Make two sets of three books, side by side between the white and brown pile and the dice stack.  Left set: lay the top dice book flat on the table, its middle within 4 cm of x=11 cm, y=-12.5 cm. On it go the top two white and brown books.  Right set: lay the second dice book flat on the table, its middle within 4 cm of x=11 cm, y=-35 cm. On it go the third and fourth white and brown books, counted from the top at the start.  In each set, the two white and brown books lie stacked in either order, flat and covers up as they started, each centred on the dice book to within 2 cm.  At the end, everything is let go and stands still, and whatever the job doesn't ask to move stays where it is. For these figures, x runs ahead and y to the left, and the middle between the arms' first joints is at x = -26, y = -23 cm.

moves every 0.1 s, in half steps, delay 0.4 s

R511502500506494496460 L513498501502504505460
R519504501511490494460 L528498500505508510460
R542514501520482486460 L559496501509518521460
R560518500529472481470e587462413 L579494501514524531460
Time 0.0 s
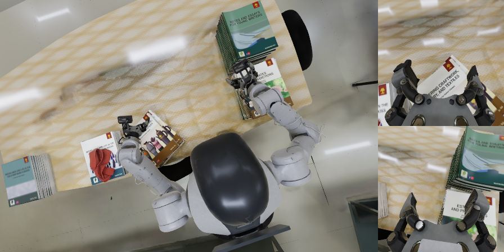C581 R526743336460557571587499550121e606755256 L393773286494558581600500507121e446768181

R574528498530470477482e586452398 L596496501515528534472e520486415
R578532498532470474493 L603498499514530535486e502478406
R580534499532470474500 L607500496513532537500
R581534501531470475500 L607498496516532536500
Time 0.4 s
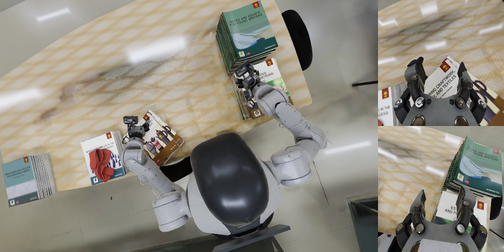C581 R532743336452548573578484561068e614752246 L402771287495551586599516497063e449767174

R581532501531470475500 L604496497516532536500e475470432
R581528501529470475500 L606498498513532537500e461470444
R576524497525468473500 L608496499515532538500
R572518496522468470500 L608494499516532536500
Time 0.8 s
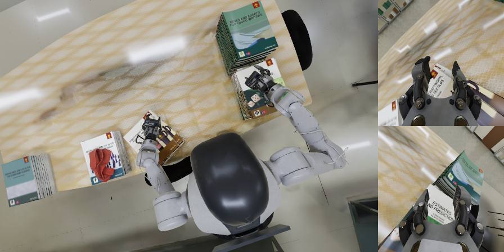C581 R546747336441538571555454570061e625745229 L422769288501539592588543481050e450763159

R571512493519466467500 L613498496516532536500
R569510492520464465500e545422511 L618498499517532534500
R567510492520466465500e546412515 L631504495519534529500
R564516488517464462500 L637506495521534523500
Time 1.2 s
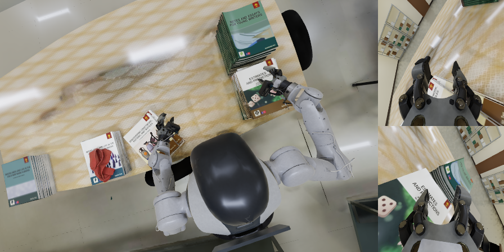C581 R559751335431536563525431568061e629739222 L442768288512529595567569471050e443758150

R564514488519464462500 L642514493521534523500
R566510491520464465500 L643512495522534521500
R564510490518464464500 L646512494522534521500
R565510493518464464500 L645510496522534521500
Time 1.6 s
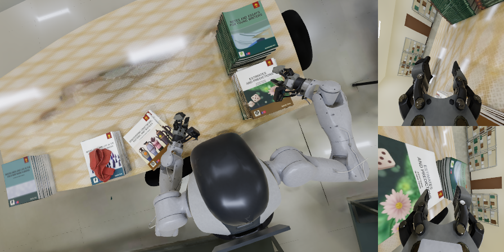C581 R572752332426546549489419558061e635727224 L467768287527520594542586470050e438757150

R557516490516470470500 L645508496522534521500e481524572
R554526489514476475500 L643506495524534522500e475522587
R535528486507486488500 L635508494524534522500
R523526490502496494500 L628508496523530519500
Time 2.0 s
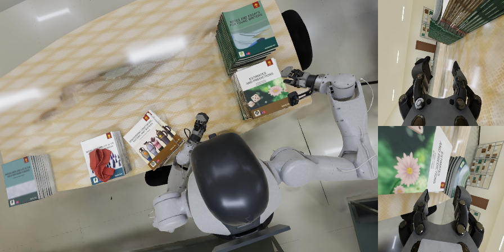C581 R585754330427558537454419537061e638719227 L496770286547511588520595477050e436760158

R511516494 L593504497516522515500e494510577
R506508496 L563502497509516510500e480502569
L528500500506508507500
L511500500
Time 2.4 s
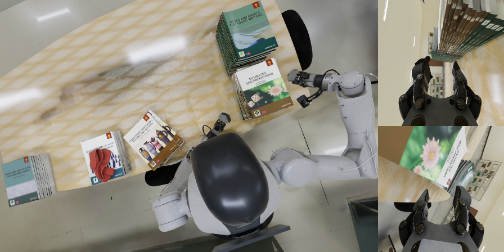C581 R592758328430564533442423526061e639716228 L520772286562506578503599489050e434764171

hold
hold
hold
hold
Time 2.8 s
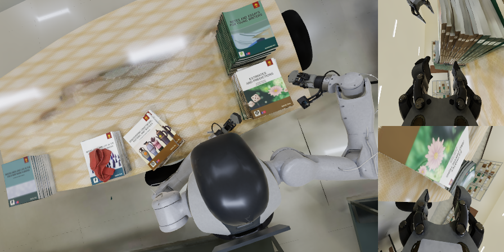C581 R593760327431564533442423526061e639716227 L531772285569506573496600495050e433765181

R499508497
R496516494
R492526488
R488530482
R482522476
R478510472
R472502468
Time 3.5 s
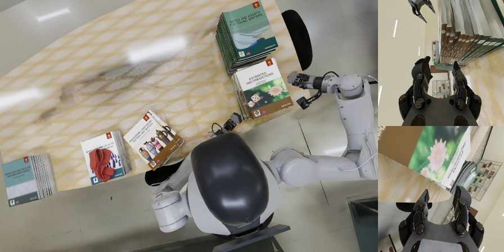C581 R592763326431564533441423526061e639717226 L531772285569506573496600496050e433765181

R469500462
R463498456
R460500453
R460500454
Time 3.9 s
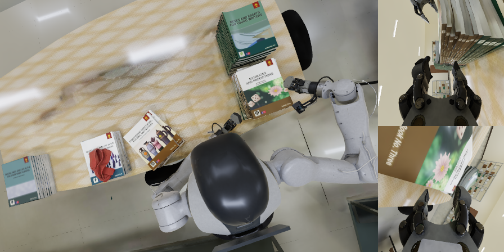C581 R588766321431565533441424526061e638718221 L531772285569506573496600496050e433765181

R462498455
R471498465
R480498475
R490500487
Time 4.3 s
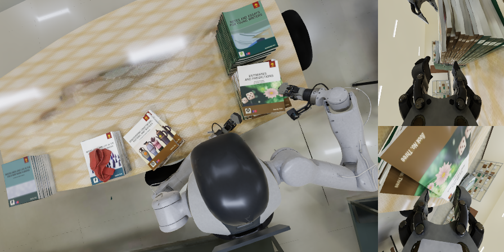C581 R581766312431564533441423526061e637719214 L531772285569506573496600496050e433765181

R495500496
hold
hold
R501498503 L504500506
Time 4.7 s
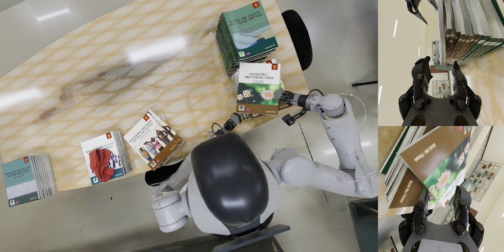C581 R577766307431564533441423526061e635720209 L531772285569506573496600496050e433765182

R504496506 L506500511
R517486522 L514500525500502500500e490498548
R527476536 L521504534e489496567
R536466546 L524500539502504501500
R539458549 L526500538
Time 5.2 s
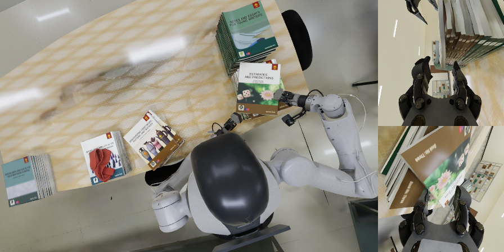C581 R577766307431564532441423526061e636719210 L531772287568505573497600496050e433765184

R531464542 L518500531e500492549
R522474532 L512500520500502500500e488488547
R509486514e498512516 L506502507501504503460
R503492508e497514507 L501502503499502502460
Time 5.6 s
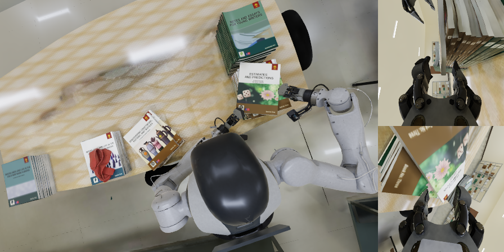C581 R584760314431564532441424527061e637719215 L536772294570505571497600496050e433764194

R499496504 L500502500500500500462
L498500499500500500481
L500500500500500500488
L500498500500500500488
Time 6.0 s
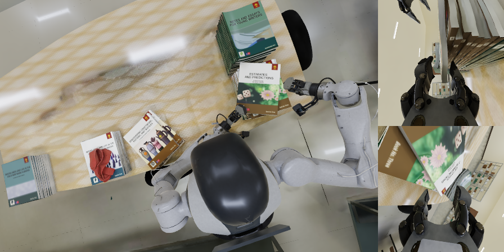C581 R586757318431564532441424526061e638719219 L538772296570506571496600496019e433763199

L500498500498500499488
L497486497501500498490
L493474495
L488448491504500495490
L485428490505500491490e467486509
L486434492505500493490e469484514
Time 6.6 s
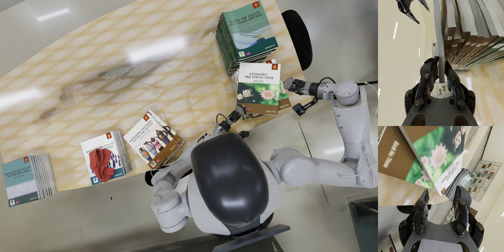C581 R586757318431564532441423526061e637719219 L537772296570506571496600496012e433763200

L491448495506502496490
Re497512503 L498466495506502496490
Re497512503 L498478499
L499484502
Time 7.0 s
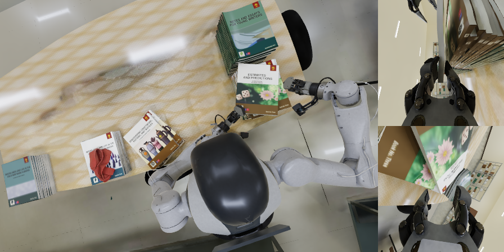C581 R586757318431564533441423526061e637720219 L535763295570503571499600497012e429762200

L501484503
L501484503
L502484501
L502482501
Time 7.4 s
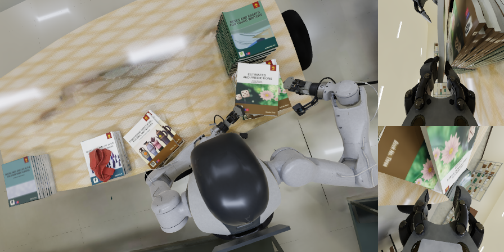C581 R586757319431564533441423526061e637721219 L534761294571502571499600498012e427761200

L502482501
L502482501
L502482501
L500486500
L499492502
L499496502
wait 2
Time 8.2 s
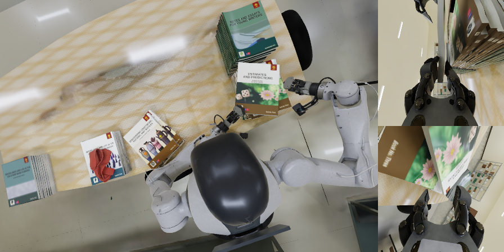C581 R586757318431564533441423526061e637721219 L534760294571501571500600499012e427761200

hold
L482498497500496500490
L465498495
L427502493498490499490
L398502491498488499490
L380506490498484499490
L375506486498484499490
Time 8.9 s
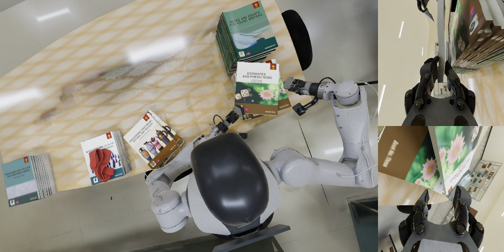C581 R586757318431564533441423526061e637721219 L531759294570500572500600500012e424760198

L386522479498480499490
L398536476497476501490
L420560467494474500490
L432572461494470500490
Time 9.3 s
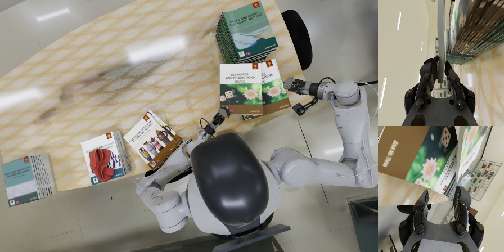C581 R586757318431564533441423526061e637721219 L509759292563500578502600499012e413755187

L439584457492468499490
L443590454491468501490
L445588453491468501490
L445588453492468499490
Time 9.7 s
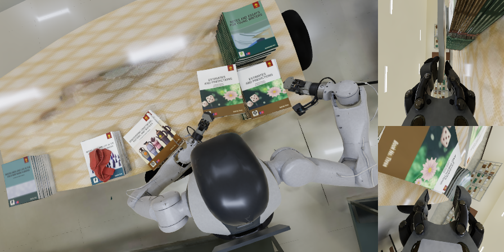C581 R586757318431564533441423526061e637721219 L491767287546499589503600499012e408750175

L447586454492470499490e515504478
L447586454492470499490e517506485
L459576463492478499490
L468570471492484499490
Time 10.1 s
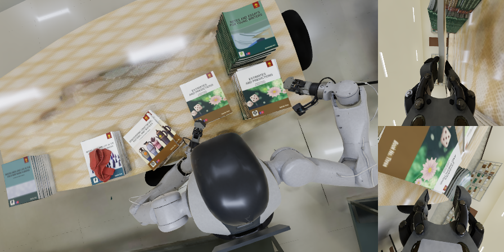C581 R586757318431564533441423526061e637721219 L478783279523503597505600496012e411750166

L479556481492490499490
L488548487492496499490
L494532493
L498524495496500499490e492500514
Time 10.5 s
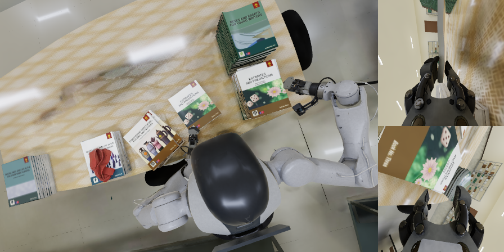C581 R586757318431564533441423526061e637721219 L469797272506507600508599493012e414752163

L499518497491502501538e485496516
L501514498487504506538
L501522498474502507530
L501532496463502507510
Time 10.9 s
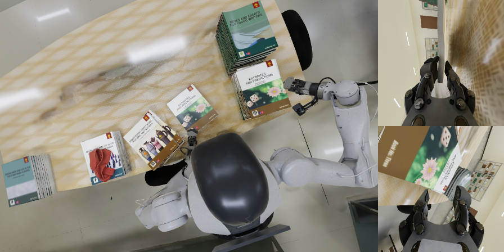C581 R586757318431564533441423526061e637721219 L467804270503511599511599489012e415752163

L501528496460504508500
L499528497460502508500
L498518499472502506500
L496512500483502506500
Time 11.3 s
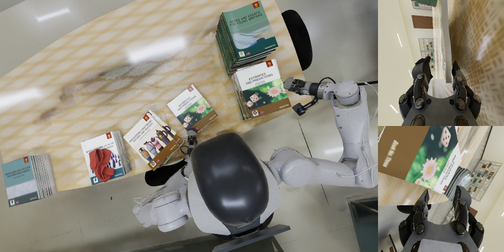C581 R586757318431564533441423526061e637721219 L468808271504528596507596472049e413751165

L494510498490500505500
L494508498
L497508497
L496508494
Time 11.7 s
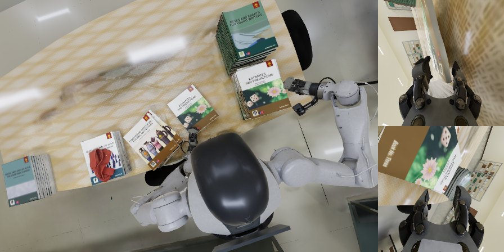C581 R586757318431564533441423526061e637721219 L468812271504547588503588453049e411750167

L496508494
L496508494
L496508494
L496508494
L496510494
L495508496
L497506497
L497506497
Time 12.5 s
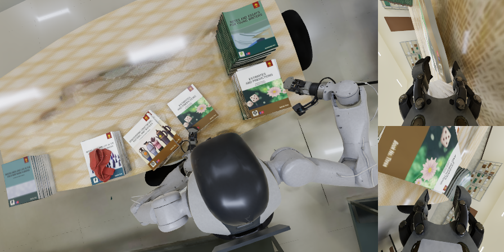C581 R586757318431564533441423526061e637721219 L468812271504548588503588452049e411750167

L499506497
L499506497
L499504497
L499504497
L499504497
L499504497
L499504497
L499504497
L499502497
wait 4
L504500491
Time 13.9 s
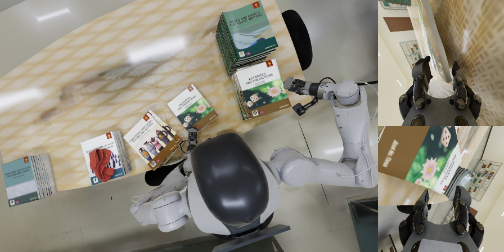C581 R586757318431564533441423526061e637721219 L467812270503549587502587451049e411750167

L505500482
L509500467500498500500
L511500455500496500500
L516502446501494498500
L515502446
L505504444
L490500447502500501500
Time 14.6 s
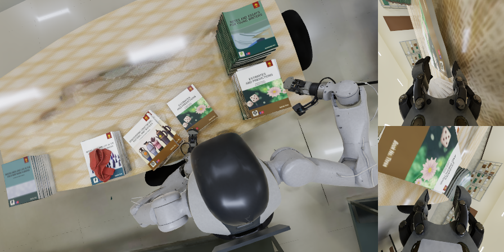C581 R586757318431564533441423526061e637721219 L468812265501549587503587451049e411749164

L462494436511504500500
L445490421515508499500
L426490407516510502500
L422486403518508503500
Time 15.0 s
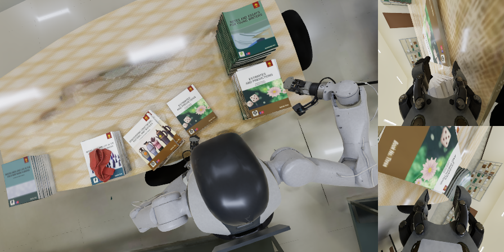C581 R586757318431564533441423526061e637721219 L468811255500546589504589454049e409745159

L417484410516500504500
L418480417514492503500
L423474427515486501500
L421472433515484501500
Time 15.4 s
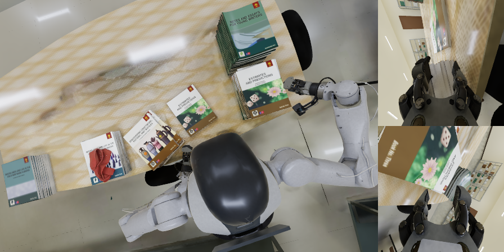C581 R586757318431564533441423526061e637721219 L455806240505531595504595469049e401732154

L421474437514484503500
L402468426515478506500e605442356
L380472411511476511500e673440335
L373480406508476514500e747460344
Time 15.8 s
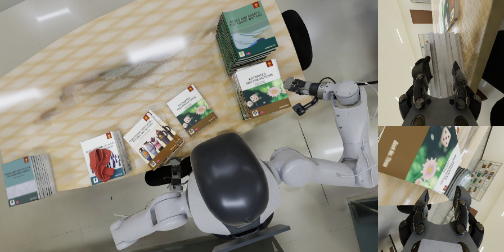C581 R586757318431564533441423526061e637721219 L441800227498520598506598480049e401723147

L365478405507474516500e752484387
L361476399507474516500e721500433
L381480407505478515500e664506465
L411484425505482510500e606508485
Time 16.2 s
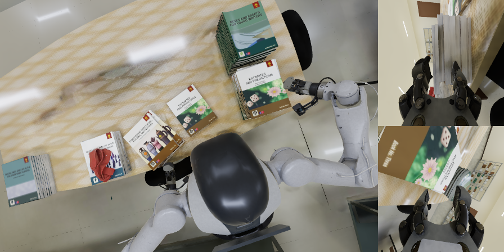C581 R586757318431564533441423526061e637721219 L430796220490511599508599490049e421719128

L451494460500488506500
L487498491
hold
hold
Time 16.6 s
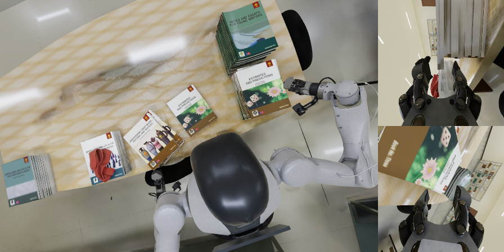C581 R586757318431564533441423526061e637721219 L411793207478505597503600495049e447719117

hold
hold
L497502507
L496502516
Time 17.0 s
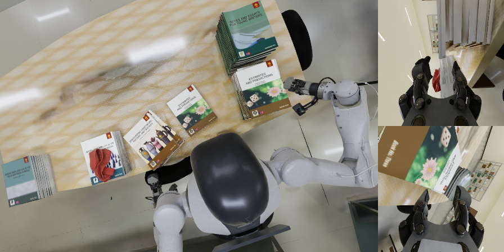C581 R586757318431564533441423526061e637721219 L410792206477505597502600495049e452719117

L490500537502496501500e539532511
L487502551502494501500e549546517
L482496557504492501500
L482496557502494501500
L487496544
L492496531e524528516
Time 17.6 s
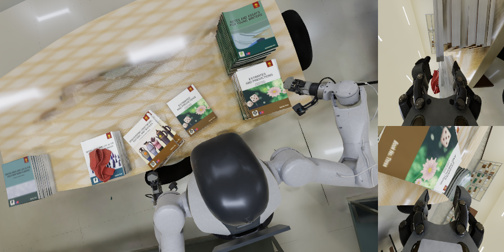C581 R586757318431564533441423526061e637721219 L408794212475507596502600494049e455723119

L497500514502498501460e524520511
L496496505504498501460
L499498502502500501462
L501504503498500499481
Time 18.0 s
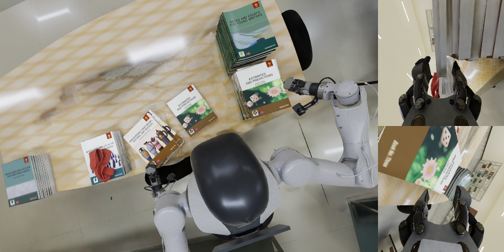C581 R586757318431564533441423526061e637721219 L406794221473507596502600494049e459729121

L502504501498500499481
L502504501499500497481
L504496501
L504486501500500500490
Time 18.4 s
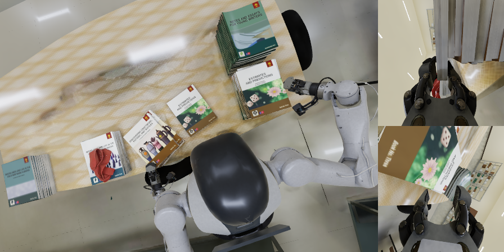C581 R586757318431564533441423526061e637721219 L405793221471505596501600496019e461730122

L504466500504500501490
L504448501506502502490
L503438503507502503490e526480493
L503436503507500503490e532480495
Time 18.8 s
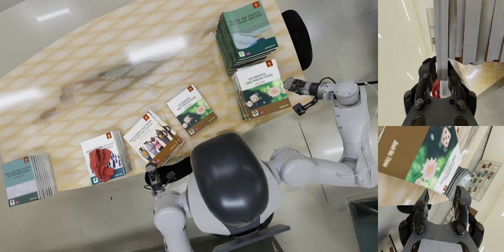C581 R586757318431564533441423526061e637721219 L406792222471506596502600495019e462729122

L499448502507498503490
L498454506507500503490
L500472506506500502490
L500482506e507504503
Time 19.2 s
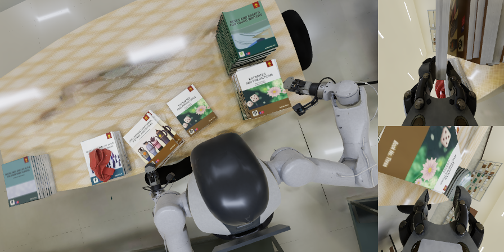C581 R586757318431564533441423526061e637721219 L407784221472504596502600496020e464725120

L500486506
L497484507505500504490
L497484507
L497484507
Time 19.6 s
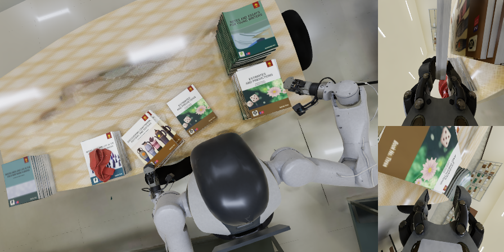C581 R586757318431564533441423526061e637721219 L407780221471503596502600498020e466723120

L498484506
L498484506
L498488506
L498488506
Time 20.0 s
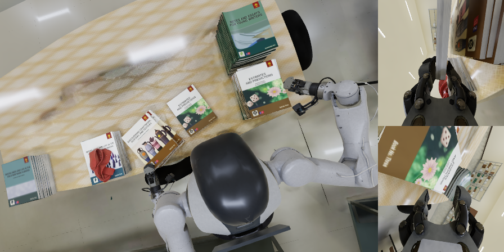C581 R586757318431564533441423526061e637721219 L407780221471503596502600497020e467724120

L499490504
L499490504
L499490504
L499490504
L499490504
L499490504
L499492504
L501494503
L499496502
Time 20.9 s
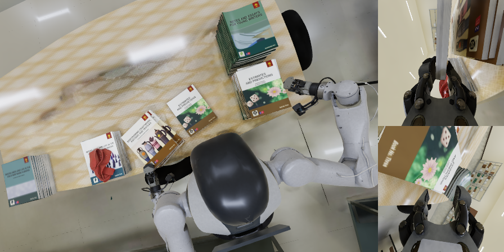C581 R586757318431564533441423526061e637721219 L407779221471502596501600498020e467724120

hold
hold
R481500504501502503500 L511498511
R461502506502504505500 L521498519501502498490
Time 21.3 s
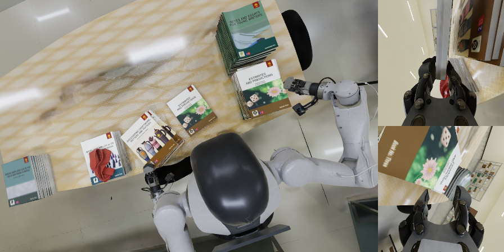C581 R586757318431564533441423526061e637721219 L407778222471501596501600499020e468724120

R417504511506510511500 L546498541501506498490
R385504514509514514500 L562500556501506498490
R361504511511514517500 L573498567503506497490
R356504513510516519500 L572496569503506497490
R351504513512514520500 L576496570501506496490
R351504513512514520500 L577494573503506497490
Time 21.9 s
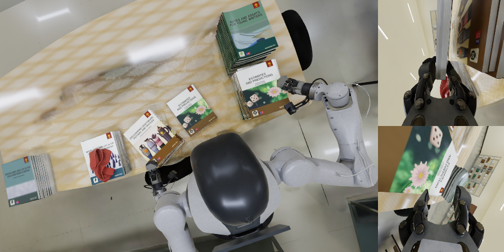C581 R572758322430558541449419528061e636725220 L414779229474501596501600499020e471726122

R353510510508514514500 L577494573503506497490
R359516505503512510500 L570492570505508493490
R413506498502504505500 L545494543503502497490
R427520495495504496500e473526565 L550494547499506497490e136510494
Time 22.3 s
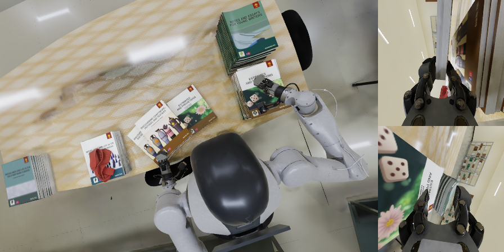C581 R545760327431545556464411527061e633733226 L429779242478501597501600499020e475730125

R457520501494506493500e480516546 L554500534499508504490e094502569
R434528494490504492500 L583500547499512504490e139524657
R423550498485512483500 L588508551495512507490e253540668
R397560488479512483500 L588516555493514512490e368550642
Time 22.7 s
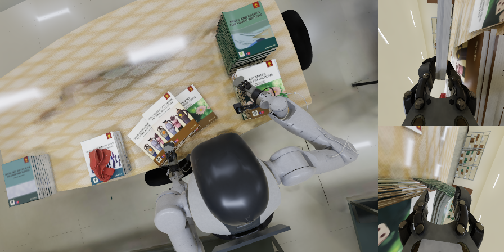C581 R526764328436544562468410531061e627740239 L435778252476500597505600501020e459735129

R397554490478510485500e377578558 L577522556495512509490e465554596
R400550492479510488500e380556555 L568518556500510500490
R429536496487508489500 L540544541498504495490
R446522494490504494500 L522570526494502493490
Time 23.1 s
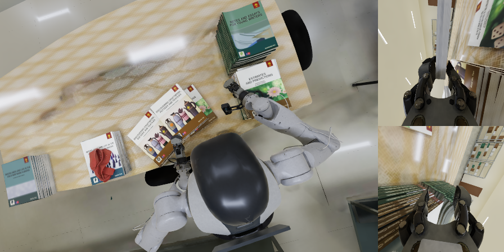C581 R515774327445557561460418541061e617750247 L448778262480501598507600501020e421742141

R474510496494502498500e481496527 L506580511494502493490e509522533
R487502499e510478534 L504572506494502493490e500516532
R503500503 L500556504494502498490
R505500504 L503542503494502498490
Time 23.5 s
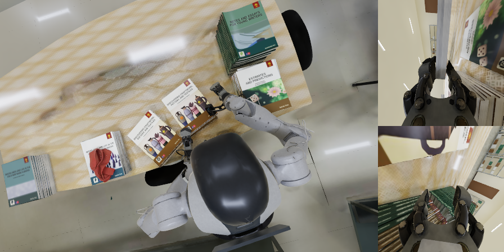C581 R499784325457570556455429554061e596761256 L459788271485506599509599496020e420751155

Re517478524 L506524502
Re520472531 L504514501500502500490
R505500504 L506512502491502501530e483498515
R503500503 L506512502484504502530e476492517
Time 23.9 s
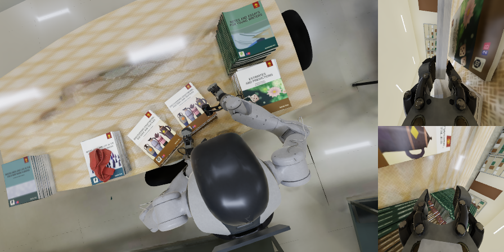C581 R497785325456570556456429555061e595759260 L458801272485511598514599491020e421754159

Re513478522 L506514502469506503525
Re517472528 L504522501456504502506
R507500505 L503516503456504502500
R505500504 L500516506455504504500
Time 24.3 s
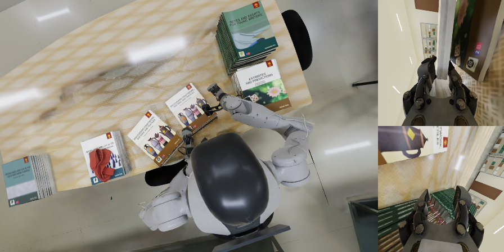C581 R497785325456570556456429555061e598756263 L458803273486517598515598485043e420754161

L498510506466504504500
Re510480519 L497502507481502504500
Re510480519 L499504504490502503500
R505498504
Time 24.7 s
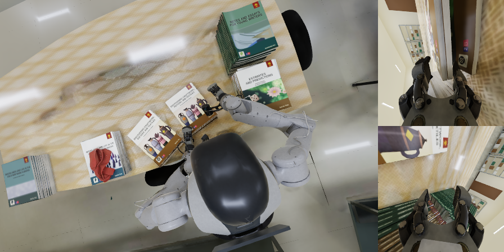C581 R497785325456570556456429555061e599753267 L459809272488549586513587452049e416752163

hold
L499506497
L499506497
L499504497
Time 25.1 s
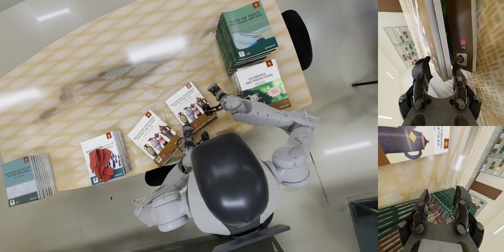C581 R497785325456570556456429555061e600751268 L459809273488556582513583446049e415753165

L499504497
L499504497
L499504497
L499504497
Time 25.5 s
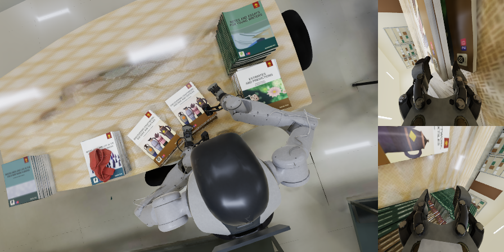C581 R497785325457571556456429555061e600751268 L459809273488556582512583445049e415753165

L499504497
L499504497
hold
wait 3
R493510497497494497519 L505500493
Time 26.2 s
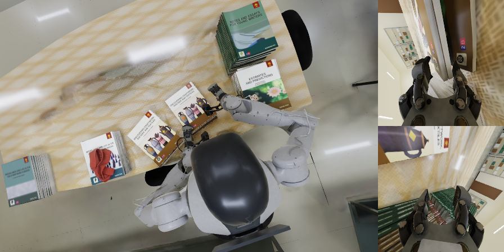C581 R497785325457571556456429555061e600751269 L459809273488556582512583445050e415753165

R487520495494488493519 L509500487500502500500
R474540494490478487512 L522500472500506500500
R465554491485468483500e477468549 L531498463501508498500
R462562494486466482500e469460559 L536500456499508497500
R466562500486464480500 L537500454499508497500
R470564499489472485500 L528498455501510498500
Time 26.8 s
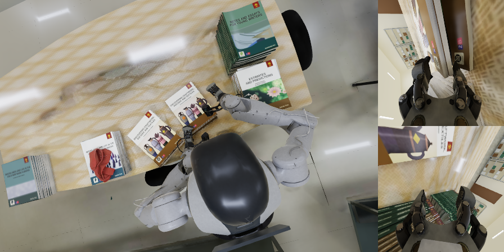C581 R495789323455575548447434554079e598749272 L460809271489556582510583445050e415752163

R473562498494480489500 L519498456503512499500
R481562493497490492500e470480527 L504500446506520500500
R486558492e478480524 L497496437509526499500
R488540493 L491502441506522502500
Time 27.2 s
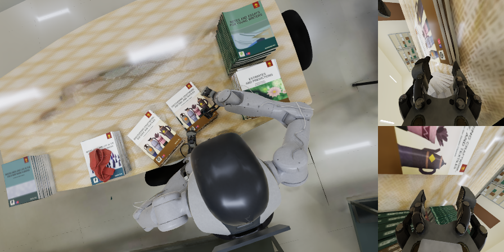C581 R488802321455585529428447545079e592744280 L466808263495555583508584446050e413748160

R482526486 L492502454504518501500
R469510480 L497502475502510501500
R463504469499496502500e474494511 L498504489
R453500456496494505500e471490514 L502504494
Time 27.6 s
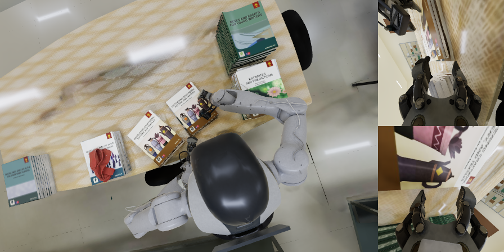C581 R485814320457587525425450543079e586742284 L466807253508549587500587451050e406740156

R454498459497492501500 L502504494
R450498457499492504500 L501504496
R448496456498492506500 L501504496
R453498456497494503500 L501504496
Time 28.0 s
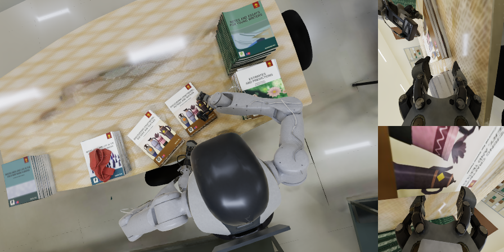C581 R480815317457586527424450542080e582742285 L466807250511548587497588452050e403736155

R455500457497494503500e467494509 L501504496
R461500461497494503500e472488511 L501504496
R462498455494492504500 L500504496
R466496455493494506500
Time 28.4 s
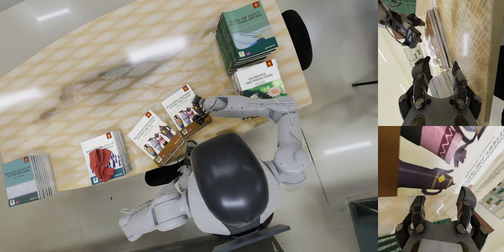C581 R473815312457586526423449539080e577742286 L466807250512548587497588452050e403736155

R470496454491494507500
R472498455491492507500
R472498455491492507500
R473498453490492505500
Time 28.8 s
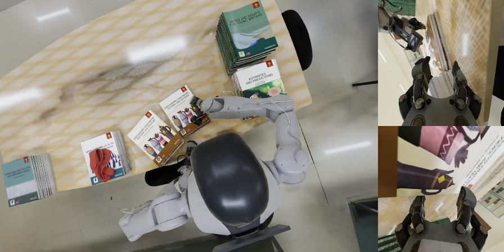C581 R471815313458586529423449538081e574741287 L466807250512548587497588452050e403736155

R475498454490492505500
R475498454490494505500
R475498454489494506500
R475498454491492507500
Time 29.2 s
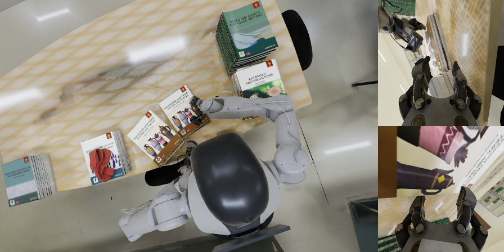C581 R471815313457586529423449538081e574741287 L466807249512548587497588452050e403736155

R475498454492492505500
R475498454492492505500
R475500454490492505500
R474500456490492505500
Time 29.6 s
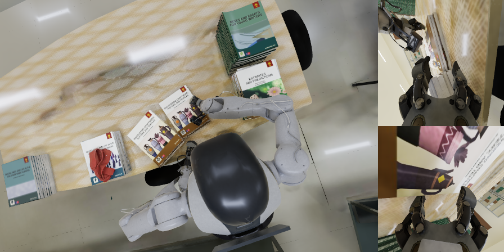C581 R471815313457586529423449538081e574741287 L466807249511548587497588452050e403736155

R500500500500500500500
hold
R498500495
R498500495
R498500495
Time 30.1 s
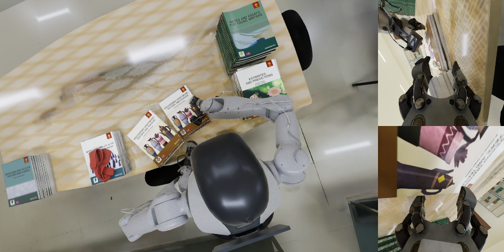C581 R471815313457586529423449538081e574741287 L466807249511548587497588452050e403736155

R498500495
R488500480495494502500
R481500467492492503500
R468500449492490503500
R456500430492488505500
R448500413489488506500e471500502
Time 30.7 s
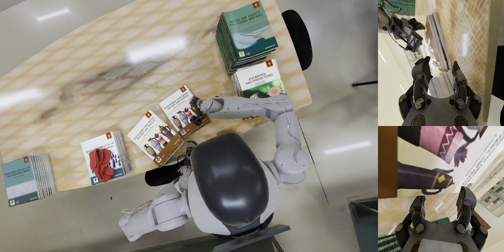C581 R471815313457586529423449538080e574741287 L466807249511548587497588452050e403736155

R442500400486488508500e468502500
R452498408487488506500
R462496425489490506500
R475498448492492505500
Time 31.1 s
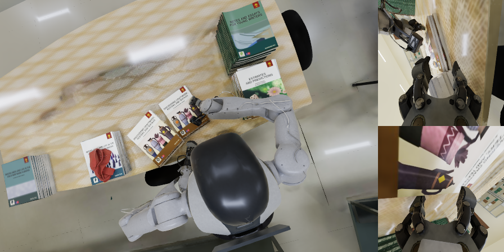C581 R469815311457585530422449537080e573741287 L466807249511548587497588452050e403736155

R485500462492494503500
R492500477496496500500
R499500491498498499500e496486509
R508500497e502482511
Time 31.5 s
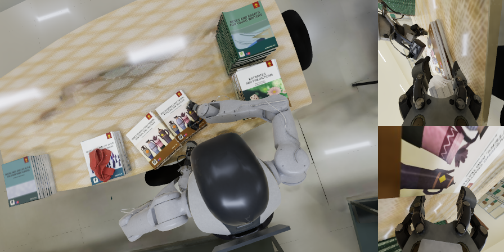C581 R466815306456586528422448536080e570740288 L466807249511548587497588452050e403736155

R514500503
R510500506
R505500508
R500500504
R500500504
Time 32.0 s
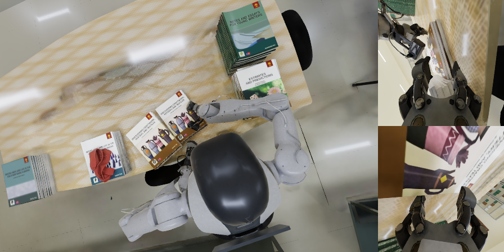C581 R467815305456586525422449536080e570739289 L466807249511548587497588452050e403736155

hold
R500500504
R500500504
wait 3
R506492502503500499480
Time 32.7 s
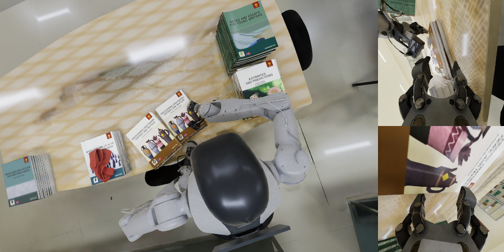C581 R467815306456586526422449536080e571738289 L466807249511548587497588452050e403736155

R510484506503500499480
R529458513502502505487 L506492507503502499500
R546436520504506512500 L511482511505504498500
R570412525507510522500 L527458525512510496500
R584400522509512527500 L536442535519516496500
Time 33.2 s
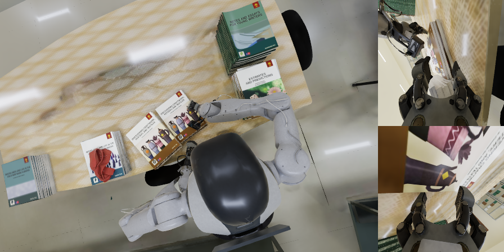C581 R468814306456586527421449535068e573737289 L466807249511548587497588452050e403736155

R600394524512512530500 L545432545521518495500
R605396521512510530500 L548432548521520495500
R621406521510506523500 L561432558522524493500
R630416518510502519500 L570436563522526493500
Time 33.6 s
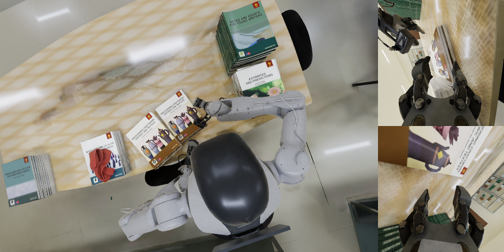C581 R479797310446578533431437536061e591731287 L470800253518542589496591458050e403737157

R636422520511498517500 L579440573522528493500
R640426520510496513500 L586444578522532493500
R641432522511498511500 L589448575520532493500
R640434522511498511500 L589454571519530495500
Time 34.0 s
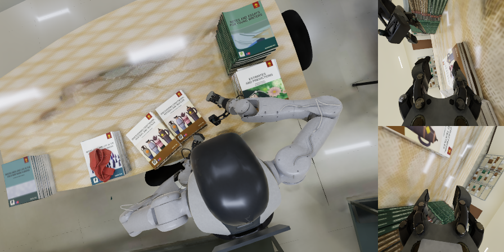C581 R500777312433563539446422532061e618719274 L483788264535527590495596473050e404741162

R633456521505500504500 L600466552515526495500
R625474527503502499500 L606476537512524496500
R614492527501502496500 L609486518508522495500e543534572
R610502525499502491500 L605494512508520497500e541526572
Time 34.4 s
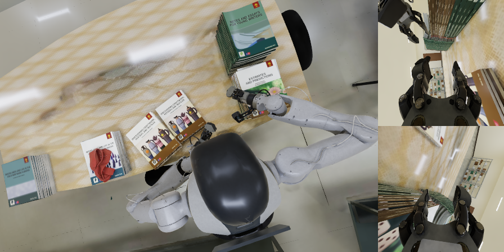C581 R525763314423552538454415524061e635703252 L501778278556514582495599487050e409750174

R607506524497500490500e501466470 L580496505505516498500
R602506524497500492500e499468480 L552496505504510500500
R604512521497502490500 L524498505
R604510521497502490500 L510498502
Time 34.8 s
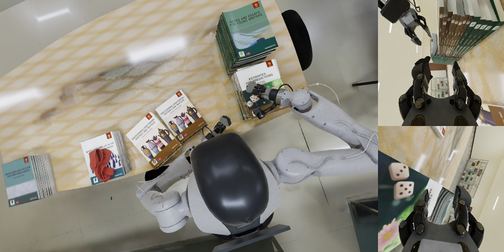C581 R548760318424554537452416523061e639694237 L523776283568507573497600494050e417757186

R602506520497500492500 Le491492518
R603506522497500492500 Le488490521
R599506521497500490500
R593506519498500493500
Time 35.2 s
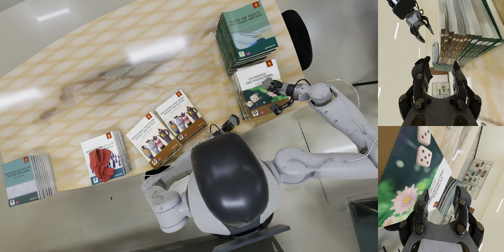C581 R567761321427559534447419525061e639690233 L529775283571505570497600496050e421759192

R567504515500500496500
R545506511e498492512
R518502505e498492510
R506502500 Le494494510
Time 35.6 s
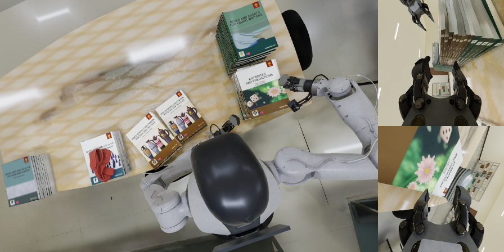C581 R587762325429563532443422526061e639689233 L529775283572505570497600496050e420758194

Le494494510
hold
hold
hold
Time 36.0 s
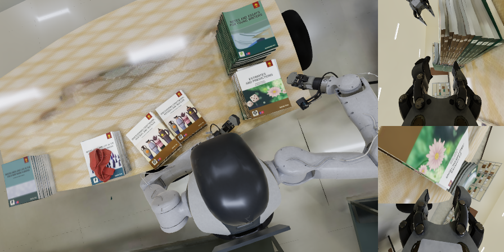C581 R593763326430564532442423526061e639688234 L529775283571505570497600496050e419758195

R498508499
R496516499
R490526494
R486532492
R477526487
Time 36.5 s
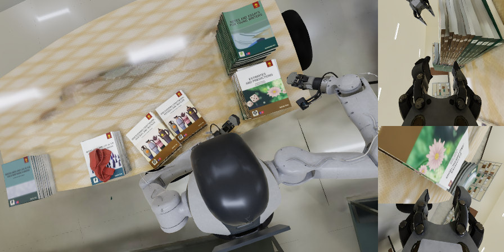C581 R592763326430564532442423526061e639688235 L529775283572505570497600496050e419758196

R472516483
R465508480
R464504477
R455502472
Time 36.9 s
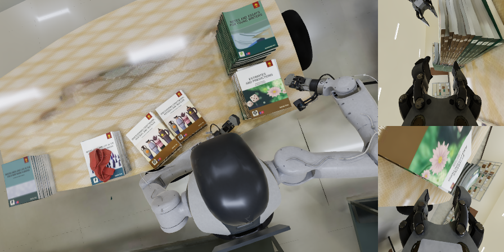C581 R590768325430564532442423526061e639689235 L529775283572505570497600496050e419758196

R448502469
R449500472
R451500471
R464500477
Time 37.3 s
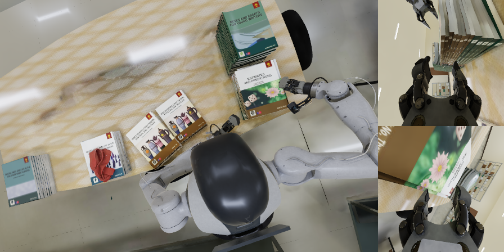C581 R582769321430564533442423526061e639688234 L529775283572505570497600496050e419758196

R476502484
R490502492
R495502496
hold
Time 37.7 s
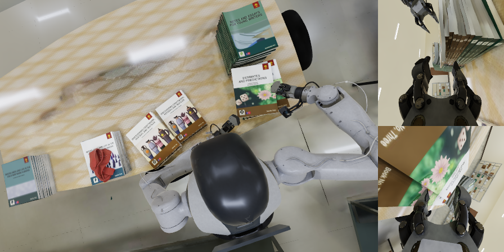C581 R573769316430564532442423526061e639686232 L529775283572505570497600496050e419758196

hold
R504500500 L508500507
R507500503 L514500514
R525490512 L526500527
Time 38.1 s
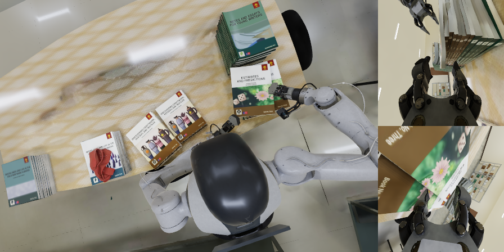C581 R572769316430564532442423526061e639686232 L529775283572505570497600496050e419758196

R539478521 L535502537500502500500
R552466531 L530500533
R558458533 L520500525
R547466529 L510500513e505496521
R534476522 L504500506e498494516
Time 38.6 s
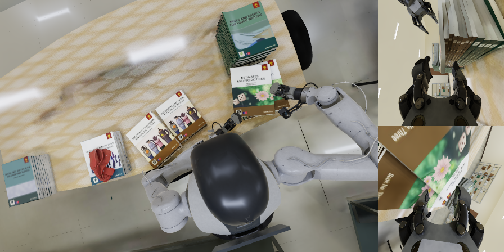C581 R576767317429564531442423526061e639686232 L534776288572505569497600496050e422759199

R517488511 L502500501500502500460
R506494507 L500502500500502500460
L500500500500500500462
L500500500499500502481
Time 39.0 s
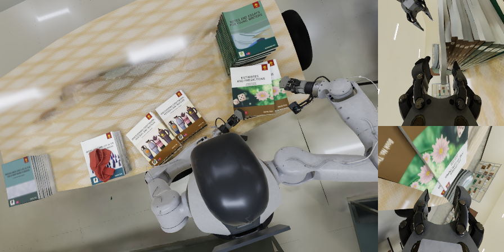C581 R584761321430564531442423526061e639686231 L537775291572505569497600496050e425759204

L503498499500500500489
L501498498500500500489
L501498498500500500489
L499486497
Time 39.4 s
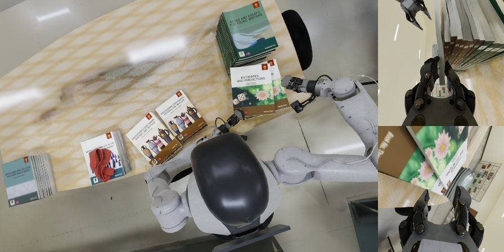C581 R585760322430564532442423526061e639686231 L536776291572505569496600496012e425759204

L495472496501500496490
L490448492505500493490
L486430492507500494490
L488436493507500494490
L491444496507500494490
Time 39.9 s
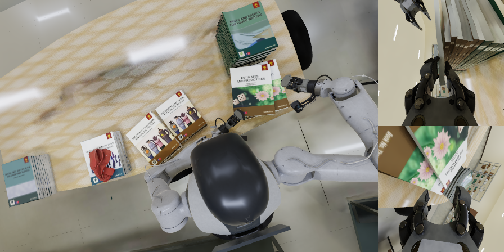C581 R585760322430564532442423526061e639686231 L536775291572506569496600496012e424759204

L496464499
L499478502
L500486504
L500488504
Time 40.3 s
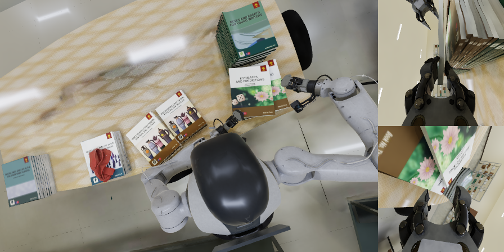C581 R585760322430564532442423526061e639686231 L533765288573502569499600498011e421757203

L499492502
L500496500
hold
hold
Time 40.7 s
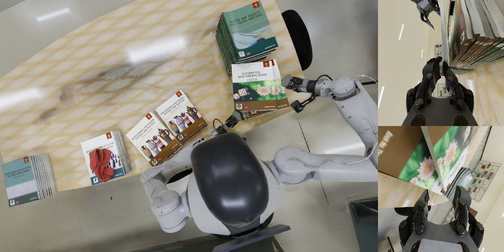C581 R585760322430564532442423526061e639686231 L533762289573500569500600499000e420757203

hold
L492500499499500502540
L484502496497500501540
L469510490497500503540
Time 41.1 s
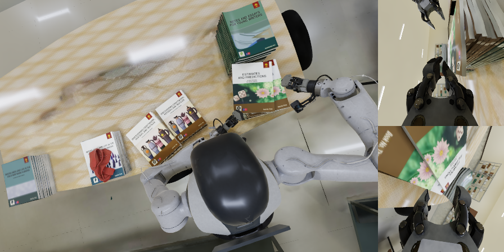C581 R585760322430564532442423526061e639686231 L533762289573500569500600500000e420757202

L459516484496500505521
L461526485496500505508
L470532488497502503500
L485542494
L494552498
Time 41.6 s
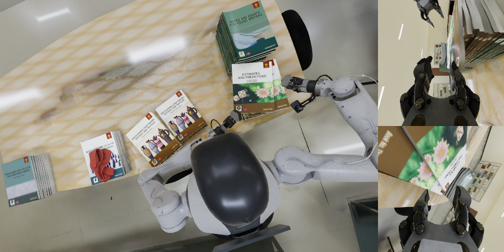C581 R585760322430564532442423526061e639686231 L528764287572503569498600498048e417755200

L501544496
L501530496
L503514497
L503508497
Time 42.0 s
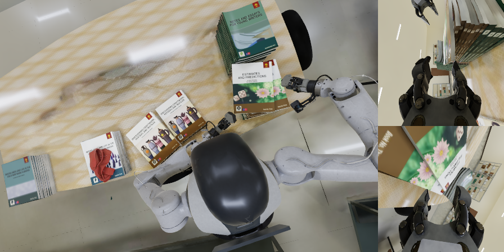C581 R585760322430564532442423526061e639686231 L524771286573504569497600497049e413754198

L503502497
L503502497
L503502497
L503502497
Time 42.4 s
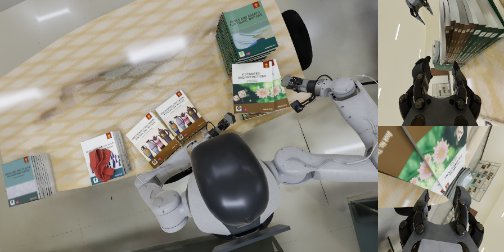C581 R585760322430564532442423526061e639686231 L524774286573505569497600496049e415755198

L501502496
L501502496
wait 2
L509502505
L515502512
L529502526
L537504538
L542502542
L541502544
L532500534
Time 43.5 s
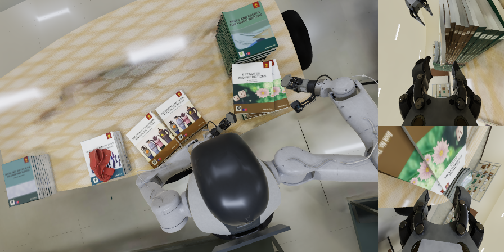C581 R585760322430564532442423526061e639686231 L527775288573505568497600496049e417756200

L520498525
L508500514499498502460
L502500507500498500460
L499498504500500500463
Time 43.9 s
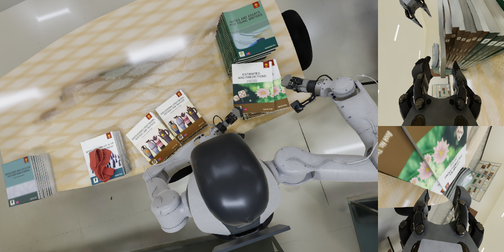C581 R585760322430564532442423526061e639686231 L535775295573505568497600496049e424758206

L499498504500500500482
L499498502500500500489
L499498502500500500489
L499498502500500500489
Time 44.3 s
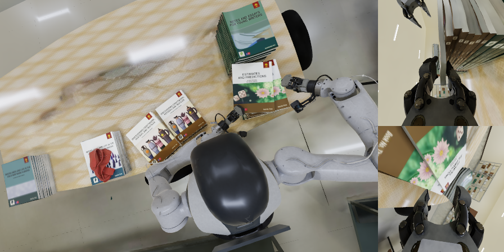C581 R585760322430564532442423526061e639686231 L536776296573505568496600496012e426759207

L499492497
L498488493
L496472483501498496490
L494460476504498495490
L492448476505500493490
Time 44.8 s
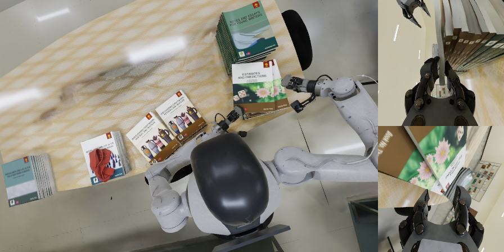C581 R585760322430564532442423526061e639686231 L536776296573506568496600496012e426758207

L490440477505502493490
L491448486504500495490
L491454495506498496490
L496470500
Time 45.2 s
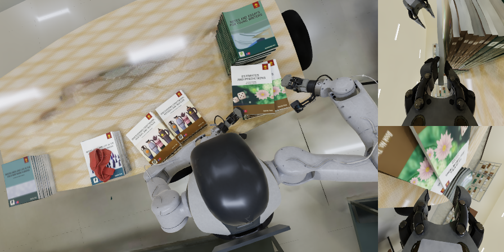C581 R585760322430564532442423526061e639686231 L535770292573504569498600497011e423758205

L499480502
L499486504
L499486504
L499486504
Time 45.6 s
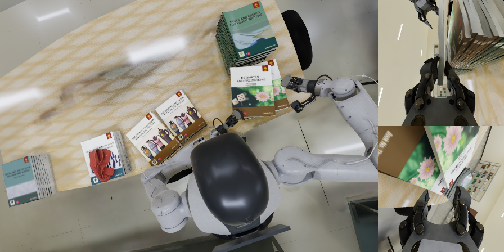C581 R585760322430564532442423526061e639686231 L533764289573502569499600498011e421757203

L500484504
L500484504
L501488503
L502488501
L502488501
L501488503
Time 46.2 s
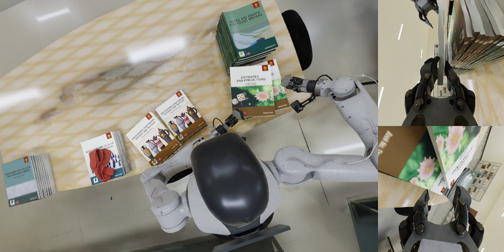C581 R585760322430564532442423526061e639686231 L533764290572502569499600498011e420757203

L501488503
L501488503
L501488503
L501488503
L502490501
L500494500
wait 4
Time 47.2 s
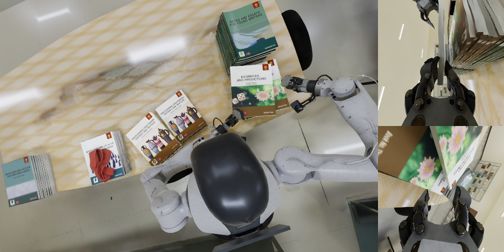C581 R585760322430564532442423526061e639686231 L533762290573501569500600499011e420757203

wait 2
L483498494501498498490
L465498486499496497490
L431498469497490497490
L406498455497486497490
L393504444497480497490
L389510438496478499490
L409536441496480500490
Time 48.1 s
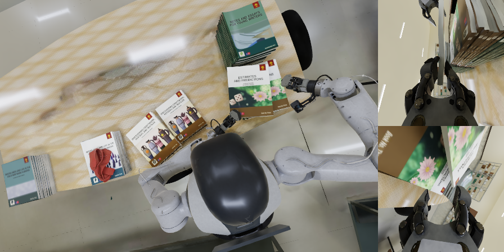C581 R585760322430564532442423526061e639686231 L526761287570499571502600499011e415754197

L428558449495482502490
L465596463493490502490
L491620479493496502490
L510628491489500502490
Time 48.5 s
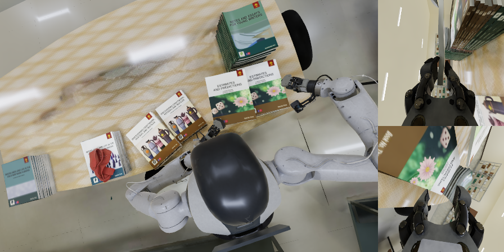C581 R585760322430564532442423526061e639686231 L504762276558497581504600500011e405748183

L517620496485500501490
L517604500485500499490
L515592499485500499490
L510570497488502498490
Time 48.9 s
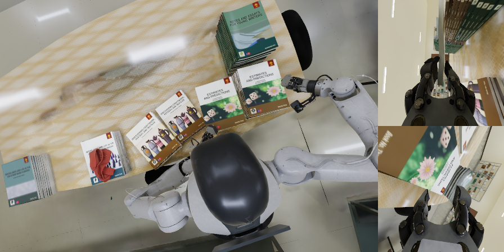C581 R585760322430564532442423526061e639686231 L500782272554501584504600496011e406748177

L506556496488502498490
L503538497492500499490
L503524497
L505518498489500502539
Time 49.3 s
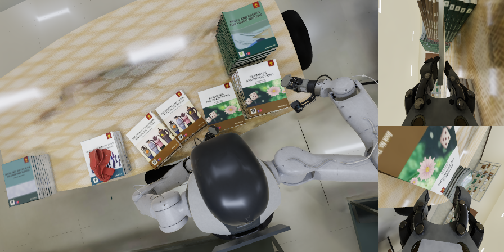C581 R585760322430564532442423526061e639686231 L502800273554508584506599487011e412754179

L504520495481500505539
L501522496468498511531
L498532499456496515511
L499526502454496514500
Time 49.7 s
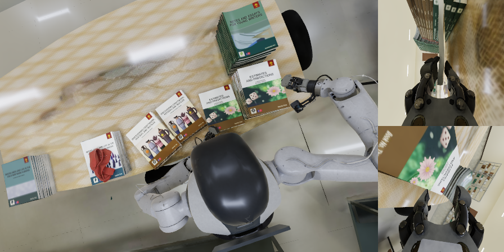C581 R585760322430564532442423526061e639686231 L502805273553513584506598481019e413755180

L499526502454496514500
L501518503466496510500
L504510501476498506500
L501510498488500504500
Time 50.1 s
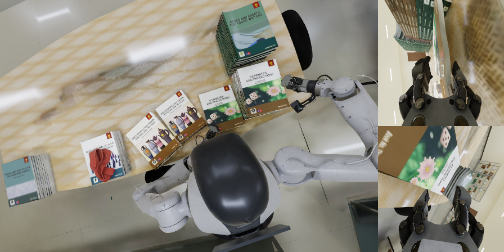C581 R585760322430564532442423526061e639686231 L502811273549541577498589454049e412754182

L499506497
L500508496
L500510494
L498510493
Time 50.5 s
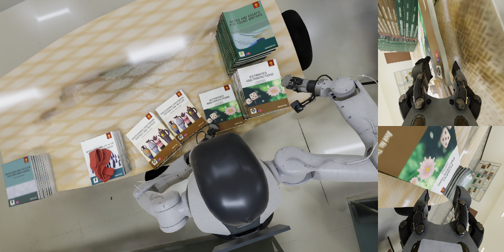C581 R585760322430564532442423526061e639686231 L502812274545556570495579439049e412754184

L498510493
L498510493
L498510493
L498510493
L500510494
L500506494
L501504496
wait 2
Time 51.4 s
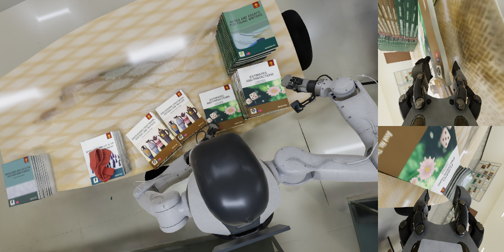C581 R585760322430564532442423526061e639686231 L502813273544557569494579439049e412754184

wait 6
R483500494 L503500493
R464500488502500505500 L506498485
R423498472506498513500 L510498469
R397500462506500517500 L511498459
R372500453507498520500 L511494461
R367500451507498520500 L507488471
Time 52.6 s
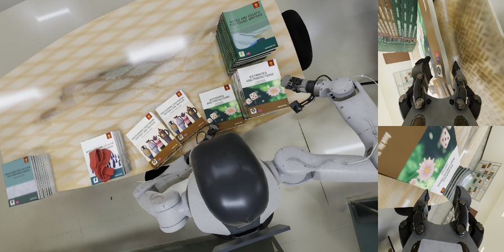C581 R582760322429563533443422525061e639686231 L503813271545557569494579439049e413754183

R362500447507496522500 L498464499502498505510
R360500446507496522500e499518547 L493440523505496508510
R361510442507494522500e497530563 L477414549508494507507
R362518436505492521500 L460404560508492507500
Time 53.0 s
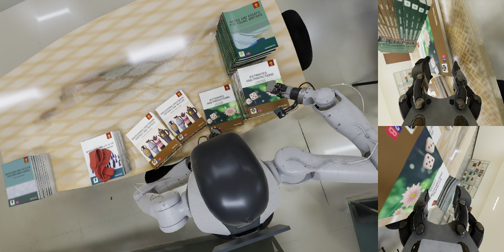C581 R559760315423551538453414520061e639687232 L505812265545557569494579439050e412754181

R368530432502492518500 L426416564506488507500
R367534427502490516500 L403430561503484503500
R369538424502488518500 L381444563500482504500
R369538424502488518500 L376446561500482504500
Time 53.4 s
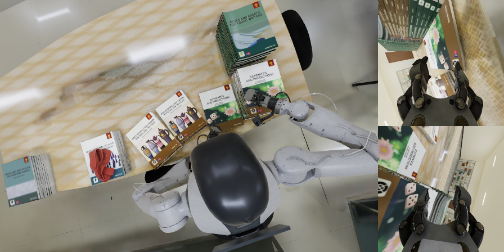C581 R533761306416537540466407513061e638694242 L501797272539557572491580441059e410752182

R372542425501488515500 L368454548500482504500
R372540425501488515500 L367458532501484503500
R379544423501490513490 L363472505501484503500
R386548422500490511490e413618520 L359480482501486503500e454406431
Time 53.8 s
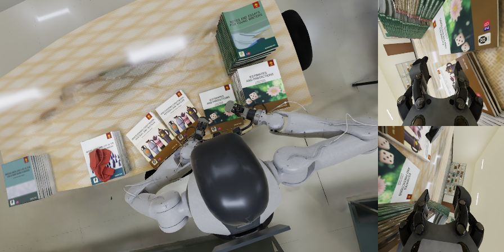C581 R508768294411526537475403507061e631712258 L480786283530559575497580439059e402745182

R394552418498490506493e415610504 L361490461499486504500e458386426
R402552421498494506500 L359492454499486504500
R404552420498492506500 L369500441495490507500
R404556420497492503500 L370504431493490508500
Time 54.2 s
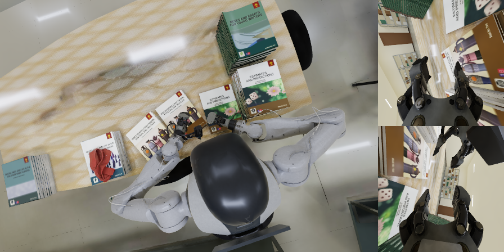C581 R485777280407517531483402503052e616734269 L454779285522558578503580440059e393728174

R408550426499492502500 L383510414490492509500
R412546428499492502500 L388514401487494512500
R437534446 L394520392482496512500
R458522460499496502500 L394518392482496512500
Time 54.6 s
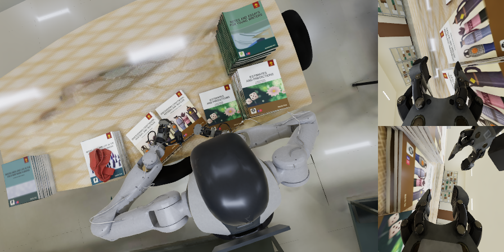C581 R466788266405515528485401503051e599751268 L428777274515559579508579440059e388700165

R479510481 L396520398482496512500
R493504491 L396522398483496511500e524434522
R497500497 L410528416485498511500e512464520
R497500497 L422538429482502512500
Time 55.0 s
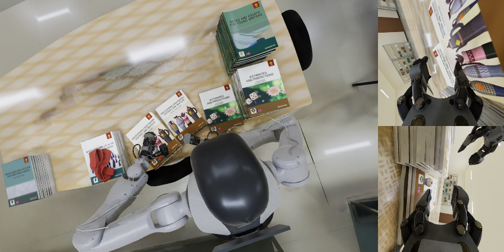C581 R453795256404514524486401503051e586760265 L408779255509566575505575433059e390673165

L450532457488504508500
L464524476492504505500
L485514488
L493504497
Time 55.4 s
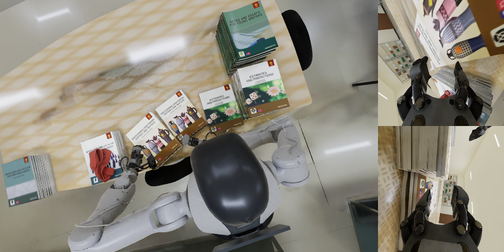C581 R452796255404514524486401503051e584761264 L390785238504574567500567426059e393664168

hold
hold
hold
L499506502
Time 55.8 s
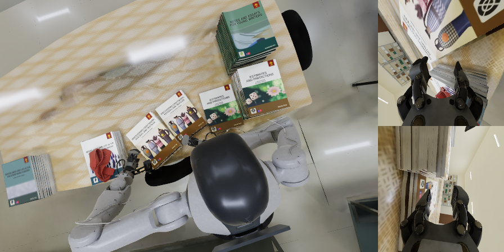C581 R452795255404514524486401503051e584761264 L386788235504577564497564423059e393665168

L502516505
L510524508
L515526512
L523520518
L529510520
L539504526
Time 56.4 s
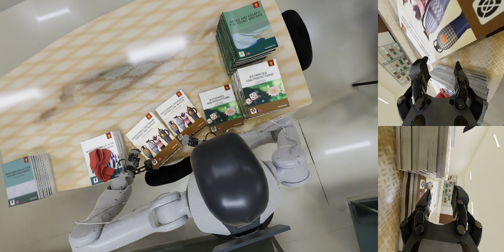C581 R452795255404514524486401503051e584761264 L387791236504577564497564423059e392667168

L545502528
L552498533
L558498533
L548498525
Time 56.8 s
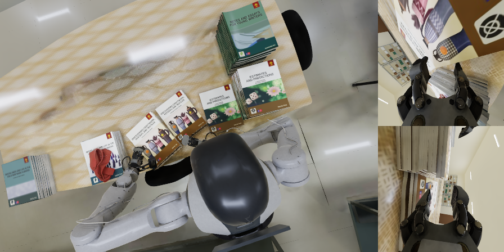C581 R452795255404514524486401503051e584761264 L392794239503577564497564423059e390672167

L538498519
L520498510
L511498504
L506498502
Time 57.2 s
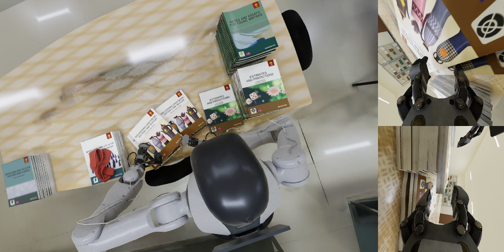C581 R452795255404514524486401503051e584761264 L400794244503577564497564423060e389675166

L506498502
L506498502
L506498502
L506498502
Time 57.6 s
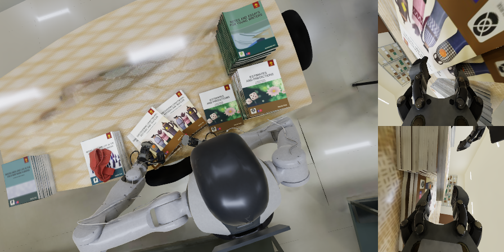C581 R452795255404514524486401503051e584761264 L402794245503577564497564423060e388677166

L504498501
hold
hold
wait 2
R492502503 L494498498
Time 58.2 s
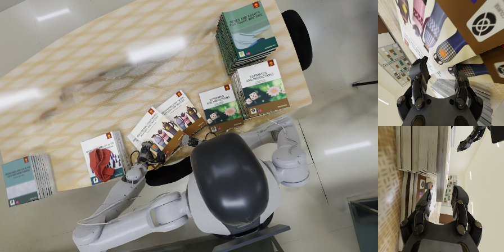C581 R452795255404514524486401503051e584761264 L403794245504577564497564423060e388677166

R484502507500496500500 L491498496
R469502514500492500500 L479488488
R456502524502490501500 L465478480
R462500522501492503500 L451464471
R472500517501496503500 L445452466
R486500509 L443448465
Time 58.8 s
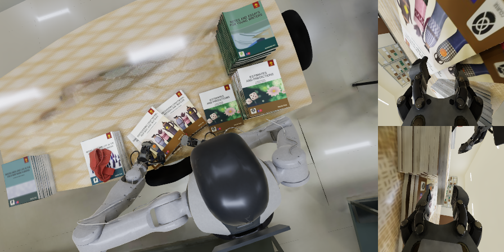C581 R449797255403515520485401503051e582761265 L402792245505576565497565424060e390673167

R493498506 L446448468
R499498504 L456462476
R499498504 L466476483
R499498504498500499460 L481490488
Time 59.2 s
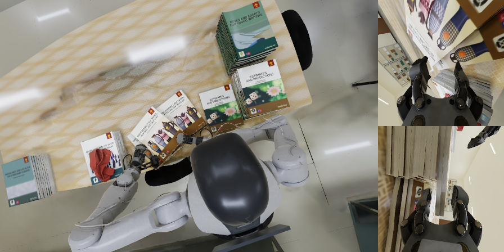C581 R443797257402514516486401501051e578761266 L394783240505576565497565424060e394662168

R499498504500500500460 L488498493
R500498504500500500462 L493500497
R501500503501500498479 L493500497
R501500503501500498479 L493500497
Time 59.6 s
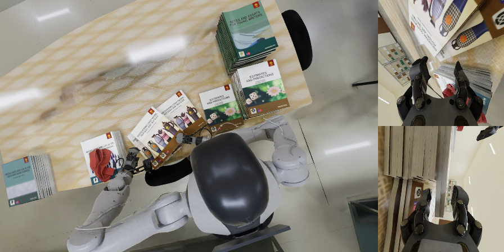C581 R443797258402514516486401502044e577761266 L389777237505576564497565424060e398655168

R501500503500500500479 L494502498
R501492503 L494502498
R503484503501500503490 L495502496
R509462505503500510490 L495500496
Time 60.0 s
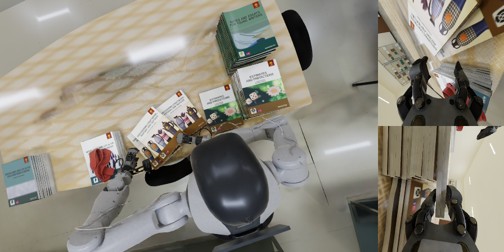C581 R443797258402514516486401502021e577760267 L389777237504576564497565424060e399655168

R512448507502500511481 L494500498
R510434506502502516482 L494500498
R506424507504500519482 L496502499
R504440506503500514490 L496502499
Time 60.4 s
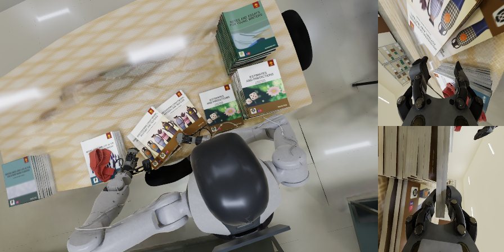C581 R444794258402512515489401501019e578760267 L389777237504576564497564424060e399655168

R503454508502500511490 L496502499
R500464504501500509490 L494500498
R497470503502500507490 L494500498
R495476502502500505490 L496500499
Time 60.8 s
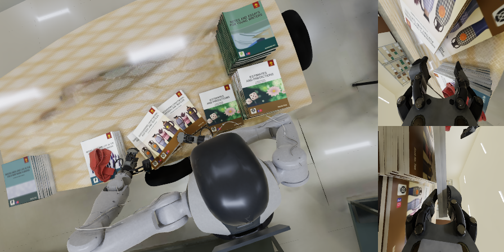C581 R446785259401504516496400500019e581759268 L389777237504576564497564424060e399655168

R495478502
R495476502502500507490
R495476502502500507490
R495476502502500507490
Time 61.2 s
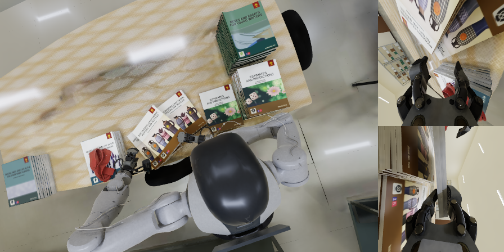C581 R447783259401503516497400500019e582758269 L388777237504576564497564424060e399655168

R495478502
R495478502
R496478500
R496478500
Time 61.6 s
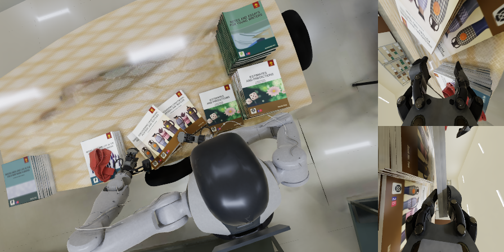C581 R447783259401503516497400500019e582758269 L388777237504577564497564424060e399655168

R496478500
R496478500
R515478506500502504490
R535482514500506504490
R580492526499512502490
R611498534500516500490
R632502540500516500490
R637502540500516500490
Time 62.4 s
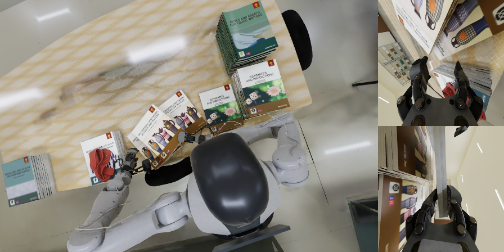C581 R450781260402500517500400499019e587756268 L388777236504577564497564423060e399655168

R641502541501518498490
R643502540499518497490
R641504539499518497490
R639506541501520496490
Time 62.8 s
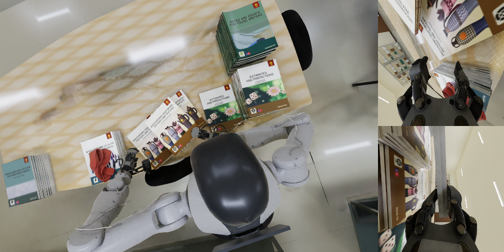C581 R473780268404499529501400499019e604749266 L388777236504577564497564423060e399655168

R635518535500528496490
R628528528497534497490
R609546516491538496490
R595558509489540496490
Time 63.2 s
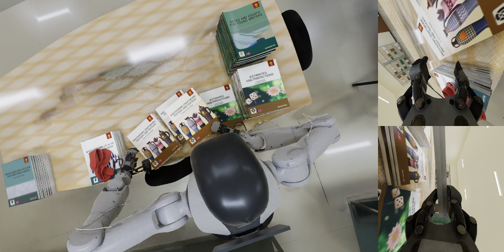C581 R501780276409499541501400499019e621736261 L388777236504577564497564423060e399655168

R562560500484526498490
R532554495482512502490
R513546499487504501490e498518484
R506544500492502499490e497518486
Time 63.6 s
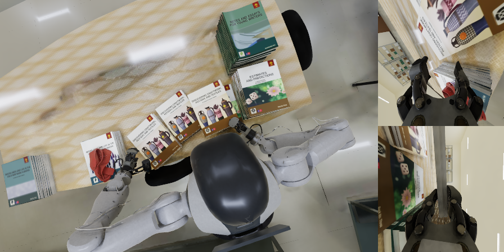C581 R524787282425503566499400504019e627731257 L388777236504577564497564423060e399655168

R502532501494500498490
R501522503
R499512502496500494532
R499512502492500488532
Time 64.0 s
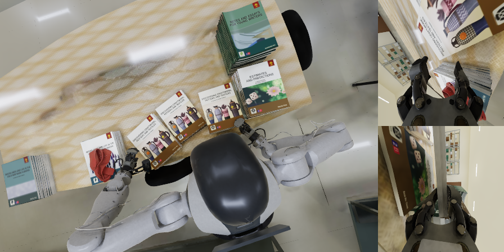C581 R529798281428510569501401515019e626734254 L388777236504577564497564423060e399655168

R500524500482498474526
R504532501476496463507
R506530502474496462500
R506528502474498462500
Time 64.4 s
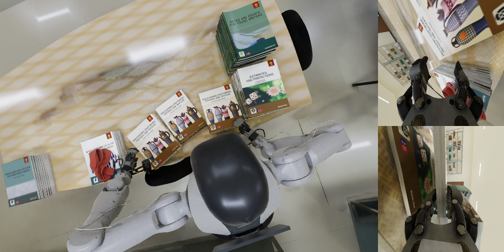C581 R528801282429516568497402519043e626734254 L388777236504577564497564423060e399655168

R505520504481500471500
R500508506488500482500
R502506505495498492500
R503502503
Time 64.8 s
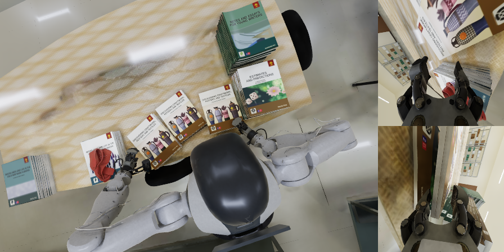C581 R529809281436548561470412537050e628729256 L388777236504577564497564423060e399655168

R507504503
R507504503
R506504502
R506504502
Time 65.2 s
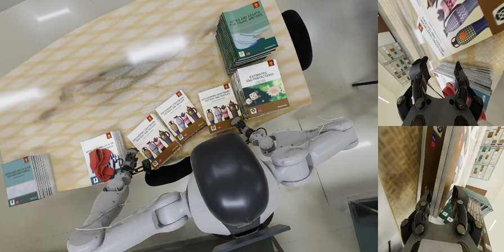C581 R528809281439554557464416542050e628727257 L388777236504577564497564423060e399655168

R506504502
R506504502
R506504502
R506504502
R504504500
R504504500
R503504499
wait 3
R504502491
R505502482
R508500462
R509500450
R510502442
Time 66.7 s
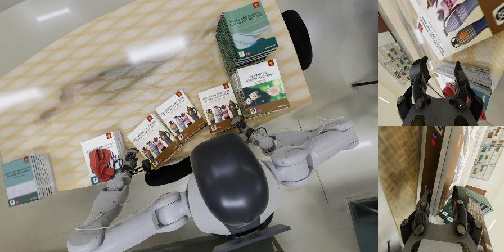C581 R529810282440555558464416541050e629727257 L388777236504577564497564423060e399655168

R512502442
R501494453495500502500
R490486466495500507500
R461464489491502518510
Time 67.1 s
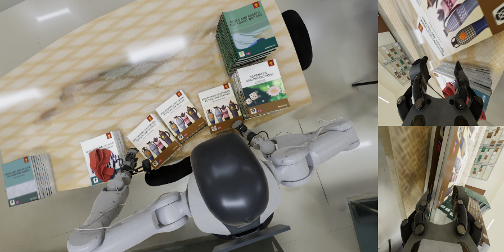C581 R530809274439554559464416540050e629727256 L388777236504577564497564423060e399655168

R443454504486504525510
R422456536477508527540
R414470557465510525540
R403472578461512524529
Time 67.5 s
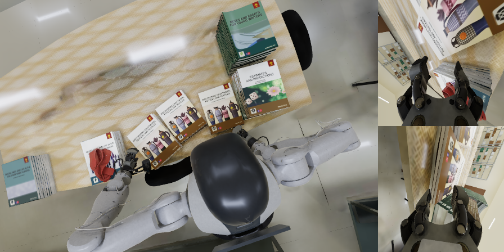C581 R527806268436552557469415544053e629729255 L388777236504577564497564423060e399655168

R399476583458512525511
R398478587458512525500
R402480589456514524500
R399480590456514524500
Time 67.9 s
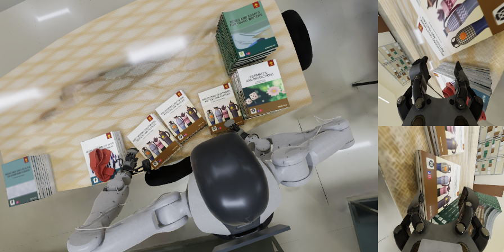C581 R511800277432554549487426566097e624732260 L388777236504577564497564423060e399655168

R398484587457514522500
R392494580459516518521e410558527
R388502575458516514521e394560524
R383510564455516511513
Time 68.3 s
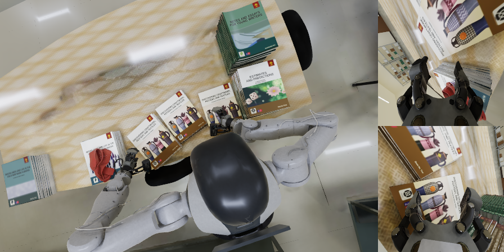C581 R491797294426557536506451587100e613740267 L388777236504577564497564423060e399655168

R379512563457518507500
R376514561458518508500
R374514559457518507500
R385520554459516506500
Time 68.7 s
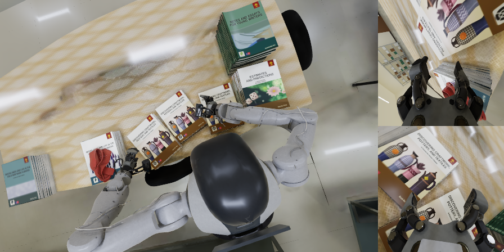C581 R473798307425559528518478596119e597748272 L388777236504577564497564423060e399655168

R390520552463514507500
R420530536473510504500
R445538520482508502500
R471546504492504499500
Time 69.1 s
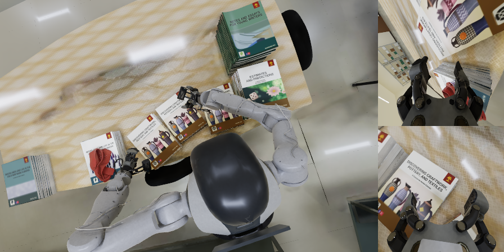C581 R447802322425564518532512594120e568752277 L388777236504577564497564423060e399655168

R484548498
R493540495
R496530494
R497514497
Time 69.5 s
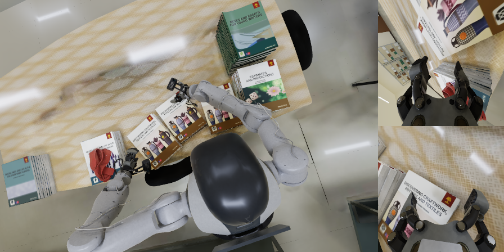C581 R435809328424564513537525589120e549749277 L388777236504577564497564423060e399655168

R499506497
hold
R500504496
R500504496
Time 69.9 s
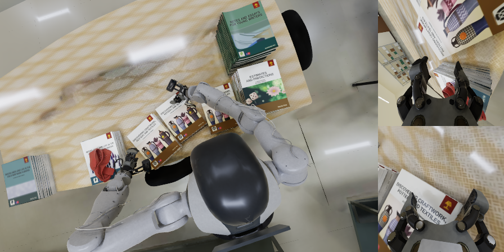C581 R434814327425564513537526589120e544748276 L388777236504577564497564423060e399655168

R501502498
hold
R501504498
R501504498
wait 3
R500502494
R501502492
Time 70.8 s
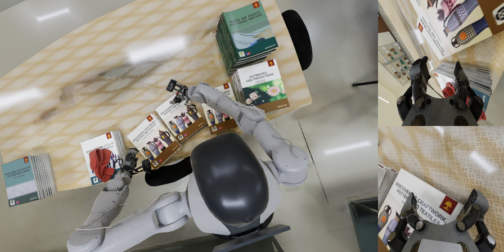C581 R434814327425564513537525589120e544748276 L388777236504577564497564423060e399655168

R502504484
R502508477
R500508472
R498508467
R497508473
R500510478
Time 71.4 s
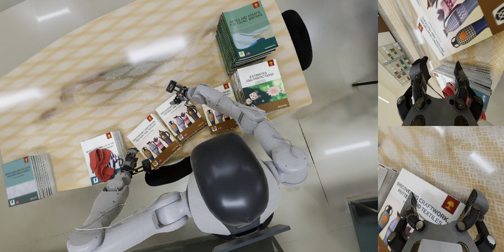C581 R434814326425564514538525589120e545749275 L388777236504577564497564423060e399655168

R502508494
R504506506
R505504510
R505500515
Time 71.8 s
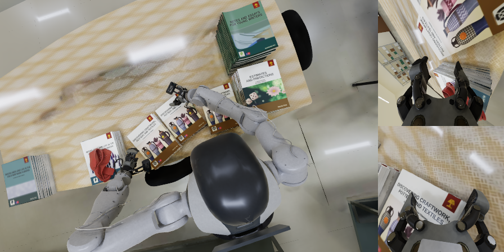C581 R434814324424563515538524589121e546750275 L388777236504577564497564423060e399655168

R503500510
R500498504
hold
hold
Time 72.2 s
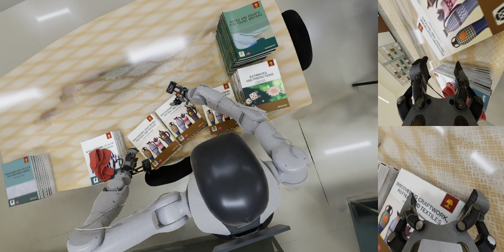C581 R434814325425564513537525589121e545749275 L388777236504577564497564423060e399655168

R498500499
R496502499
R495506496
R494510493
R498514489
R502516484
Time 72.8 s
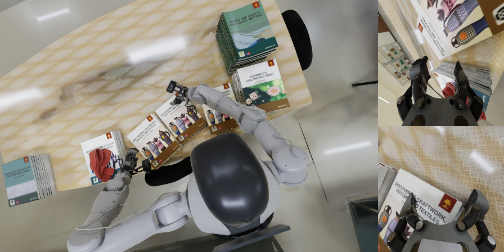C581 R434814326425564513537525589121e545749275 L388777236504577564497564423060e399655168

R507516481
R511518478
R510516480
R508514486
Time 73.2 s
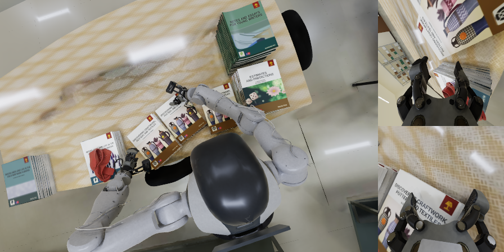C581 R433815325424563514538525589121e544749275 L388777236504577564497564423060e399655168

R505510493
R503504499
R501500503
R498498506
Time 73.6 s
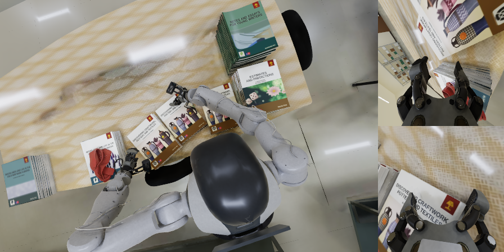C581 R434814324424563515537525589121e545750275 L388777236504577564497564423060e399655168

R498498506
hold
hold
hold
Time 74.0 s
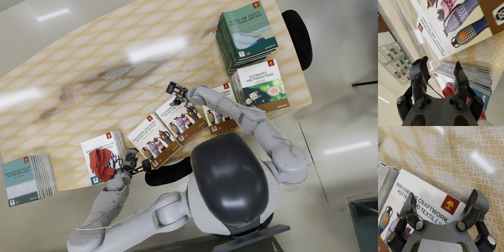C581 R434815325425564513537525589121e545749275 L388777236504577564497564423060e399655168

hold
R501504496
R503508493
R507514488
R510518485
R514518482
R516520476
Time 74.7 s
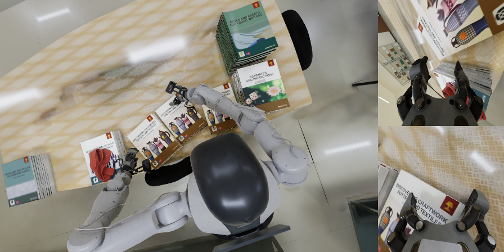C581 R433814324424564513537526589121e545749275 L388777236504577564497564423060e399655168

R514522475
R513522477
R510522480
R510524480
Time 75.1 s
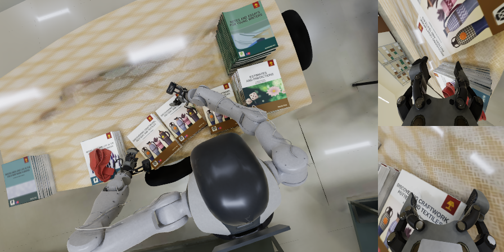C581 R434814324423563515538525589121e547751275 L388777236504577564497564423060e399655168

R507518488
R502512494
R500506500
R498500506
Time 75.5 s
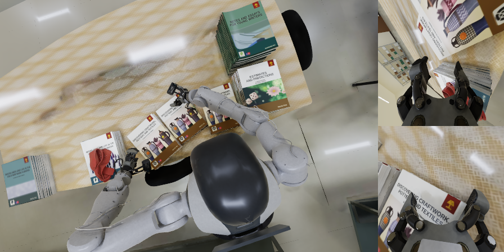C581 R435814323423562515538525589121e548751274 L388777236504577564497564423060e399655168

R498500506
hold
hold
hold
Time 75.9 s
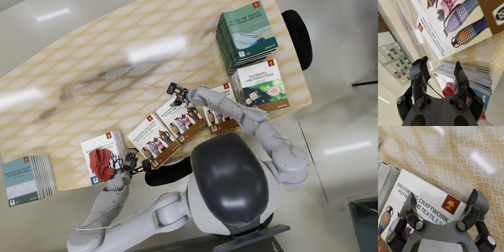C581 R434814323424564513537526589121e547750275 L388777236504577564497564423060e399655168

hold
R501502496
R502506494
R507514488
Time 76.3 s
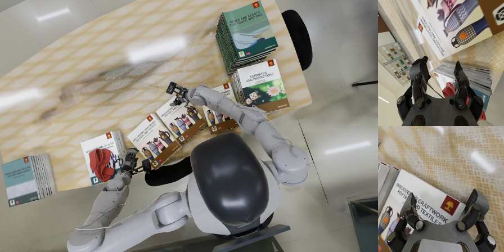C581 R434814324425564513537525589121e546750275 L388777236504577564497564423060e399655168

R510520485
R512518481
R514520475
R513522477
R513522477
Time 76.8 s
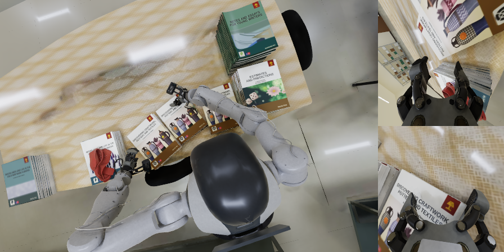C581 R434814323424563514537525589121e547751275 L388777236504577564497564423060e399655168

R511522478
R510524480
R505518487495498496500
R502512494495498496500
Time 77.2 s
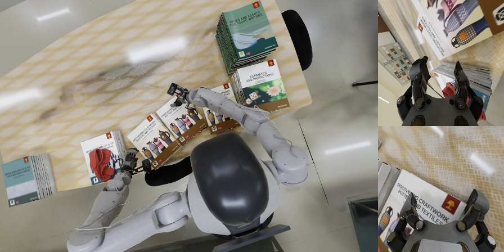C581 R435814322423562515538525589121e549752274 L388777236504577564497564423060e399655168

R499506502
R497500507
R498500506
hold
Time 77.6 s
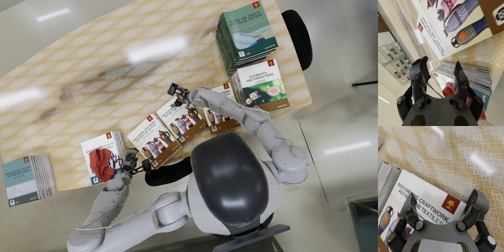C581 R435814322423563514537526589121e549752274 L388777236504577564497564423060e399655168

hold
hold
hold
R499494502
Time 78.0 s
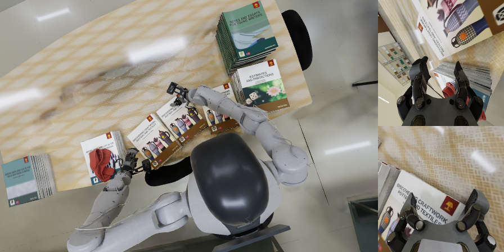C581 R435814323424564513537526589121e547750275 L388777236504577564497564423060e399655168

R496488505
R495464507
R495444507
R504416506
R516400502
R524392499
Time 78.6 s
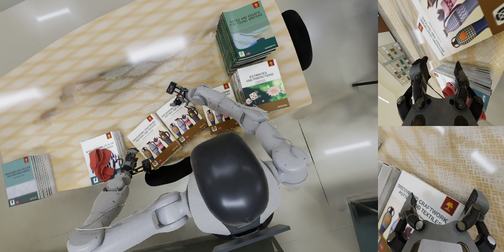C581 R434812323425565512537526589121e548750276 L388777236504577564497564423060e399655168

R529394496
R526422499
R519446501
R511478500
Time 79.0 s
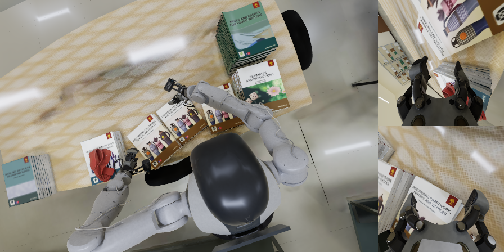C581 R436793323425565512537527589121e554749279 L388777236504577564497564423060e399655168

R504490501
hold
hold
hold
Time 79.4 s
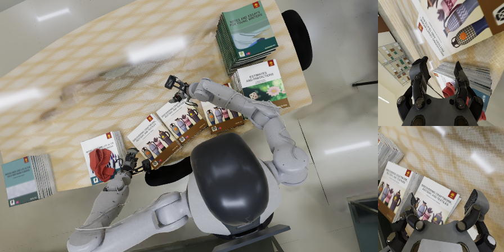C581 R440782322424564513537526589121e559748281 L388777236504577564497564423060e399655168

hold
hold
hold
hold
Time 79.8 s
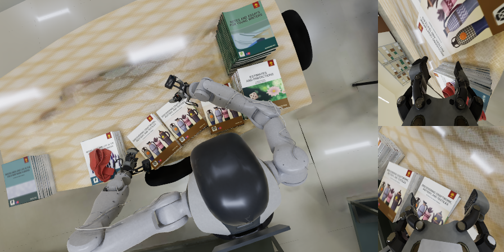C581 R440782322424564513537526589121e560748281 L388777236504577564497564423060e399655168

hold
hold
hold
hold
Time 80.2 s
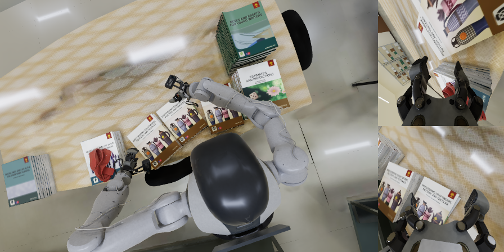C581 R440782322424564513537526589121e560748281 L388777236504577564497564423060e399655168

hold
hold
hold
hold
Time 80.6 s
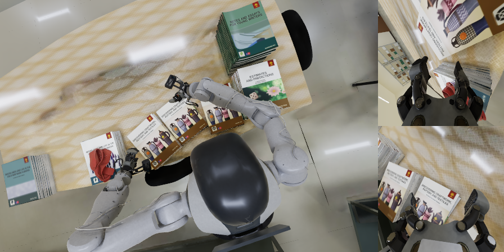C581 R440782322424564513537526589121e560748281 L388777236504577564497564423060e399655168

done
